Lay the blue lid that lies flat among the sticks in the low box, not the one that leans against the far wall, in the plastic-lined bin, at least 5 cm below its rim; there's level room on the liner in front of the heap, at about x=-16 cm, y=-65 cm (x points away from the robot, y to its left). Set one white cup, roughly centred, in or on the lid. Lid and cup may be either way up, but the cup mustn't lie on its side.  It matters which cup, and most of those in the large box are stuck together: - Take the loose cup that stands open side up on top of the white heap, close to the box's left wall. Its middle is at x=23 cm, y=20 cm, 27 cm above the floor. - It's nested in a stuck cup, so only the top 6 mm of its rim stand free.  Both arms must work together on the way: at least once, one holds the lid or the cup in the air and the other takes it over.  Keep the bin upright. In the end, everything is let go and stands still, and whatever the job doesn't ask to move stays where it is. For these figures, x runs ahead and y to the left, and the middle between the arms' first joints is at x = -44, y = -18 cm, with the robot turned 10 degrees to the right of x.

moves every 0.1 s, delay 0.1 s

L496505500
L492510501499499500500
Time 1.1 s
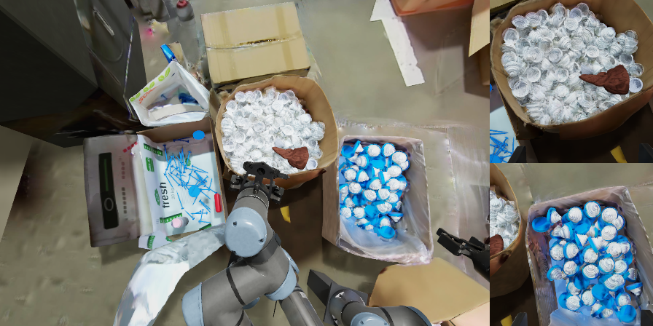C578 R646675232513588545596500473087 L508678271514589543596498473088

L480525502497497500500
L470537504496496500500
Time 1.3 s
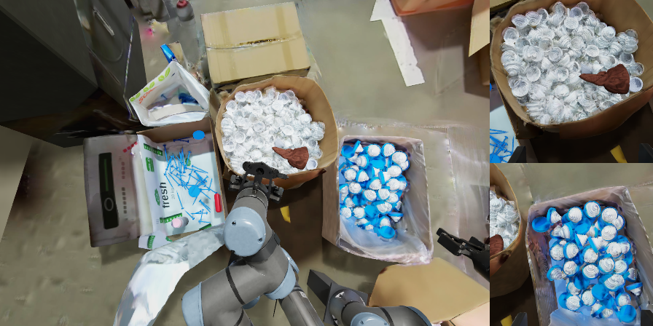C578 R646675232513588545596500473087 L507680271514589543596498474088

L456556505494493501500
L444570506492492501500
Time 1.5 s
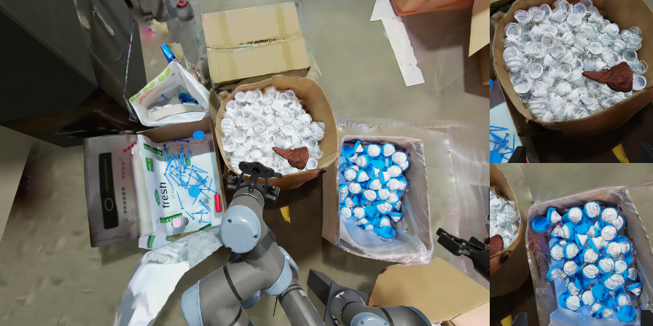C578 R646675232513588545596500473087 L504683272513590542597497475088

L436581507491491501500
L431588507490490501500
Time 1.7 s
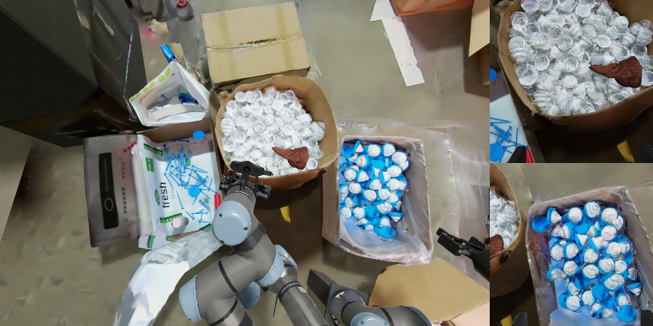C578 R646675232513588545596500473087 L498691273511591539598497478088

L428592507490490501500
L426594506490489501500
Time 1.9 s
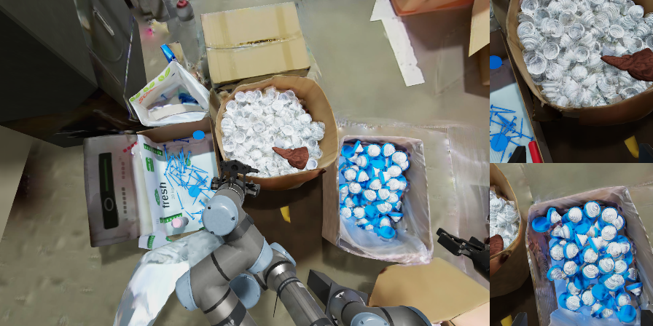C578 R646675232513588545596500473087 L487704274509593535599497484088

L426595506490489501500
L426596506490489500500
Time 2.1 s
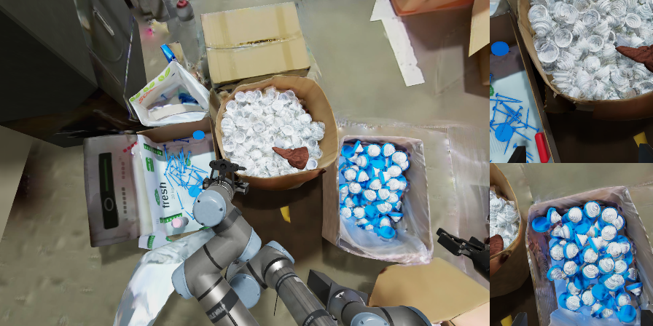C578 R646675232513588545596500473087 L481713275508594532599496487088

L426596506490489500500
L426596506490489500500
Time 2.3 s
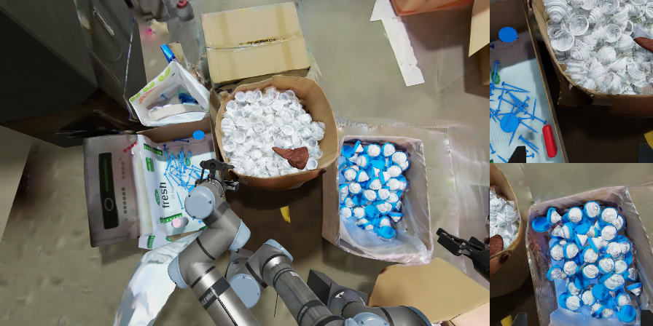C578 R646675232513588545596500473087 L472724276506596529600496492088

L426596506489489501500
L426596506489489501500
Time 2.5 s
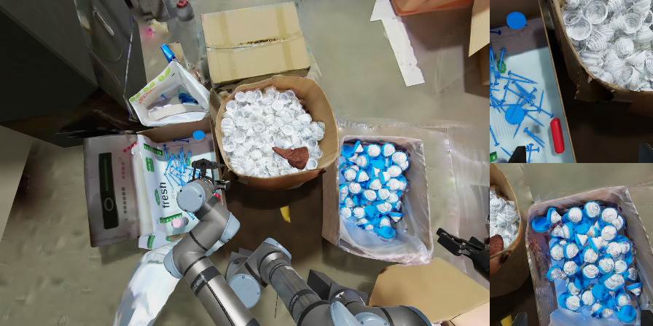C578 R646675232513588545596500473087 L463736277505597525600496497088

L426596506489489501500
L427597506489489501500
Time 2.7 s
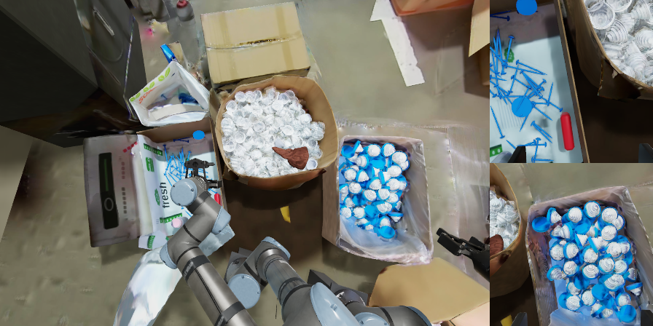C578 R646675232513588545596500473087 L452750278503598520600496502088

L429599505489488501500
L431599505489488501500
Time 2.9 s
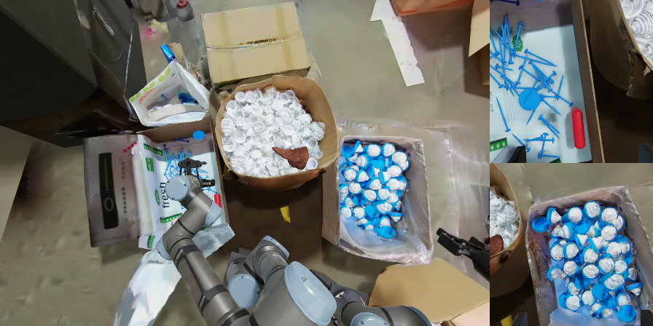C578 R646675232513588545596500473087 L445759278503599516600496506088

L436602505488487501500
L439605504487486501500
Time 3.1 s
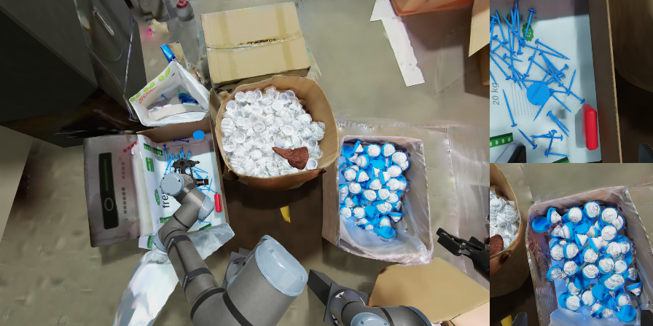C578 R646675232513588545596500473087 L435774279501599510599497512088

L445608504489488501500
L449610504491490501500
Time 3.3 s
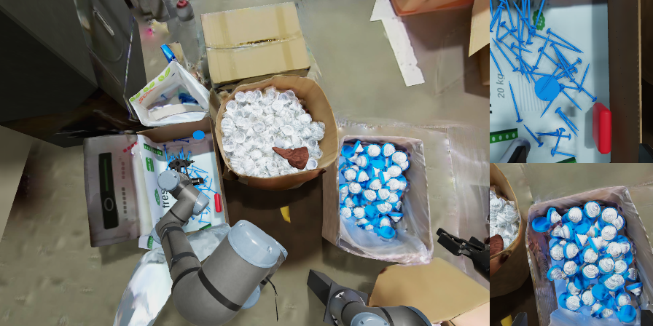C578 R646675232513588545596500473087 L428786280501600505598498518088

L455613503494493500500
L460615502496496500500
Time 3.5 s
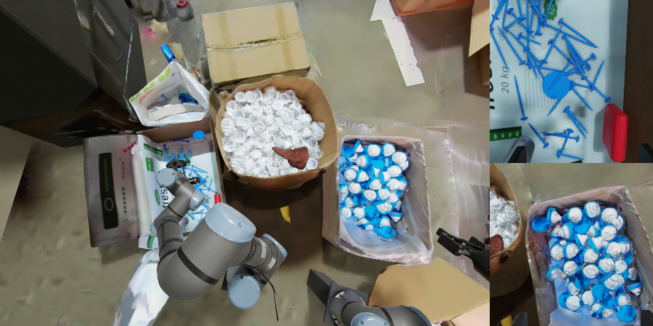C578 R646675232513588545596500473087 L423796280500600502598499521088

L466617501
L471618501
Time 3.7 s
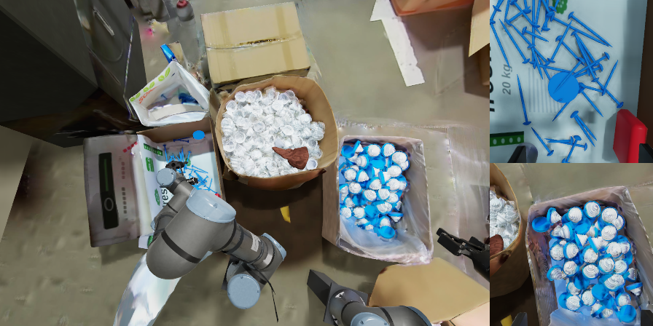C578 R646675232513588545596500473087 L418810281500600500597499523088

L477619500
L482620499
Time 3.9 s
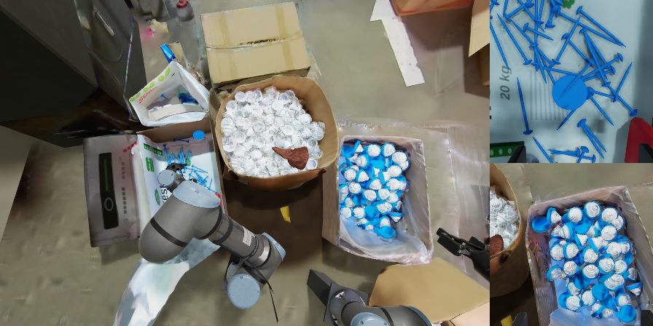C578 R646675232513588545596500473087 L414828281501600499597500524088

L488620498
L493619497
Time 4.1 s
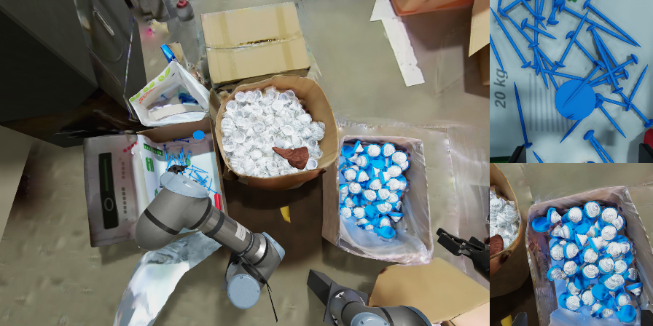C578 R646675232513588545596500473087 L412842281501600499597500524088

L496609497
L498599497
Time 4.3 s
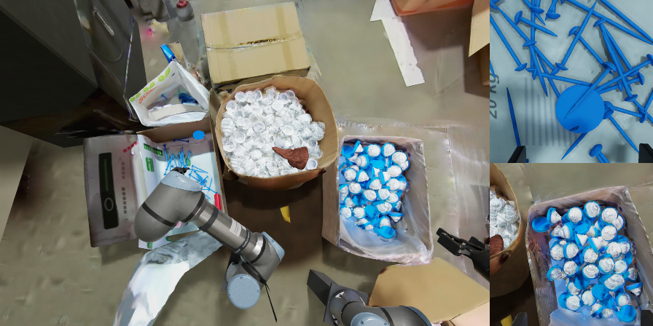C578 R646675232513588545596500473087 L411856281501600499597500524088

L499578497
L500560498
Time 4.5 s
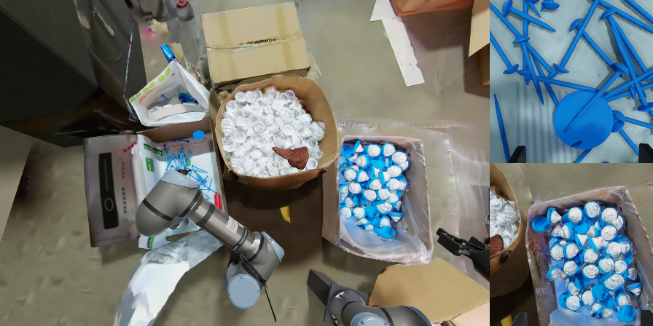C578 R646675232513588545596500473087 L411865280501600499597500524088

L500539498
L500523499
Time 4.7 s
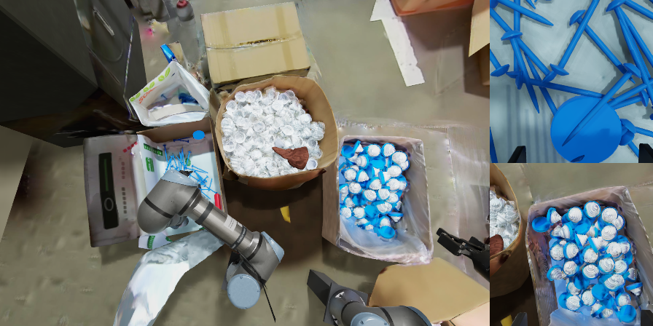C578 R646675232513588545596500473087 L411874280501600499597500524088

L499512499
L499506500
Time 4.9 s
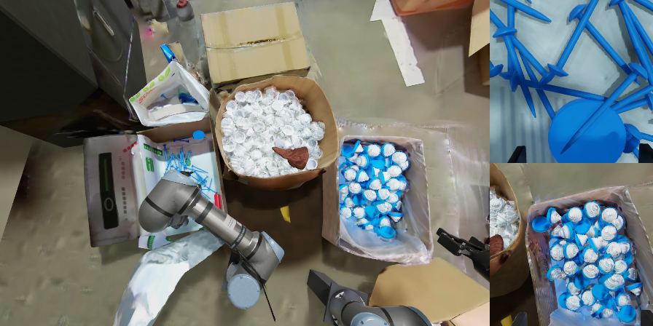C578 R646675232513588545596500473087 L411876280501600499597500524088

L499502500
hold
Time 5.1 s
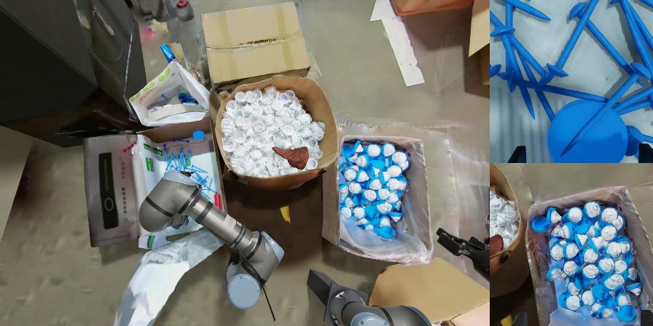C578 R646675232513588545596500473087 L411877280501600499597500524088

hold
hold
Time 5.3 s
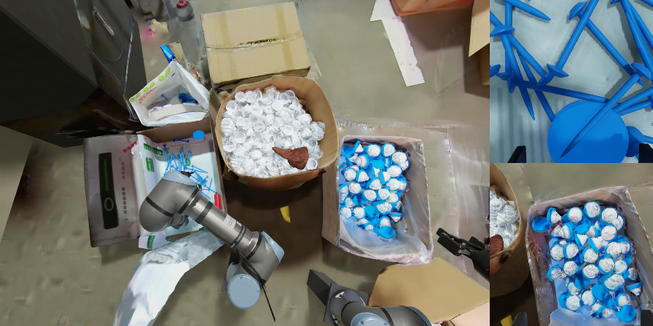C578 R646675232513588545596500473087 L411878280500600499597500524088

hold
hold
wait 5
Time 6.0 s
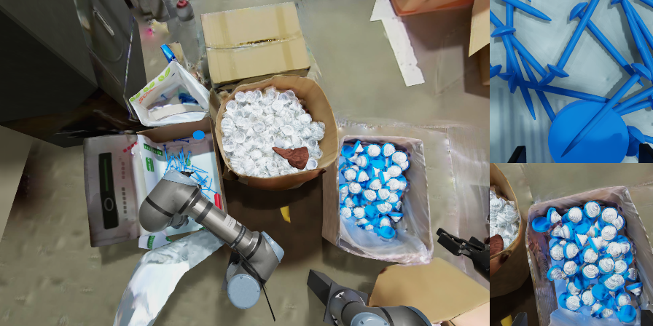C578 R646675232513588545596500473087 L411877280500600499597500524088

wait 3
L503506499
L506510497
L508520497
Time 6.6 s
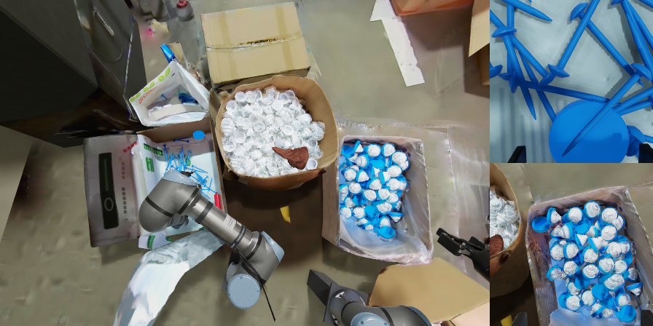C578 R646675232513588545596500473087 L411878280500600499597500524088

L509528497
L507530498
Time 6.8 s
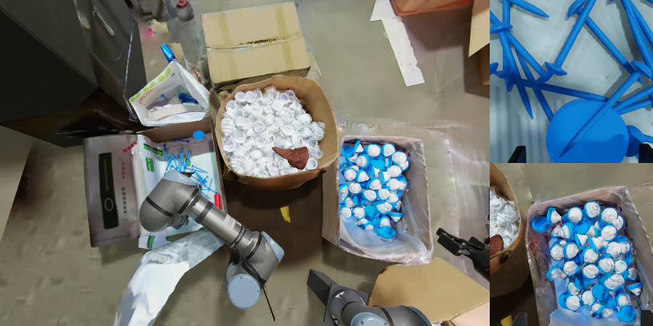C578 R646675232513588545596500473087 L412880279500600499597500524088

L505530499
L503523499
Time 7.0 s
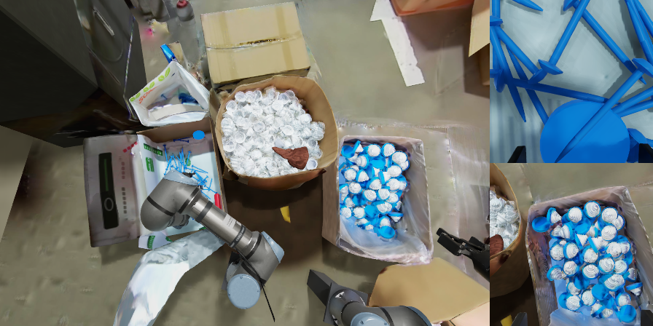C578 R646675232513588545596500473087 L413884279500600499597500524088

L502517500
L502510500500500500460
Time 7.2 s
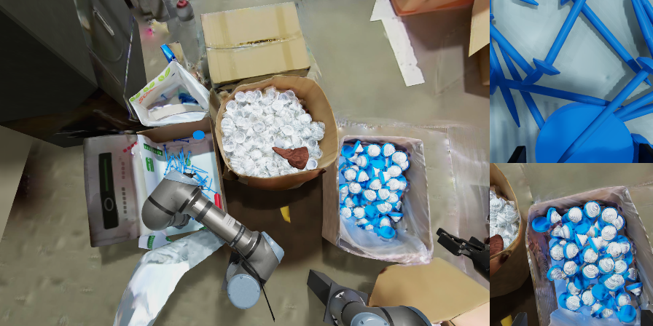C578 R646675232513588545596500473087 L413886279500600499597500524088

L501504500500500500460
L501502500500500500460
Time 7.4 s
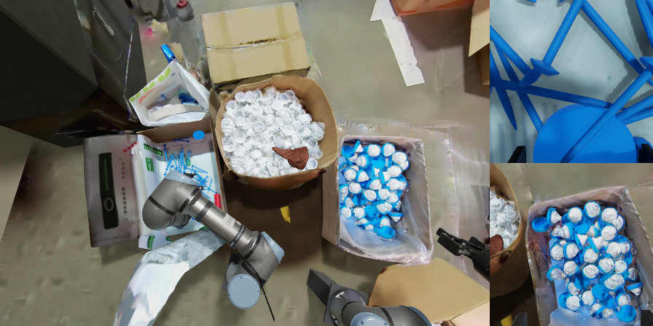C578 R646675232513588545596500473087 L413887279500600499597500524088

hold
L501501500500500500460
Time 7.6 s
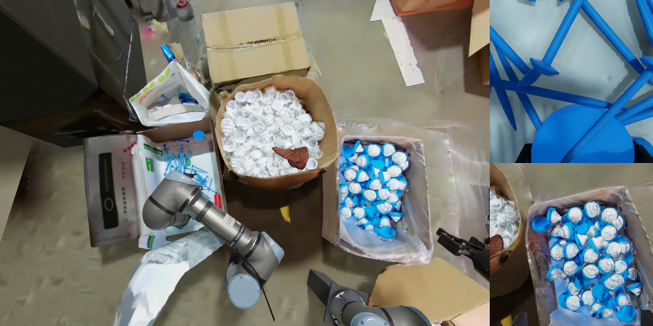C578 R646675232513588545596500473087 L413887279500600499597500524078

L501501500500500500460
L501501500500500500460
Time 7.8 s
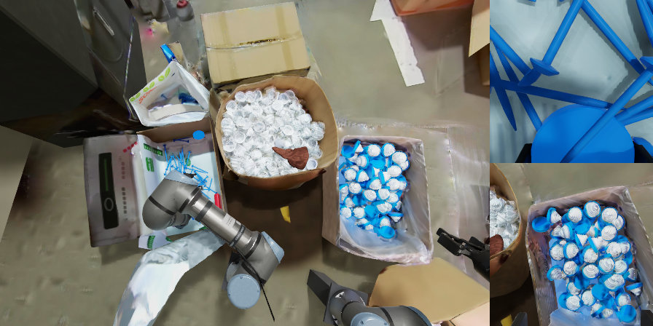C578 R646675232513588545596500473087 L413887279500600499597500524078

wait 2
R498502501 L501494500
R497503503501499501500 L501488500
R494506505502499502500 L501470500
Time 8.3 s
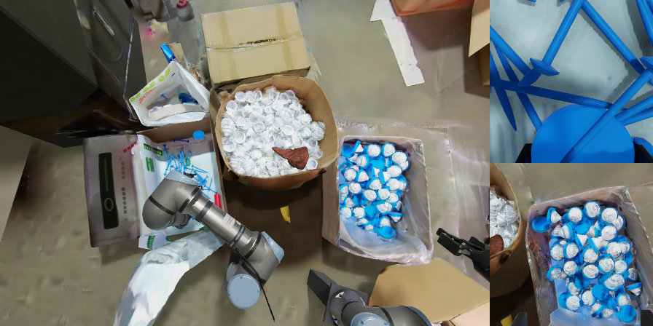C578 R646675232513588545596500473087 L413887279500600499597500523078

R492509507504498502500 L500453501
R488513510505497504500 L500431501
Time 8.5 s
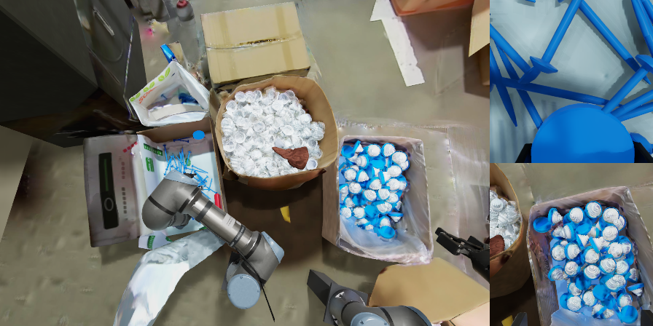C578 R646676233512588546596501474087 L413883279500600499597500523078

R484517513507496505500 L501413501
R479522516508495506500 L504399501497502496490
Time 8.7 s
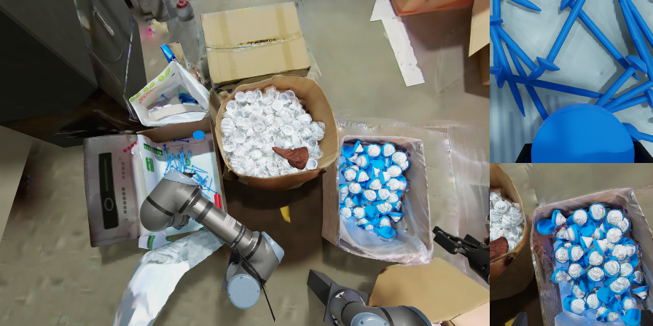C578 R644677234510587548597503475087 L413875279500600499597500523078

R475526519510494507500 L508390501494503491490
R470530523512493508500 L512386501491505487490
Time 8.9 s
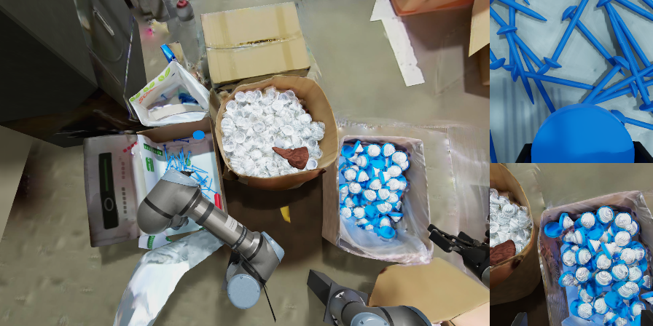C578 R641680236506585552597507477087 L413862279502600498597498523078

R467534526513492509500 L514383501489506484490
R464537528514492510500 L516381501489506482490
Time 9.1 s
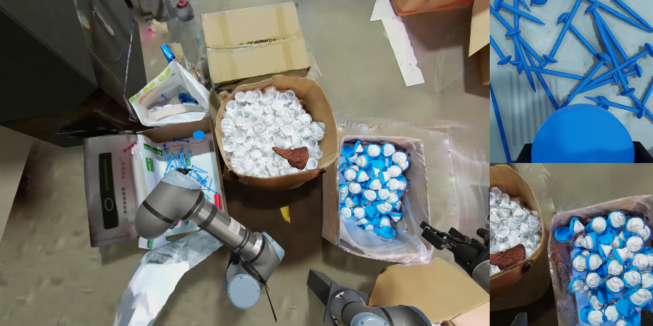C578 R638684239502583556597511480087 L415849279508599494598493521078

R463539529515491510500 L516380501488507481490
R462540529515491511500 L518380502488507481490
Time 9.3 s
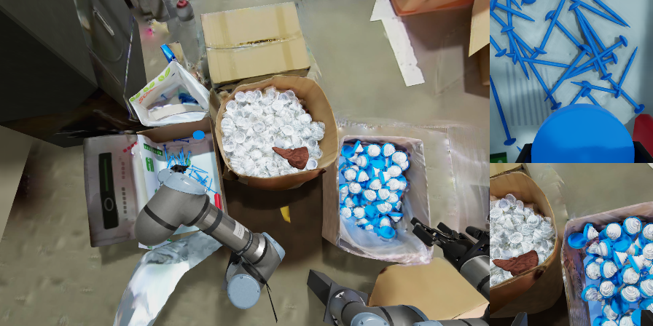C578 R633688243496579561597516485087 L416835279515598489597487519078

R461541530515491511500 L520380502488507481490
R461541530515491511500 L528382503487507481490
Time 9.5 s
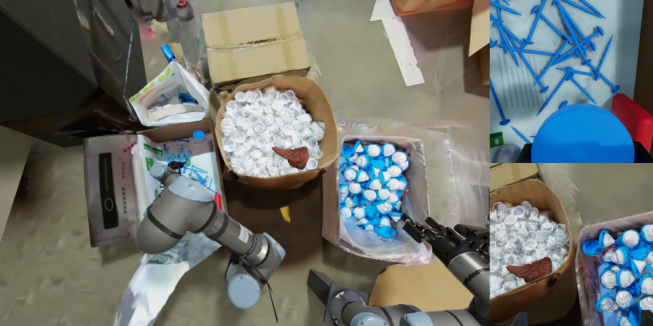C578 R630692245492576564597520488087 L418824280521596484597482517078

R461540530515491511500 L535383504487507481490
R461540529515491511500 L548389505487507481490
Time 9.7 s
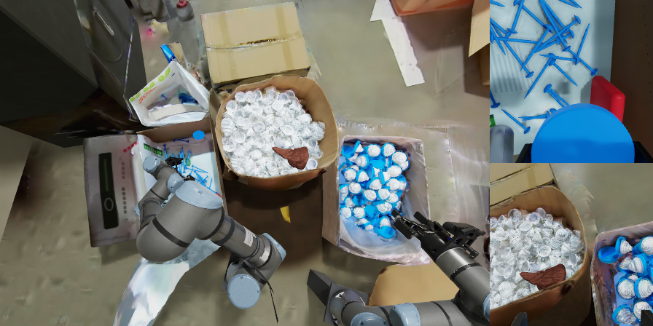C578 R625697249486571569597525493087 L421810280528593479595475516078

R461540529516491511500 L558394506487507481490
R461540528516491511500 L572404507486508479490
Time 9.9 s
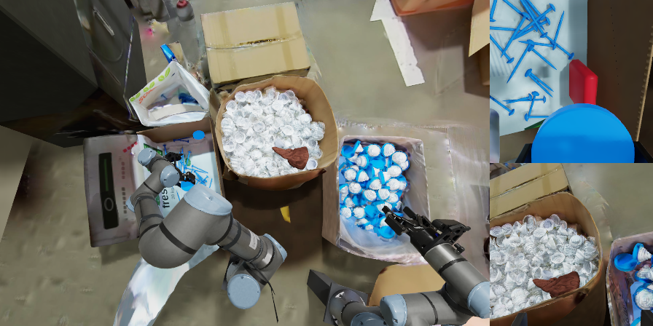C578 R621702253480566572595530499087 L426797281535590472594468515078

R461541528516491511500 L582412508485508478490
R461541528515491511500 L592424509485508477490
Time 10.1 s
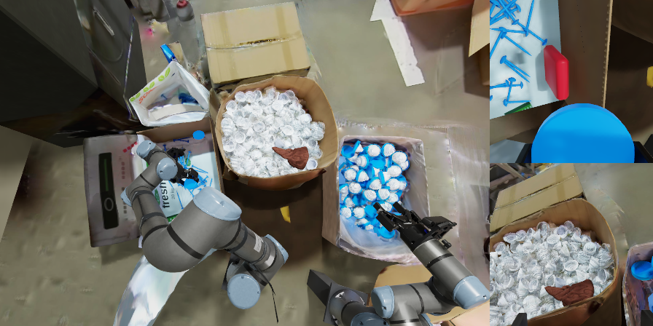C578 R616707257475560576594534504087 L434785282542585466591461514078

R461541528515491511500 L599433509484508476490
R461540527515490511500 L605445510484508477490
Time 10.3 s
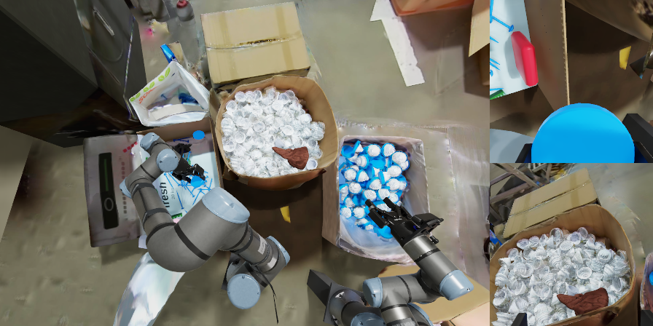C578 R610713262468552579591539512087 L448774283550576458586451513078

R461540527515490511500 L609453510485508478490
R461540527516490511500 L612463510485508479490
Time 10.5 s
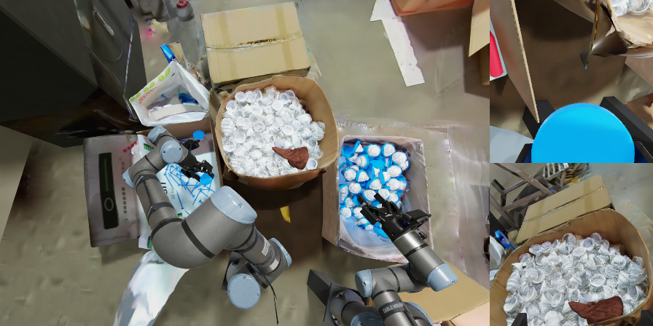C578 R606716264464547580590541516087 L457769284554570453583445514078

R461541527516491511500 L614470510486507480490
R462541527516491511500 L616474510486507480490
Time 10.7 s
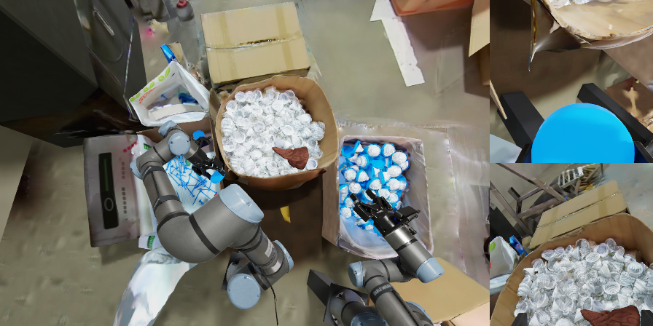C578 R601722269457538582586545524087 L474763286559560446577437515078

R462541527515491511500 L616477510487507481490
R462541527515491511500 L617478510487507481490
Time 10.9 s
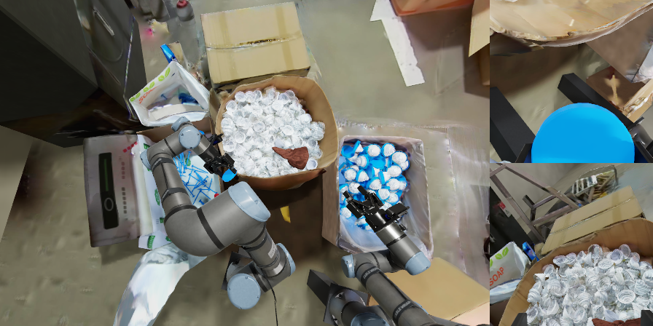C578 R596727272452530583583547530087 L488760287562551441572432516078

R462541527515491511500 L616479510487507481490
R464539526514491510500 L617479511487507482490
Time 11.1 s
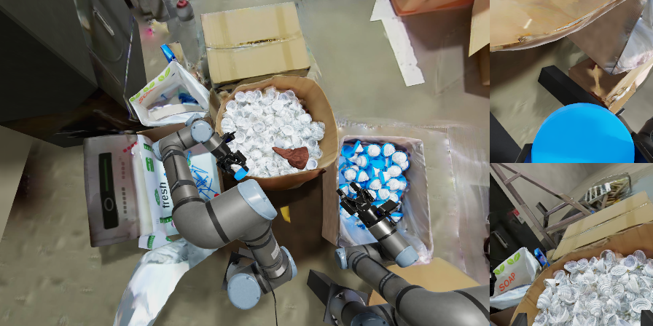C578 R593730275449525582580548535087 L498758288564545437568429517078

R466537524514492510500 L616479511487507482490
R470533521512493509500 L617480511487507482490
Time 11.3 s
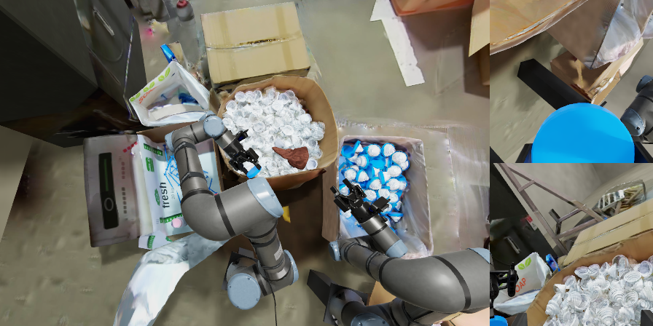C578 R588735279445518582577549541087 L512756290565537433563424519078

R473530519511493508500 L617480511487506482490
R477525515509494506500 L616480510488506482490
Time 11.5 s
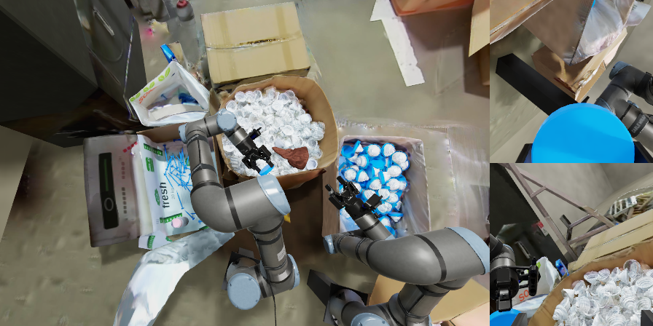C578 R584740282441510581573550547087 L530753291565526429556420522078

R481520513507495505500 L615480510488506482490
R485516510506497504500 L604482509489506483490
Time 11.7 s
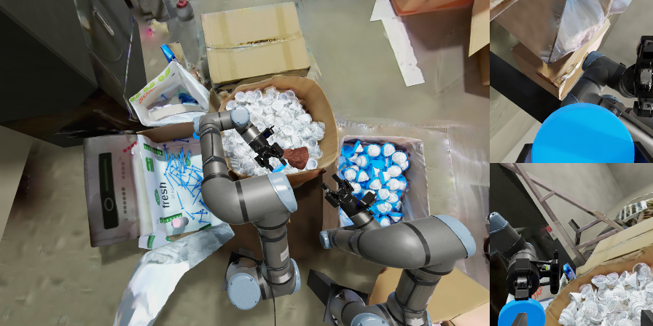C578 R581743284439505579570550551087 L544751293565517426550417525078

R489512508505497503500 L594484509490505485490
R492508505503498502500 L573488507492504488490
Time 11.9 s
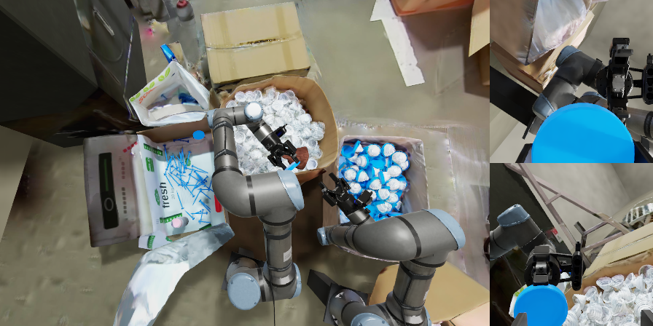C578 R579745285438502579569550553087 L556748294564509424545415528078

R495505503 L556491505494503491490
R497503501 L536494503496502494490
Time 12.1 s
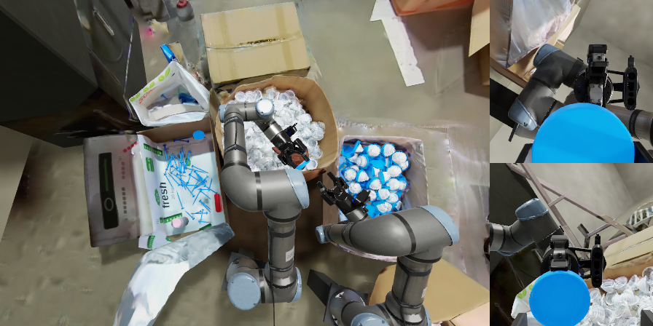C578 R578746286438501578568550554087 L565747295563503423541414530078

R499502501 L522496502497501497490
R499501500 L512498501
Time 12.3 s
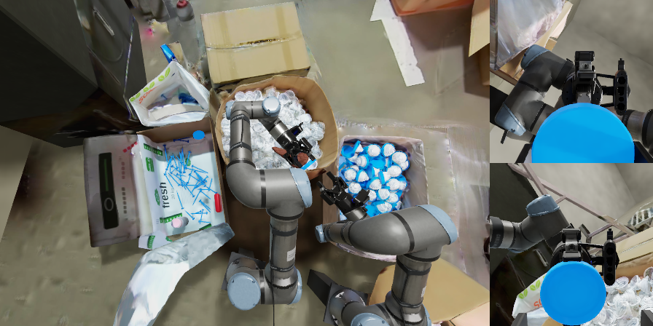C578 R578746286437501578568550554087 L568746295563501422540414531078

L506498500
L503499500
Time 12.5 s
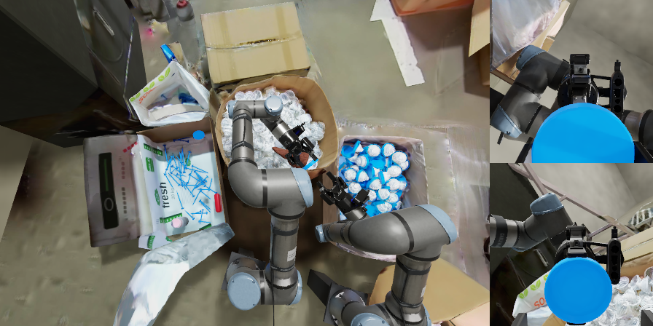C578 R578746286437501578568550554087 L570746295562500422539414531078

hold
hold
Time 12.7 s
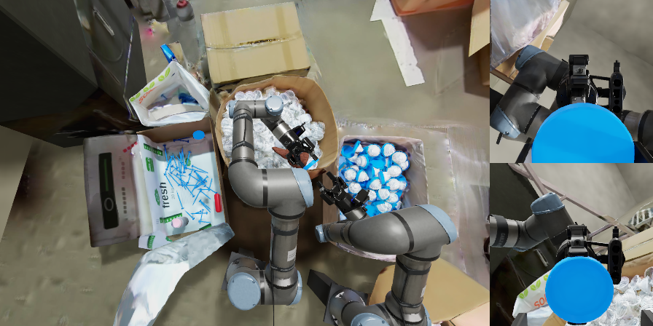C578 R578746286437501578568550554087 L570746295562500422539414532078

hold
L504500496
L508499491
L516499480
L523499471
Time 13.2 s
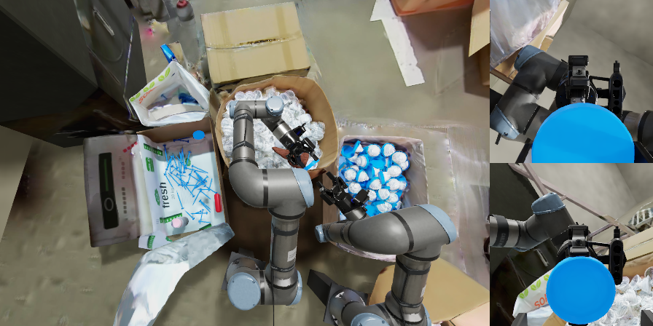C578 R578746286437500578568550554087 L571746294562500422539414532078

L527498467
L528499465
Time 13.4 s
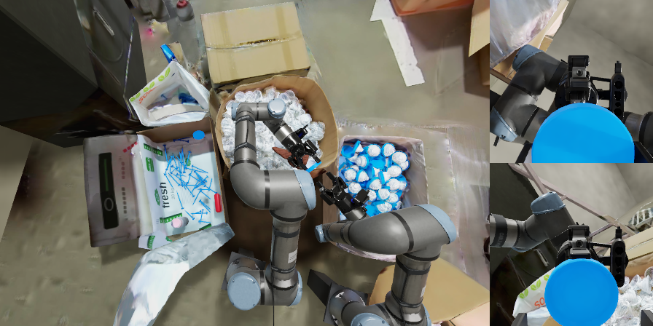C578 R578746286437500578568550554087 L574746291562500422539414532078

L525499468
L522499472
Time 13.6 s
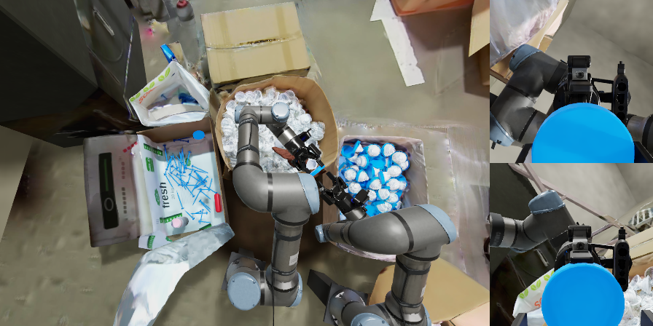C578 R578746286437500578568550554087 L578746286562500422539414532078

L516499479
L511499486
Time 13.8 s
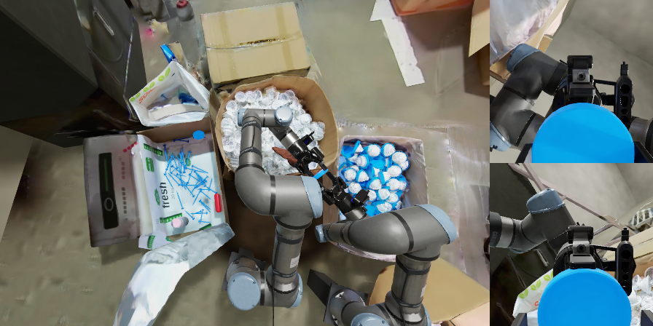C578 R578746286437500578568550554087 L580746283562500422539414532078

R500500500500500500460 L506499492
R501500500500500500460 L503499496
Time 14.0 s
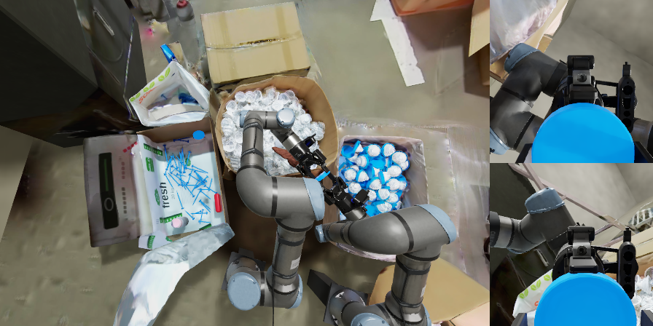C578 R578746286437500578568550554087 L582746282562500422539414532078

R501500500500500500460 L501499498
hold
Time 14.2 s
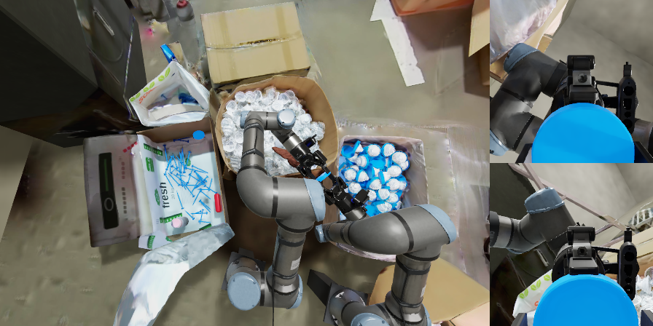C578 R578746286437501578568550554079 L582746281562500422539414532078

R500500500500500500460
R500500500500500500460
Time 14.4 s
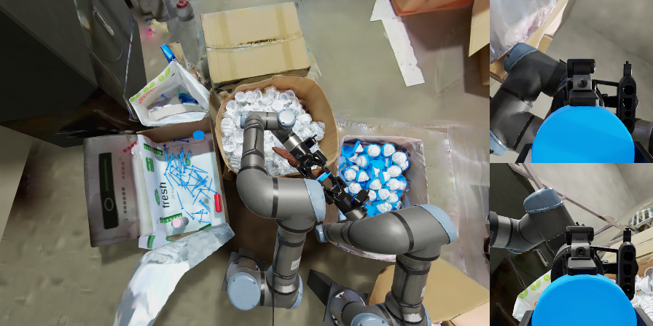C578 R578746286437500578568550554078 L582746281562500422539414532078

R500500500500500500460
R500500500500500500460
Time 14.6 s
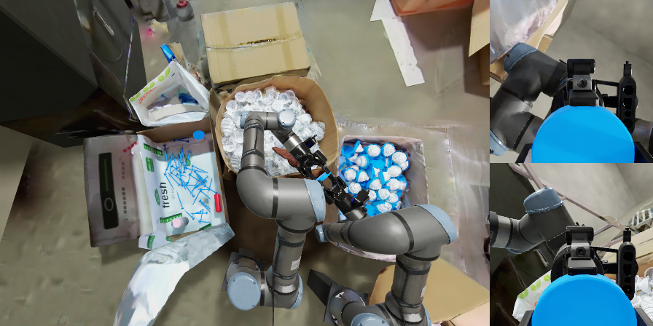C578 R578746286437500578568550554078 L582746281563500422539414532078

L500500501500500500514
L500500501500500500510
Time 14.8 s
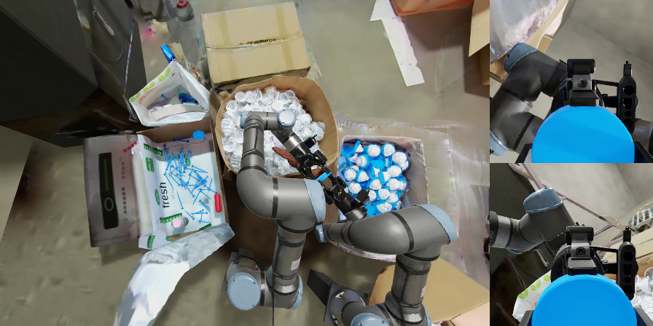C578 R578746286437500578568550554078 L582746281563500422539414532078

L499500501500500500510
L499500501500500500510
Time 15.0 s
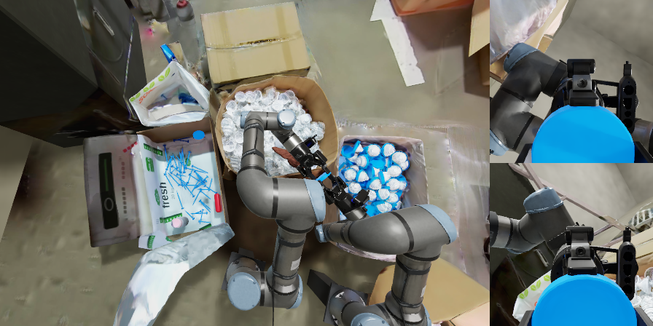C578 R578746286437500578568550554078 L582746281563500422539414532078

R504500495 L496500505500500500510
R508500490 L492500510
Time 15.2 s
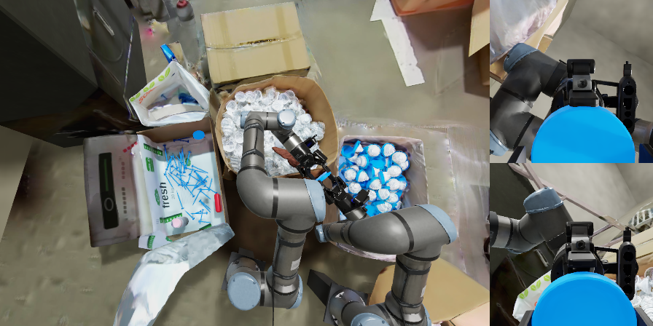C578 R578746286437500578568550554078 L582746281563500422539414532088

R520502480497501499490 L483500521
R532504471494501497490 L474501531
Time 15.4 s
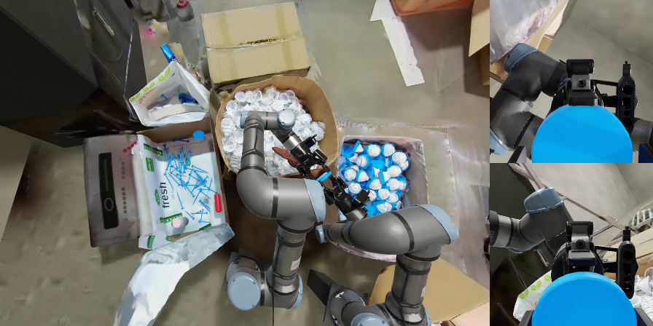C578 R579746285437500578568550554078 L582746282562500422539414531088

R552508459487502493490 L459503538505503501500
R569510450481503489490 L446506543511505502500
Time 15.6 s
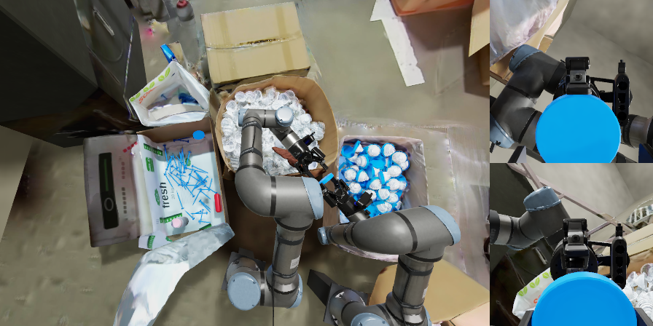C578 R584747281438504578569551552078 L578746286562500422539413531088

R582514442476504486490 L431509545519509503500
R591516437473504484490 L418513546526512505500
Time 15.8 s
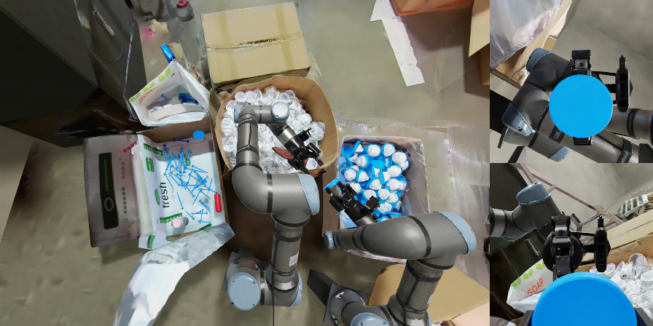C578 R590748276439511578571551548078 L573746290561503421540413527088

R595517433471505483490 L410515546531515506500
R597518431470505482490 L404516546533516507500
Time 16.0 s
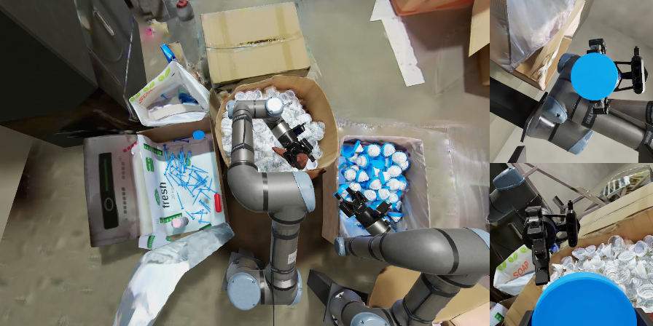C578 R601750270442524578576551541078 L564748295557512419542411516088

R598518429470505482490 L402515547535516508500
R598518428469504483490 L400515548536517508500
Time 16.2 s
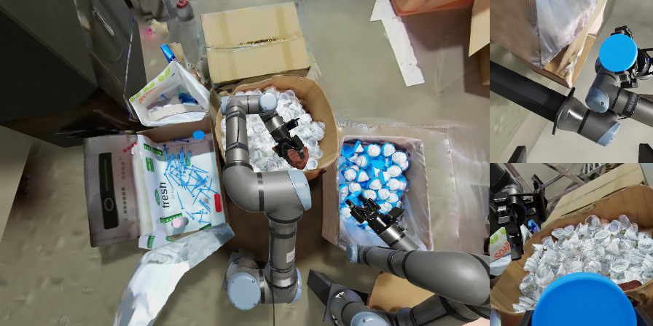C578 R613752262446538575581549533078 L553750300551525418545411501088

R598519427469504483490 L399515548536517508500
R600519425468504482490 L399515549536517508500
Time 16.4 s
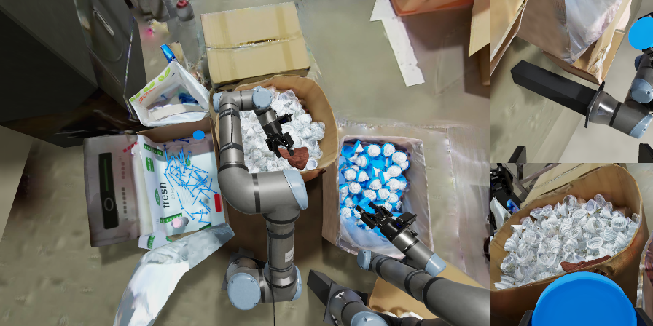C578 R627755253452553570586546524078 L538752307543542420548414480088

R603523423464505480490 L399515549536517508500
R607526420461505478490 L399515549536517508500
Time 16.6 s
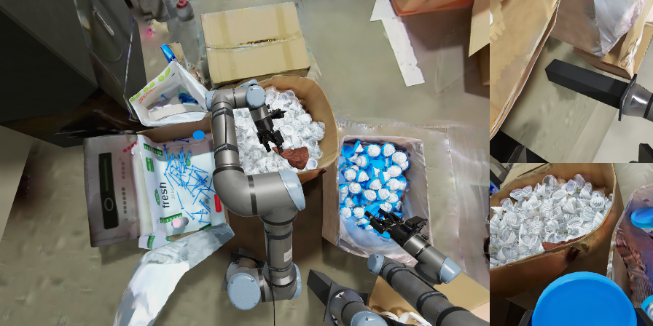C578 R637757247457564564589543517078 L527754312536555425549420464088

R606536419458506476490 L399516549538518508500
R604544418456506475490 L399518548540518508500
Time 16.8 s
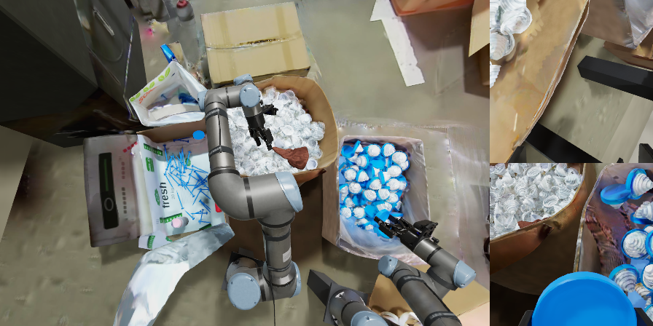C578 R649761239465576555593537509078 L515756318528568432548428449088

R589562426458505476490 L404520546543520509500
R572576437462505478490 L409522544545521509500
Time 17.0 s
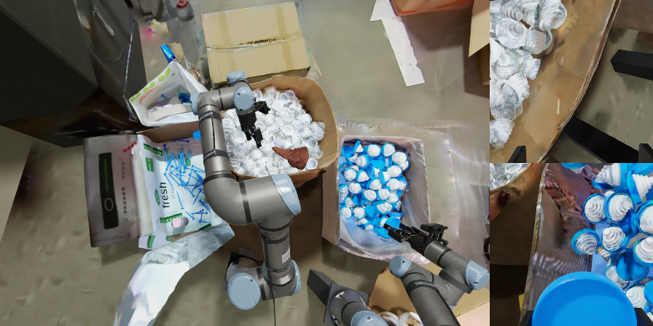C578 R662767229475588540596527500077 L503759324521579443545440434088

R548591454465504480490 L414532542542519509500
R530604468467504481490 L417541540537517508500
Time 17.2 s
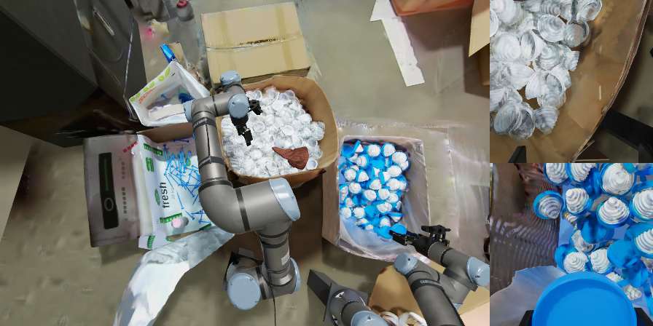C578 R670777222484595526598518495077 L492762329514589457540456420088

R516611480472504484490 L435560532535516508500
R508615486477503486490 L451576523534516508500
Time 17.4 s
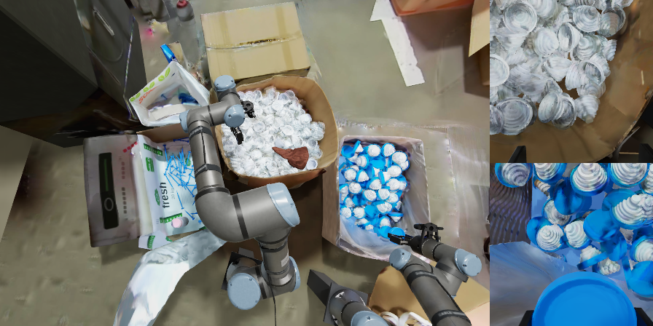C578 R673786220490598516599512492077 L485766333510594468537467413088

R503617491485502490490 L469587515530514507490
R501617493491501494490 L482593508526512506490
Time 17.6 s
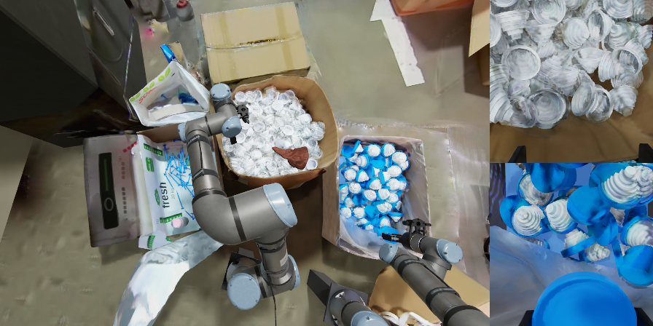C578 R674800218496600506599505490077 L479775336505598481532480407088

R500607496495501497490 L490587503518508504490
R500597497 L495580500511505502490
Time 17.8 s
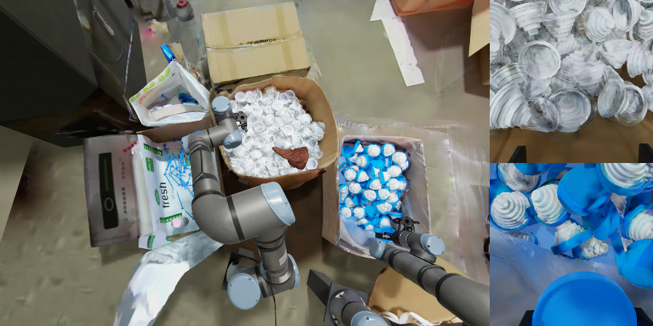C578 R674814217499600501599501489077 L476785338502600493527493404084

R500576497 L497563499506503501500
R500559498 L498549499
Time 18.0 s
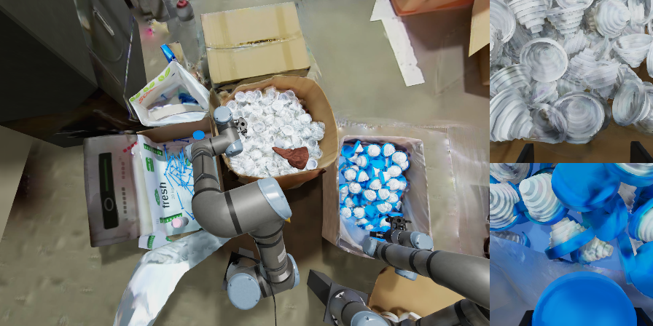C578 R674826217499600500599501489077 L476795338500600498524498403077

R500538498 L498532499
R500523499 L498520499
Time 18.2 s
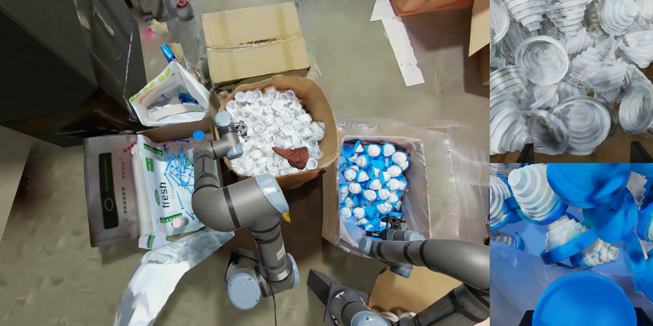C578 R674835217499600500599501489077 L476802338500600500523500403077

R500512499 L498511499
R500506500 L498507500
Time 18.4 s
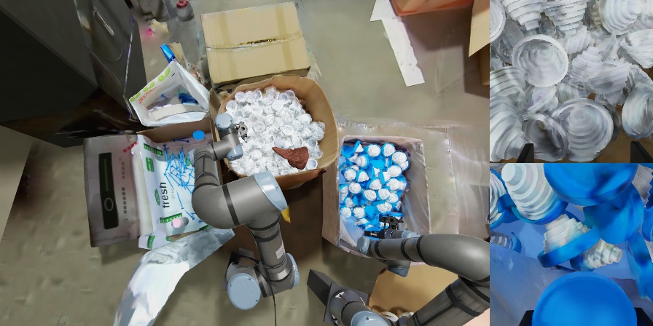C578 R674838217499600500599501489077 L476804338500600501523500403077

R500502500 L498504500
L498503500
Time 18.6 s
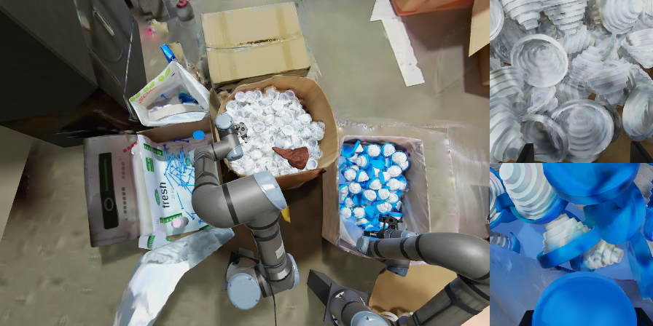C578 R674838217499600500599500488077 L476805338500600500523500403077

L498502500
L498501500
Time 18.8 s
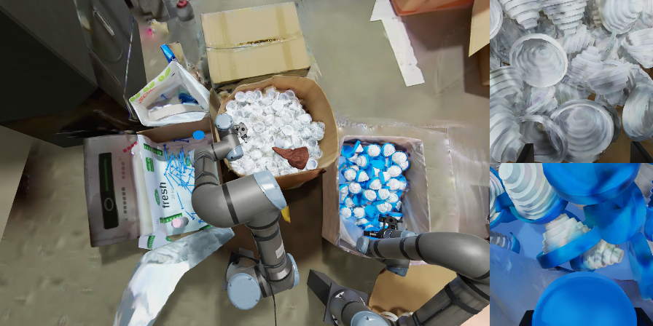C578 R674838217499600500599500488077 L476805338500600500523500403077

hold
hold
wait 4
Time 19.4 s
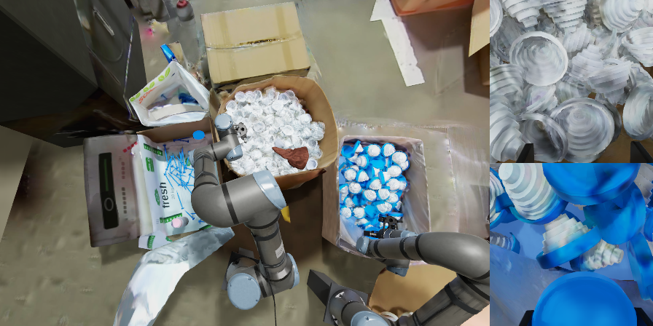C578 R674838217500600500599500488077 L475805338500600500523500403077

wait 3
R500507500 L501505499
R500513500 L501511499
R500524500 L501521498
R500534500 L501530498
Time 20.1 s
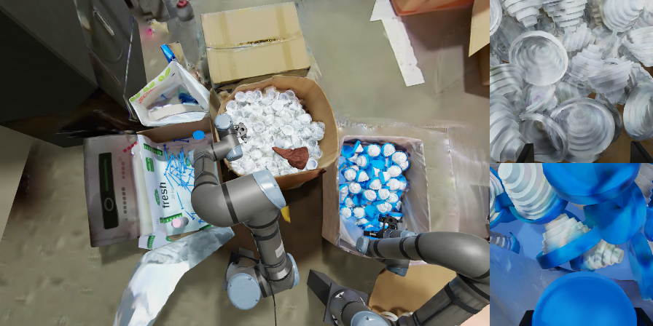C578 R674840217500600500599500488077 L475807338500600500523500403077

R500537500 L501531498
R499537500 L501530499
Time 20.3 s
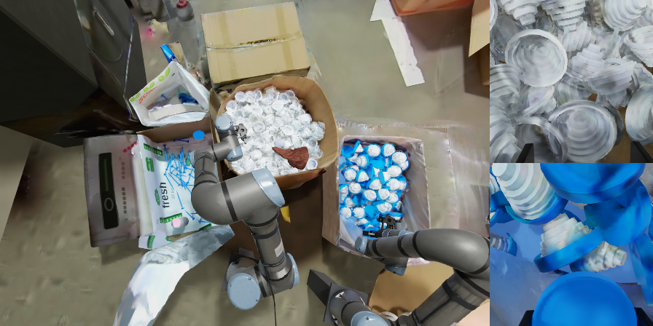C578 R674843217500600500599500488077 L475809337500600500523500403077

R499533500 L501522499
R499529500 L501514499
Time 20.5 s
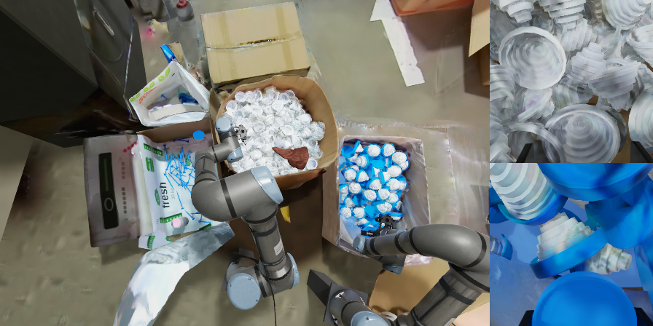C578 R674847217500600500599500488077 L475813337500600500523500403077

R500521500 L500508500
R500514500 L500504500
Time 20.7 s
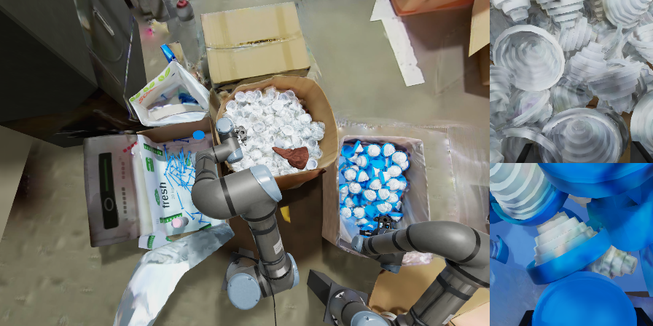C578 R674851217500600500599500488077 L475815337500600500523500403077

R500509500
R500505500
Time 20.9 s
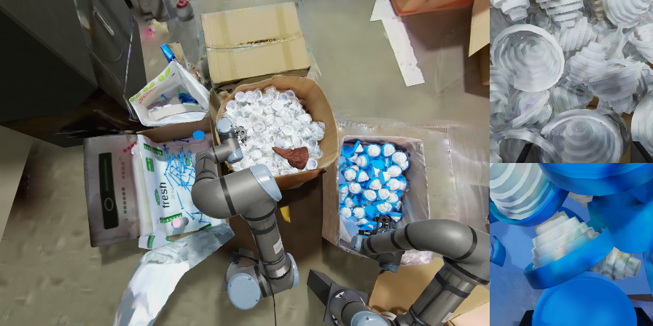C578 R674853217500600500599500488077 L475816337500600500523500403077

R500503500
hold
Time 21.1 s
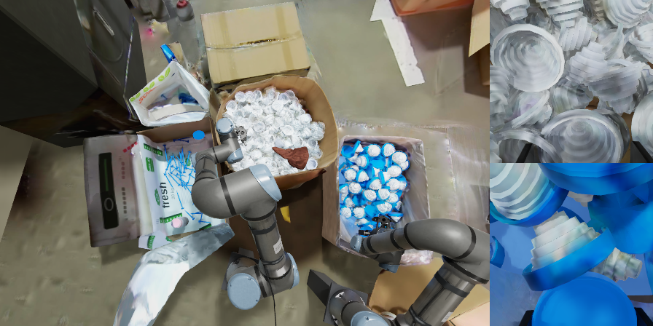C578 R674853217500600500599500488077 L475816337500600500523500403077

hold
hold
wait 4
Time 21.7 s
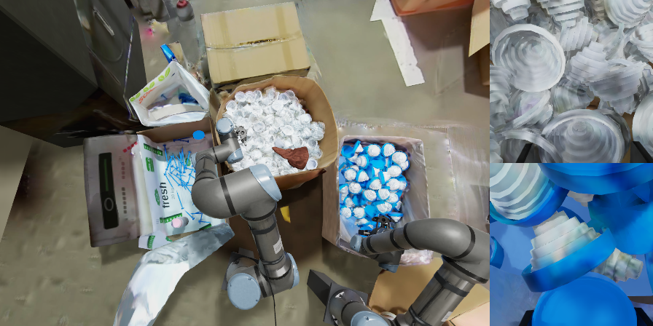C578 R674854217500600500599500488077 L475816337500600500523500403077

R500500500500500500514 L500500500499500500474
R500500500500501500511 L500500500499501500474
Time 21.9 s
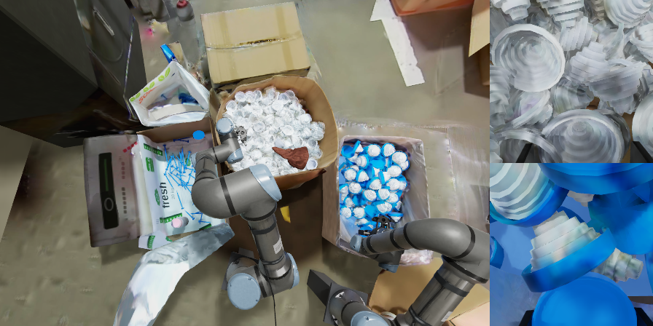C578 R674854217500600500599500488077 L475816337500600500523500403077

R500500500500501500511 L500500500499501500474
R500500500500501500511
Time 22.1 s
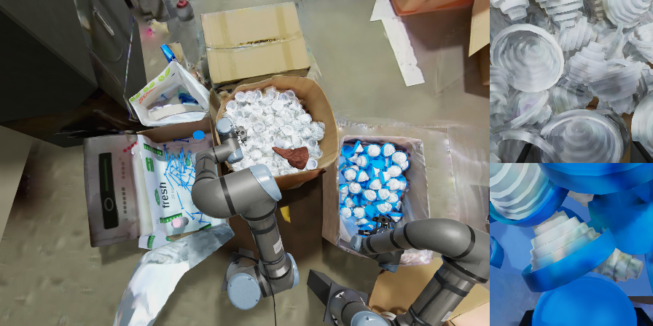C578 R674854217500600500599500488077 L475816337500600500523500403072

R500500500500500500511 L500499501500501500486
L500499501500500500488
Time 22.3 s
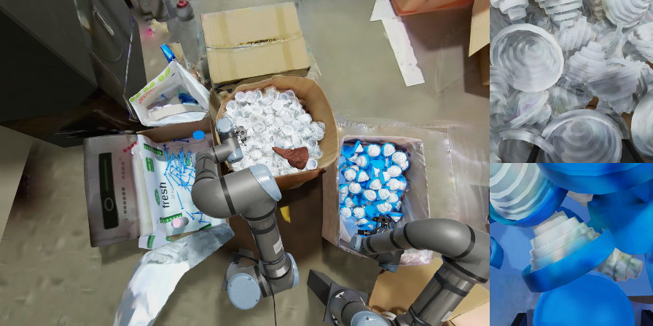C578 R674854217500600500599500488088 L475816337500600499523499403064

L500499501500500500488
R500493500 L500494501500500500488
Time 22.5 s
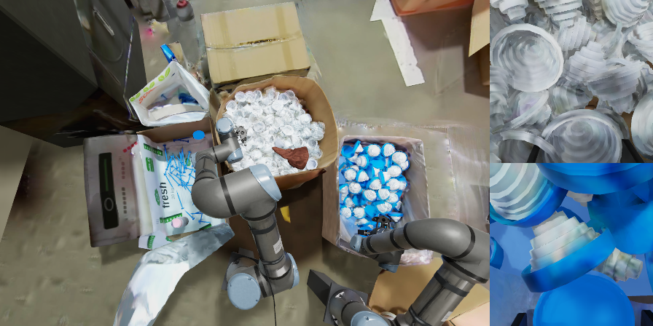C578 R674854217500600500599500488088 L475816337500600499523499403064

R500487500 L500488501
R500469500 L500475501500499501490
R500453500 L500464501500497501490
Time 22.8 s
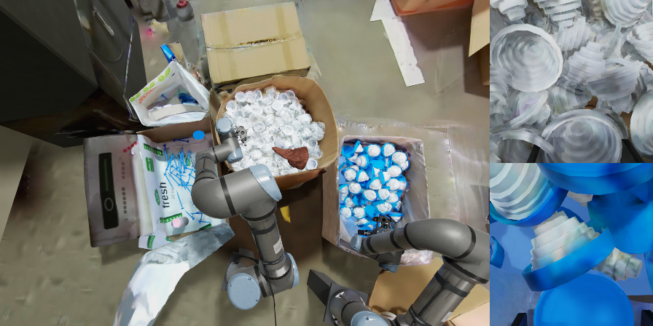C578 R674852217500600500599500488088 L475815337500600499523499403064

R500430500 L500445501500495501490
R500412499 L501429500500493501490
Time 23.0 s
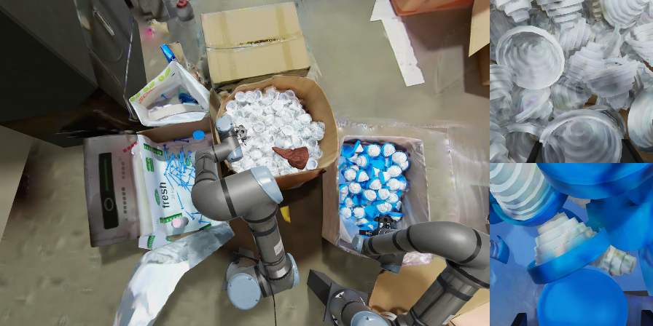C578 R674846217500600500599500488088 L475810337500600499524499403064

R500398499 L507413496500491501490
R499390498 L513402492500489501490
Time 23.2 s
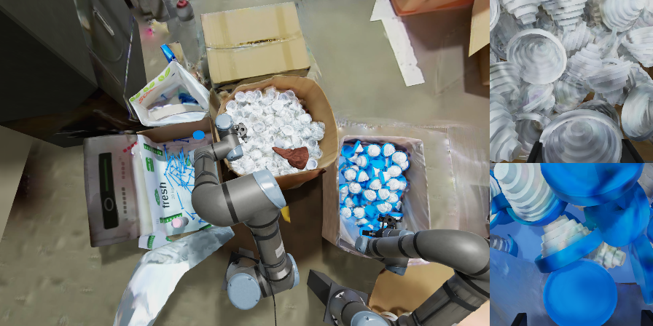C578 R674838217500600500599500488088 L475804337500600499526499403064

R499385498 L533408480499488501490
R499383498 L551417468499487501490
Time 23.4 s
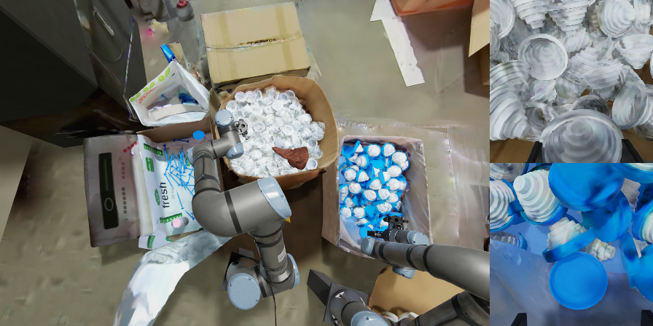C578 R675825217500600500599500488088 L477793336499600499530499405064

R499382497 L570438457499485502490
R499381496 L583456449499484502490
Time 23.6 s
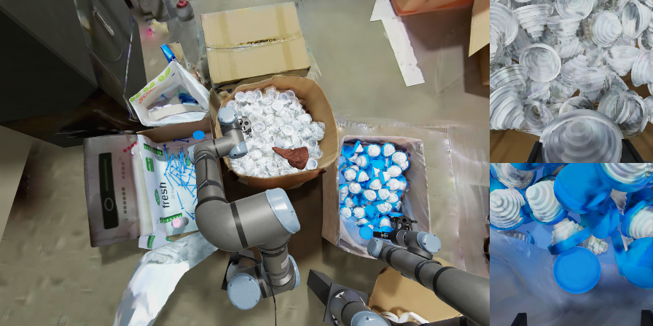C578 R675811218500600500599500488088 L482782333499600498535499406064

R506386483 L591473444499484502490
R514391471 L595485441499485502490
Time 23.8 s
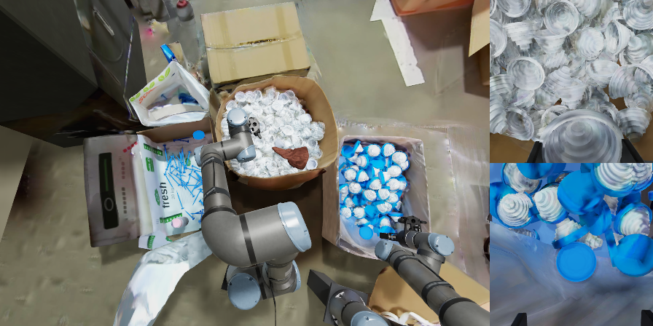C578 R675793217500600499599500488088 L494776326498600498543499410064

R528410449500512500500 L597492439499486502490
R539428431500523499500 L598496439499486502490
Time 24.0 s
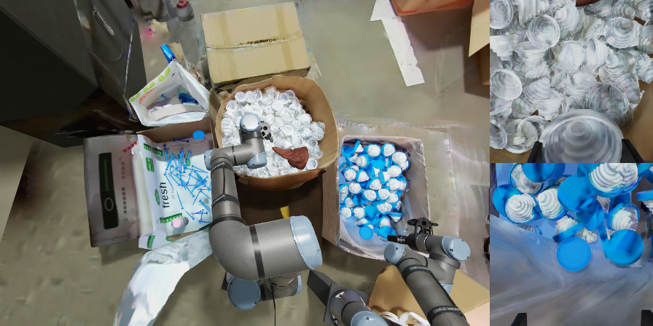C578 R677780213500600499599500488088 L506774319497600497548498412064

R548450417500531499500 L598497439499487502490
R553466407500535499500 L599498439499487501490
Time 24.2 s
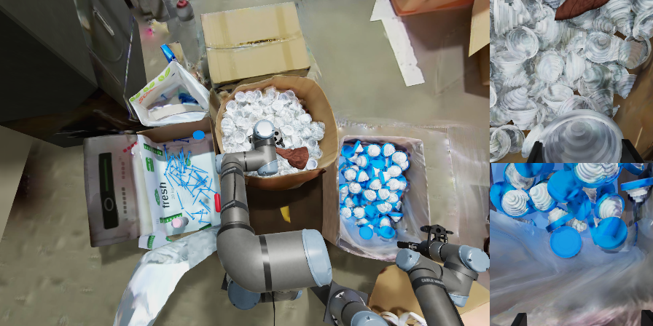C578 R682772205500600499597500477088 L518774311497600496553498415064

R556479402500535500500 L599498438499487501490
R558487399500535500500 L599498438499487501490
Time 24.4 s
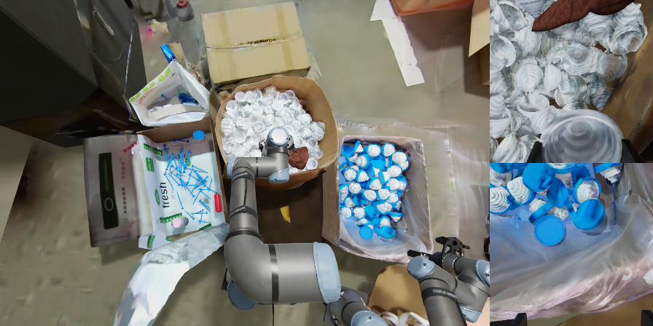C578 R689769194500600499593500463088 L530774304496600495558498418064

R558491398500534500500 L599498438499487501490
R558493399500533500500 L599499438499487501490
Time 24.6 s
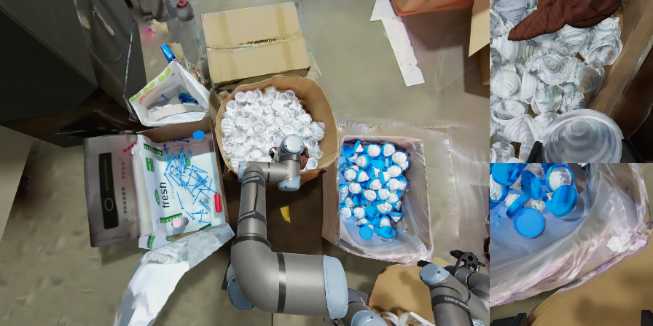C578 R694768185500600499588500453088 L539774299496600495561498421064

R552495407500530500500 L599499438499487502490
R547496416500527500500 L599499438499487502490
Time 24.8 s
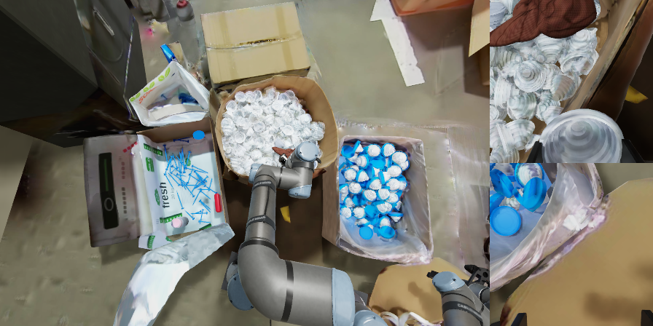C578 R703767170500600500579500438088 L554774290496600494566498425064

R537497434500521500500 L599499438499487502490
R528498449500516500500 L599498438499487501490
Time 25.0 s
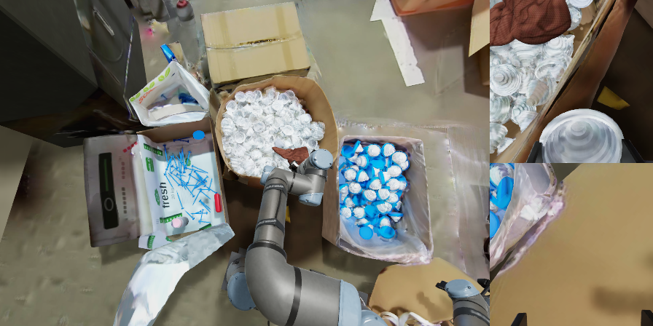C578 R708766162500600500573500432088 L563774284496600493569498428064

R518499467500510500500 L599499438499487501490
R510499480500506500500 L599499438499488501490
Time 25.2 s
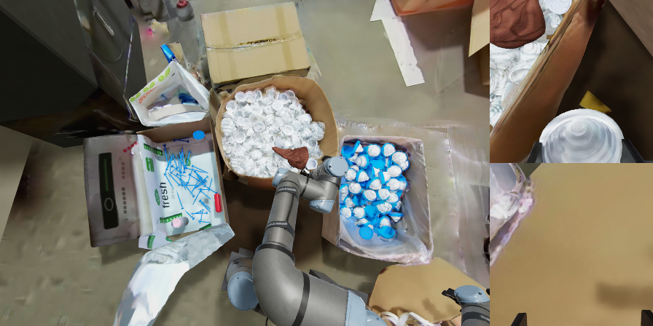C578 R711766156500600500568500427088 L575774277495600493573499432064

R505500489500503500500 L599499438499488501490
R502500495 L600499438499488501490
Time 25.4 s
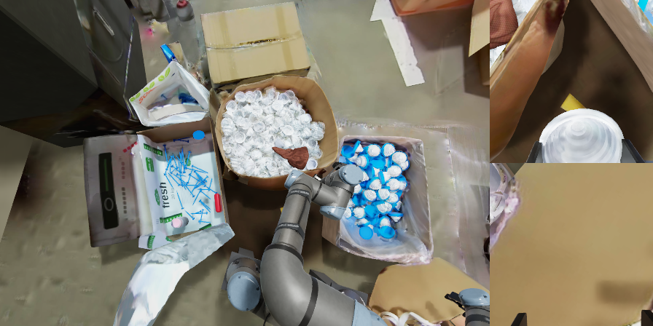C578 R713766153500600500565500424088 L590774268495600492577499436064

R501500498 L600499438499487502490
L600499438499487502490
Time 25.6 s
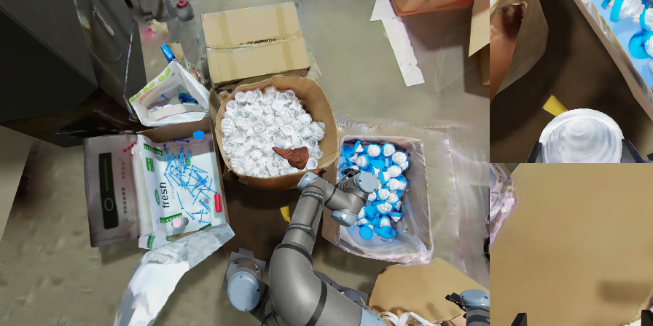C578 R713766152500600500565500424088 L599774262495600492579499439064

L600499438499487502490
L600500437499487501490
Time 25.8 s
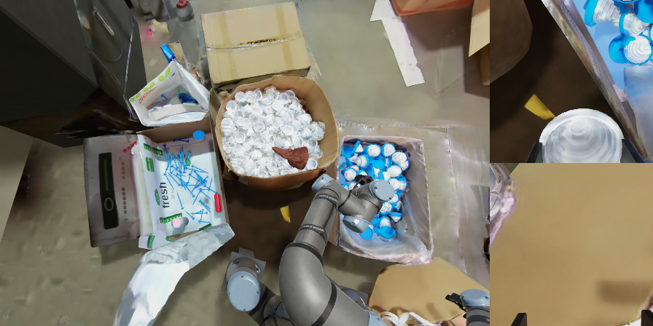C578 R713766152500600500565500424088 L614774253495599491583499445064

L600500437499487501490
L600500437499487501490
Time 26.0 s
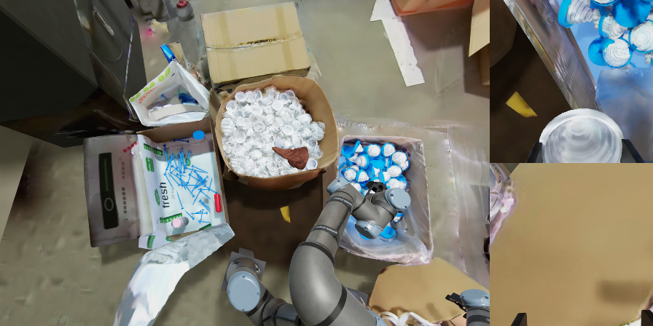C578 R713766152500600500565500424088 L623774248495599490586499448064

L599501437499487501490
L599502437499487502490
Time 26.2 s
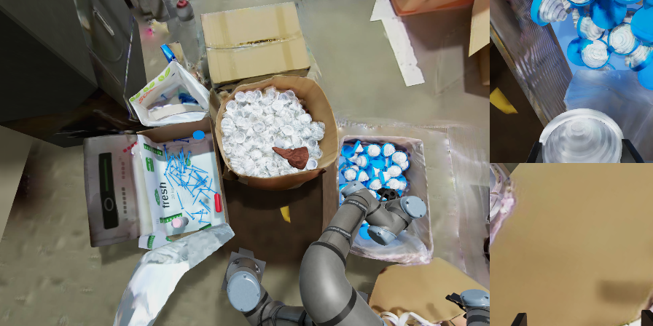C578 R713766152500600500565500424088 L638774239495599489589500454064

L597513439499486502490
L595524440499485502490
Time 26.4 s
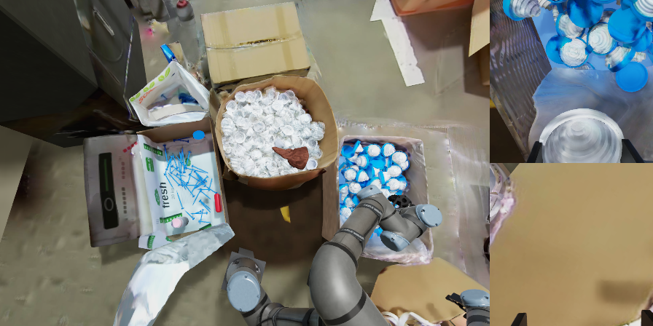C578 R713766152500600500565500424088 L647774233495599489591500458064

L582546448499488501490
L570566455499492501490
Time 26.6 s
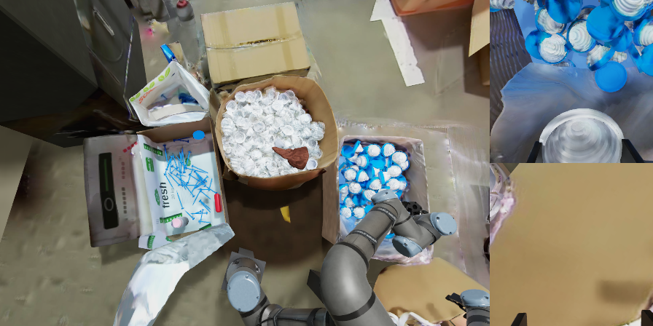C578 R713766152500600500565500424088 L661778225495599488593501465064

L550585467500495500490
L534599478
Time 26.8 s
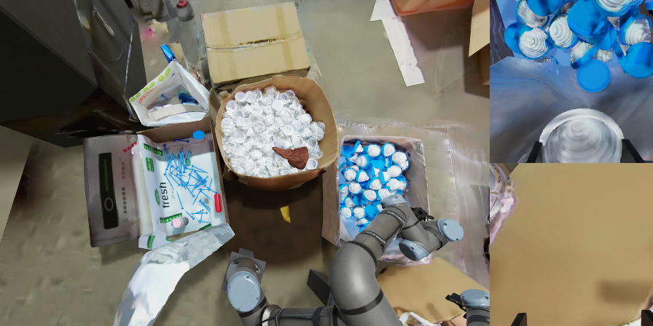C578 R713766152500600500565500424088 L669786220494599487595501467064

L520606487
L511610492
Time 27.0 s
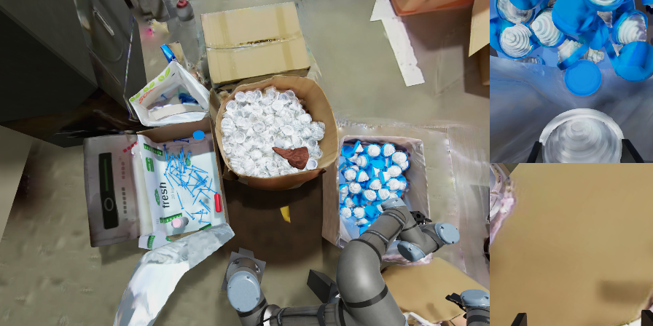C578 R713766152500600500565500424088 L673799217495599487595501468064

L506601496
L503592497
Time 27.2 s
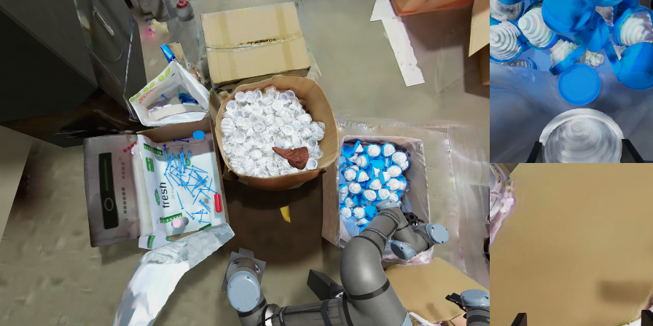C578 R713766152500600500565500424088 L674812217495599488595501468064

L501572498
L501555499
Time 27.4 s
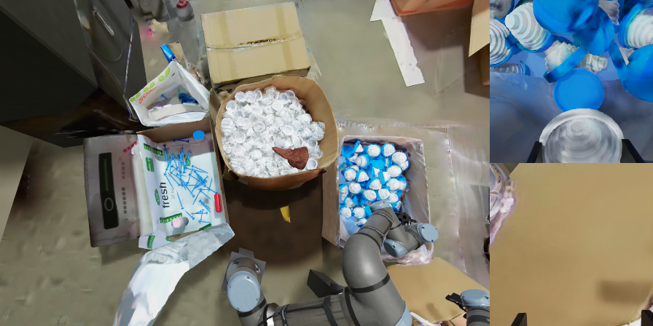C578 R713766152500600500565500424088 L674820217495599488595501468064

L501535499
L501520500
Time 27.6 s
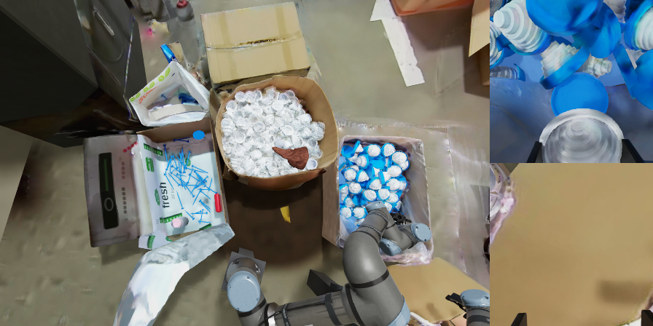C578 R713766152500600500565500424088 L674828216495599488595501468064

L501510500
L501505500
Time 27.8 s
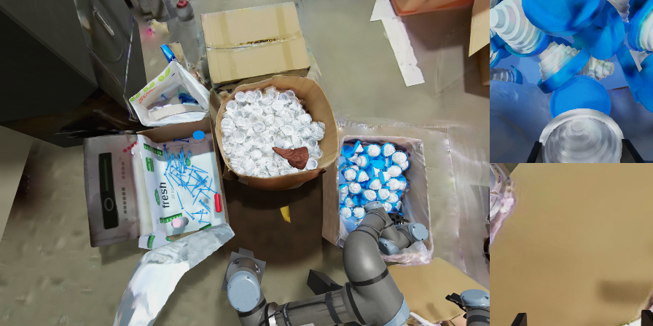C578 R713766152500600500565500424088 L674831216495599488595501468064

hold
hold
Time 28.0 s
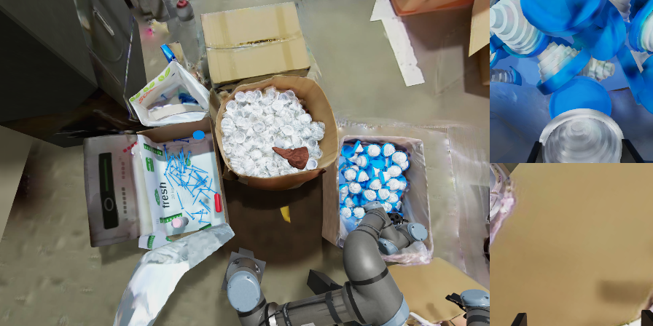C578 R713766152500600500565500424088 L674832216495599488595501469064

L501498500
L501497500
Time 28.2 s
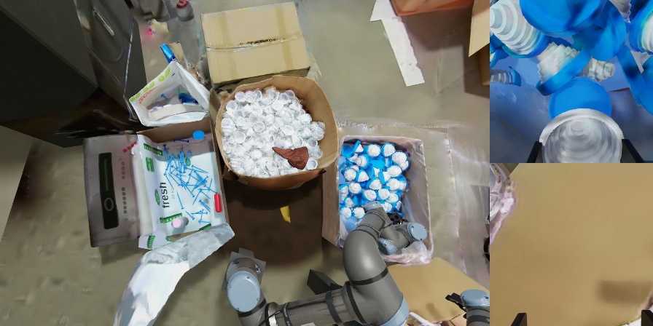C578 R713766152500600500565500424088 L674832216495599488595501469064

L501497499
L500497499
L500498499
L500498499
L500498500
L500498500
L500498500
L500498500
L500498500
L500498500
L500498500
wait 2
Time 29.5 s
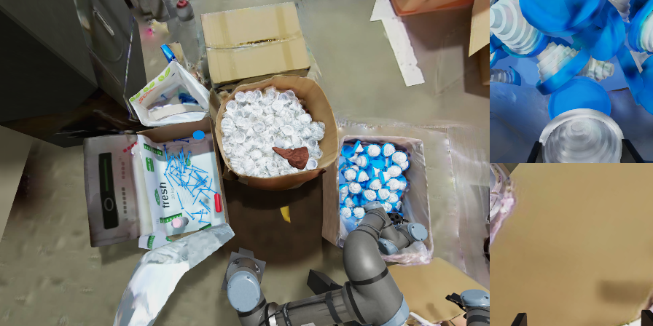C578 R713766152500600500565500424088 L674831216495599488595501469064

hold
hold
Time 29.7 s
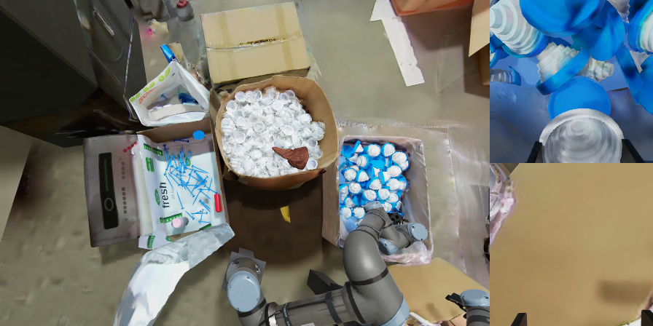C578 R713766152500600500565500424088 L674832216495599488595501469064

L500506500
L501513500
L502523500
L502533499
L502534499
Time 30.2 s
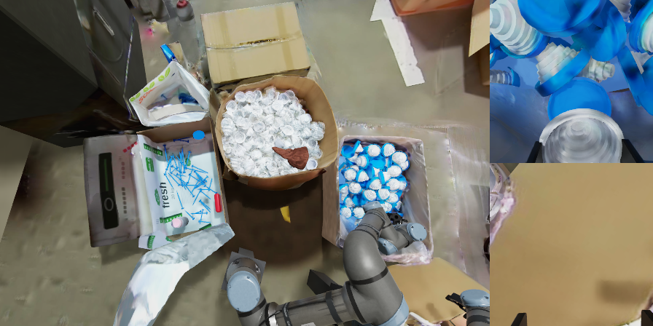C578 R713766152500600500565500424088 L674834216495599488595501469064

L501533499
L501527499
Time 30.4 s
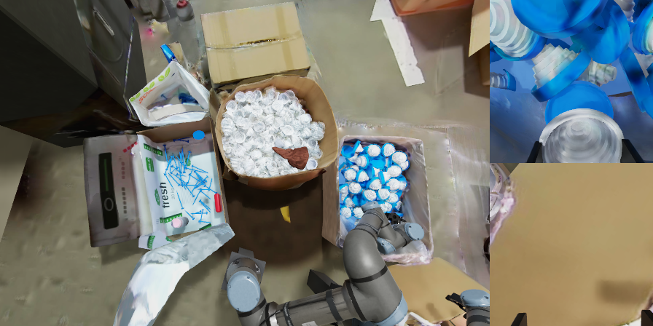C578 R713766152500600500565500424088 L674838216495599488595501469064

L500522500
L500515500
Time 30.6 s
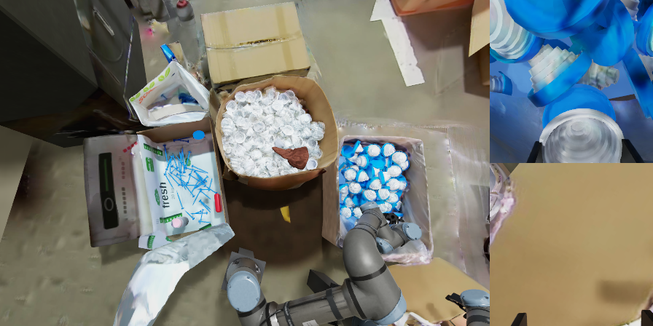C578 R713766152500600500565500424088 L674841216495599488595501469064

L500510500
L500506500
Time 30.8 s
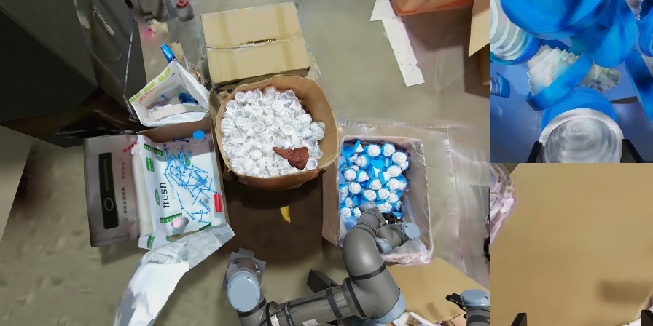C578 R713766152500600500565500424088 L674843216495599488595501469064

L500504500
L500502500
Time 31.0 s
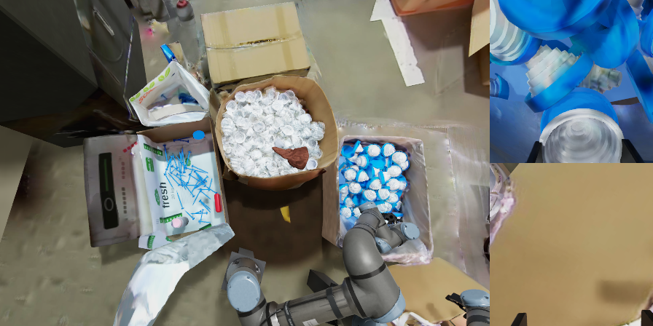C578 R713766152500600500565500424088 L674844216495599488595501469064

hold
hold
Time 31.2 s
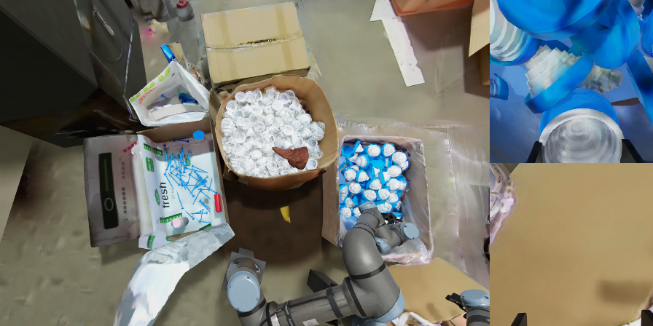C578 R713766152500600500565500424088 L674844216495599488595501469064

hold
hold
L500499500500500500516
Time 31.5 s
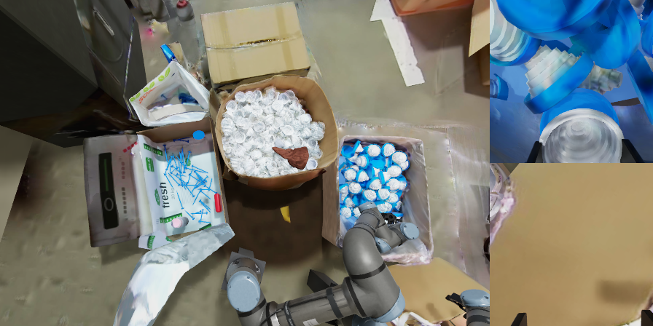C578 R713766152500600500565500424088 L674844216495599488595501469064

L500499500500500500516
L500493500500500500516
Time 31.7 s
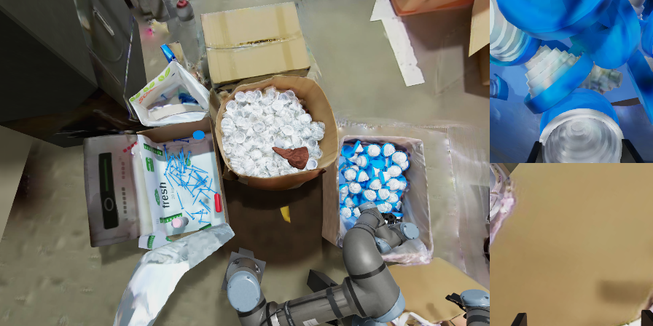C578 R713766152500600500565500424088 L674844216495599488595501469064

L500486500500500500516
L500468500500500500512
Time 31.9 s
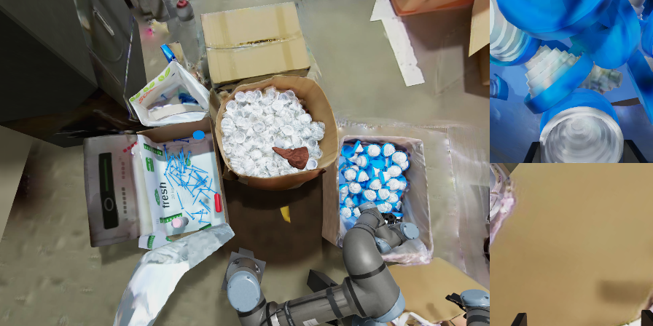C578 R713766152500600500565500424088 L674843216495599488595501469080

L500452500
L500439500
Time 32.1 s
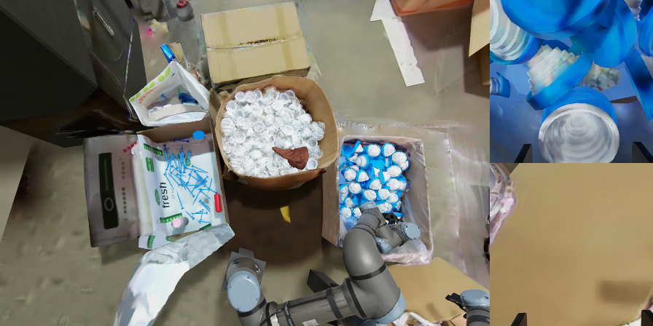C578 R713766152500600500565500424088 L675840216495599488595501469080

L500430500
L500438500
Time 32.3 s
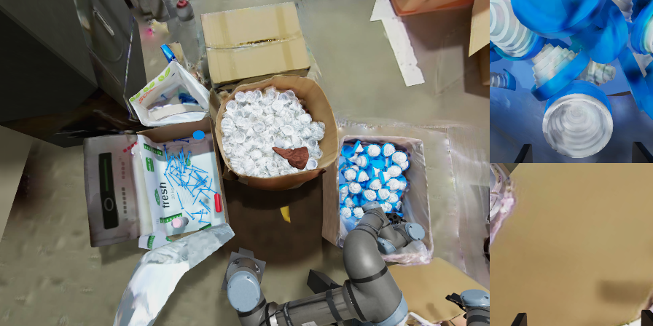C578 R713766152500600500565500424088 L675834216495599488595501469080

L500448499
L500465499
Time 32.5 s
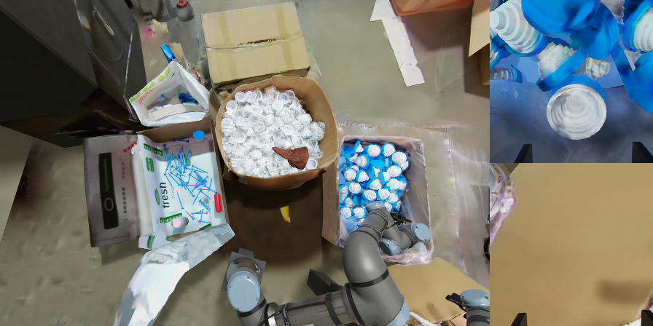C578 R713766152500600500565500424088 L675824216495599488595501469080

L500478499
L500488499
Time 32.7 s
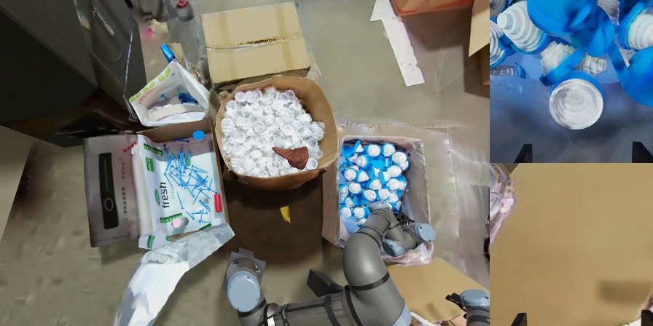C578 R713766152500600500565500424088 L675821216495599488595501469080

L500494500
L500497500
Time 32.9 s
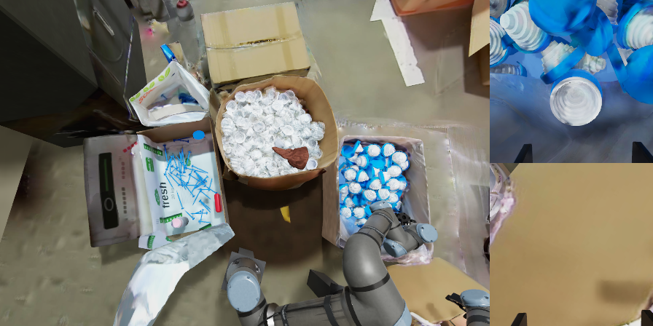C578 R713766152500600500565500424088 L675819216495599488595501469080

hold
hold
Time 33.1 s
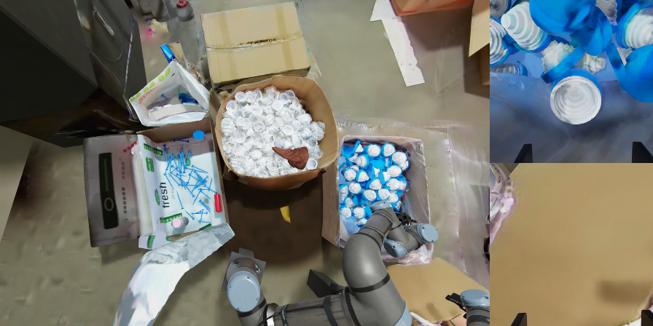C578 R713766152500600500565500424088 L675818216495599488595501469080

L499502500
L499502500
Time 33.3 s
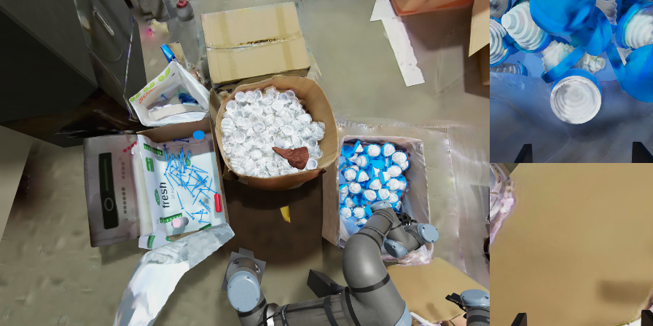C578 R713766152500600500565500424088 L675818216495599488595501469080

L499502500
hold
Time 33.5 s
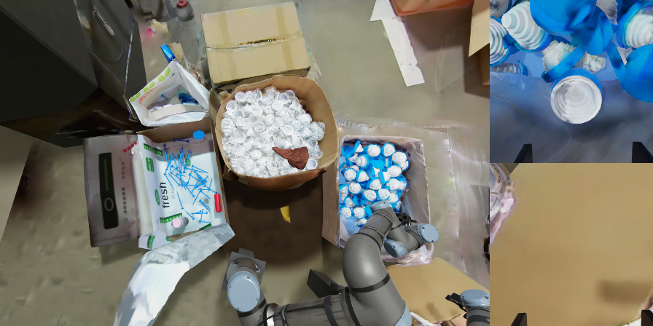C578 R713766152500600500565500424088 L675818216495599488595501469080

hold
hold
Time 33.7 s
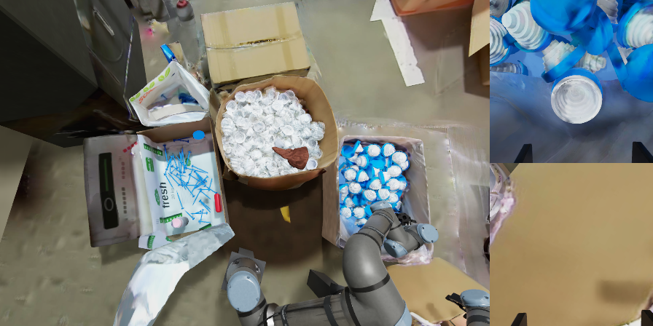C578 R713766152500600500565500424088 L674818216495599488595501469080

hold
hold
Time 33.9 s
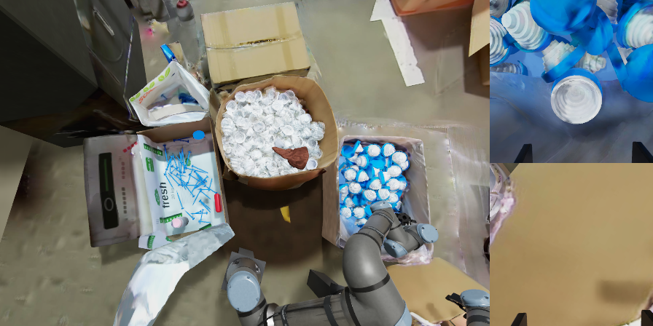C578 R713766152500600500565500424088 L675818216495599488595501469080

hold
hold
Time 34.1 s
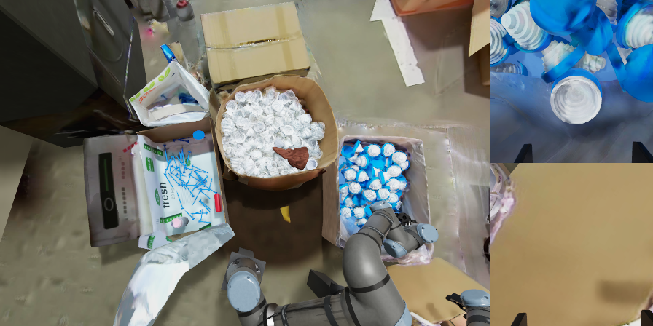C578 R713766152500600500565500424088 L675818216495599488595501469080

hold
hold
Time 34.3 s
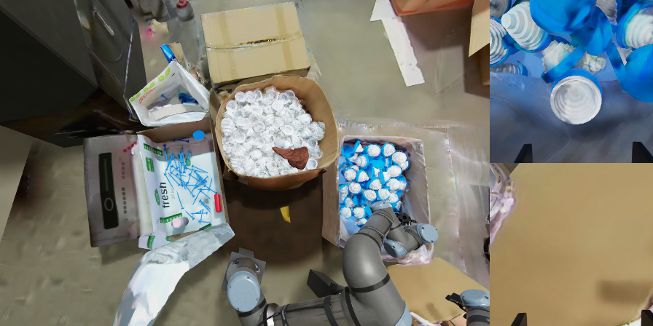C578 R713766152500600500565500424088 L675818216495599488595501469080

done
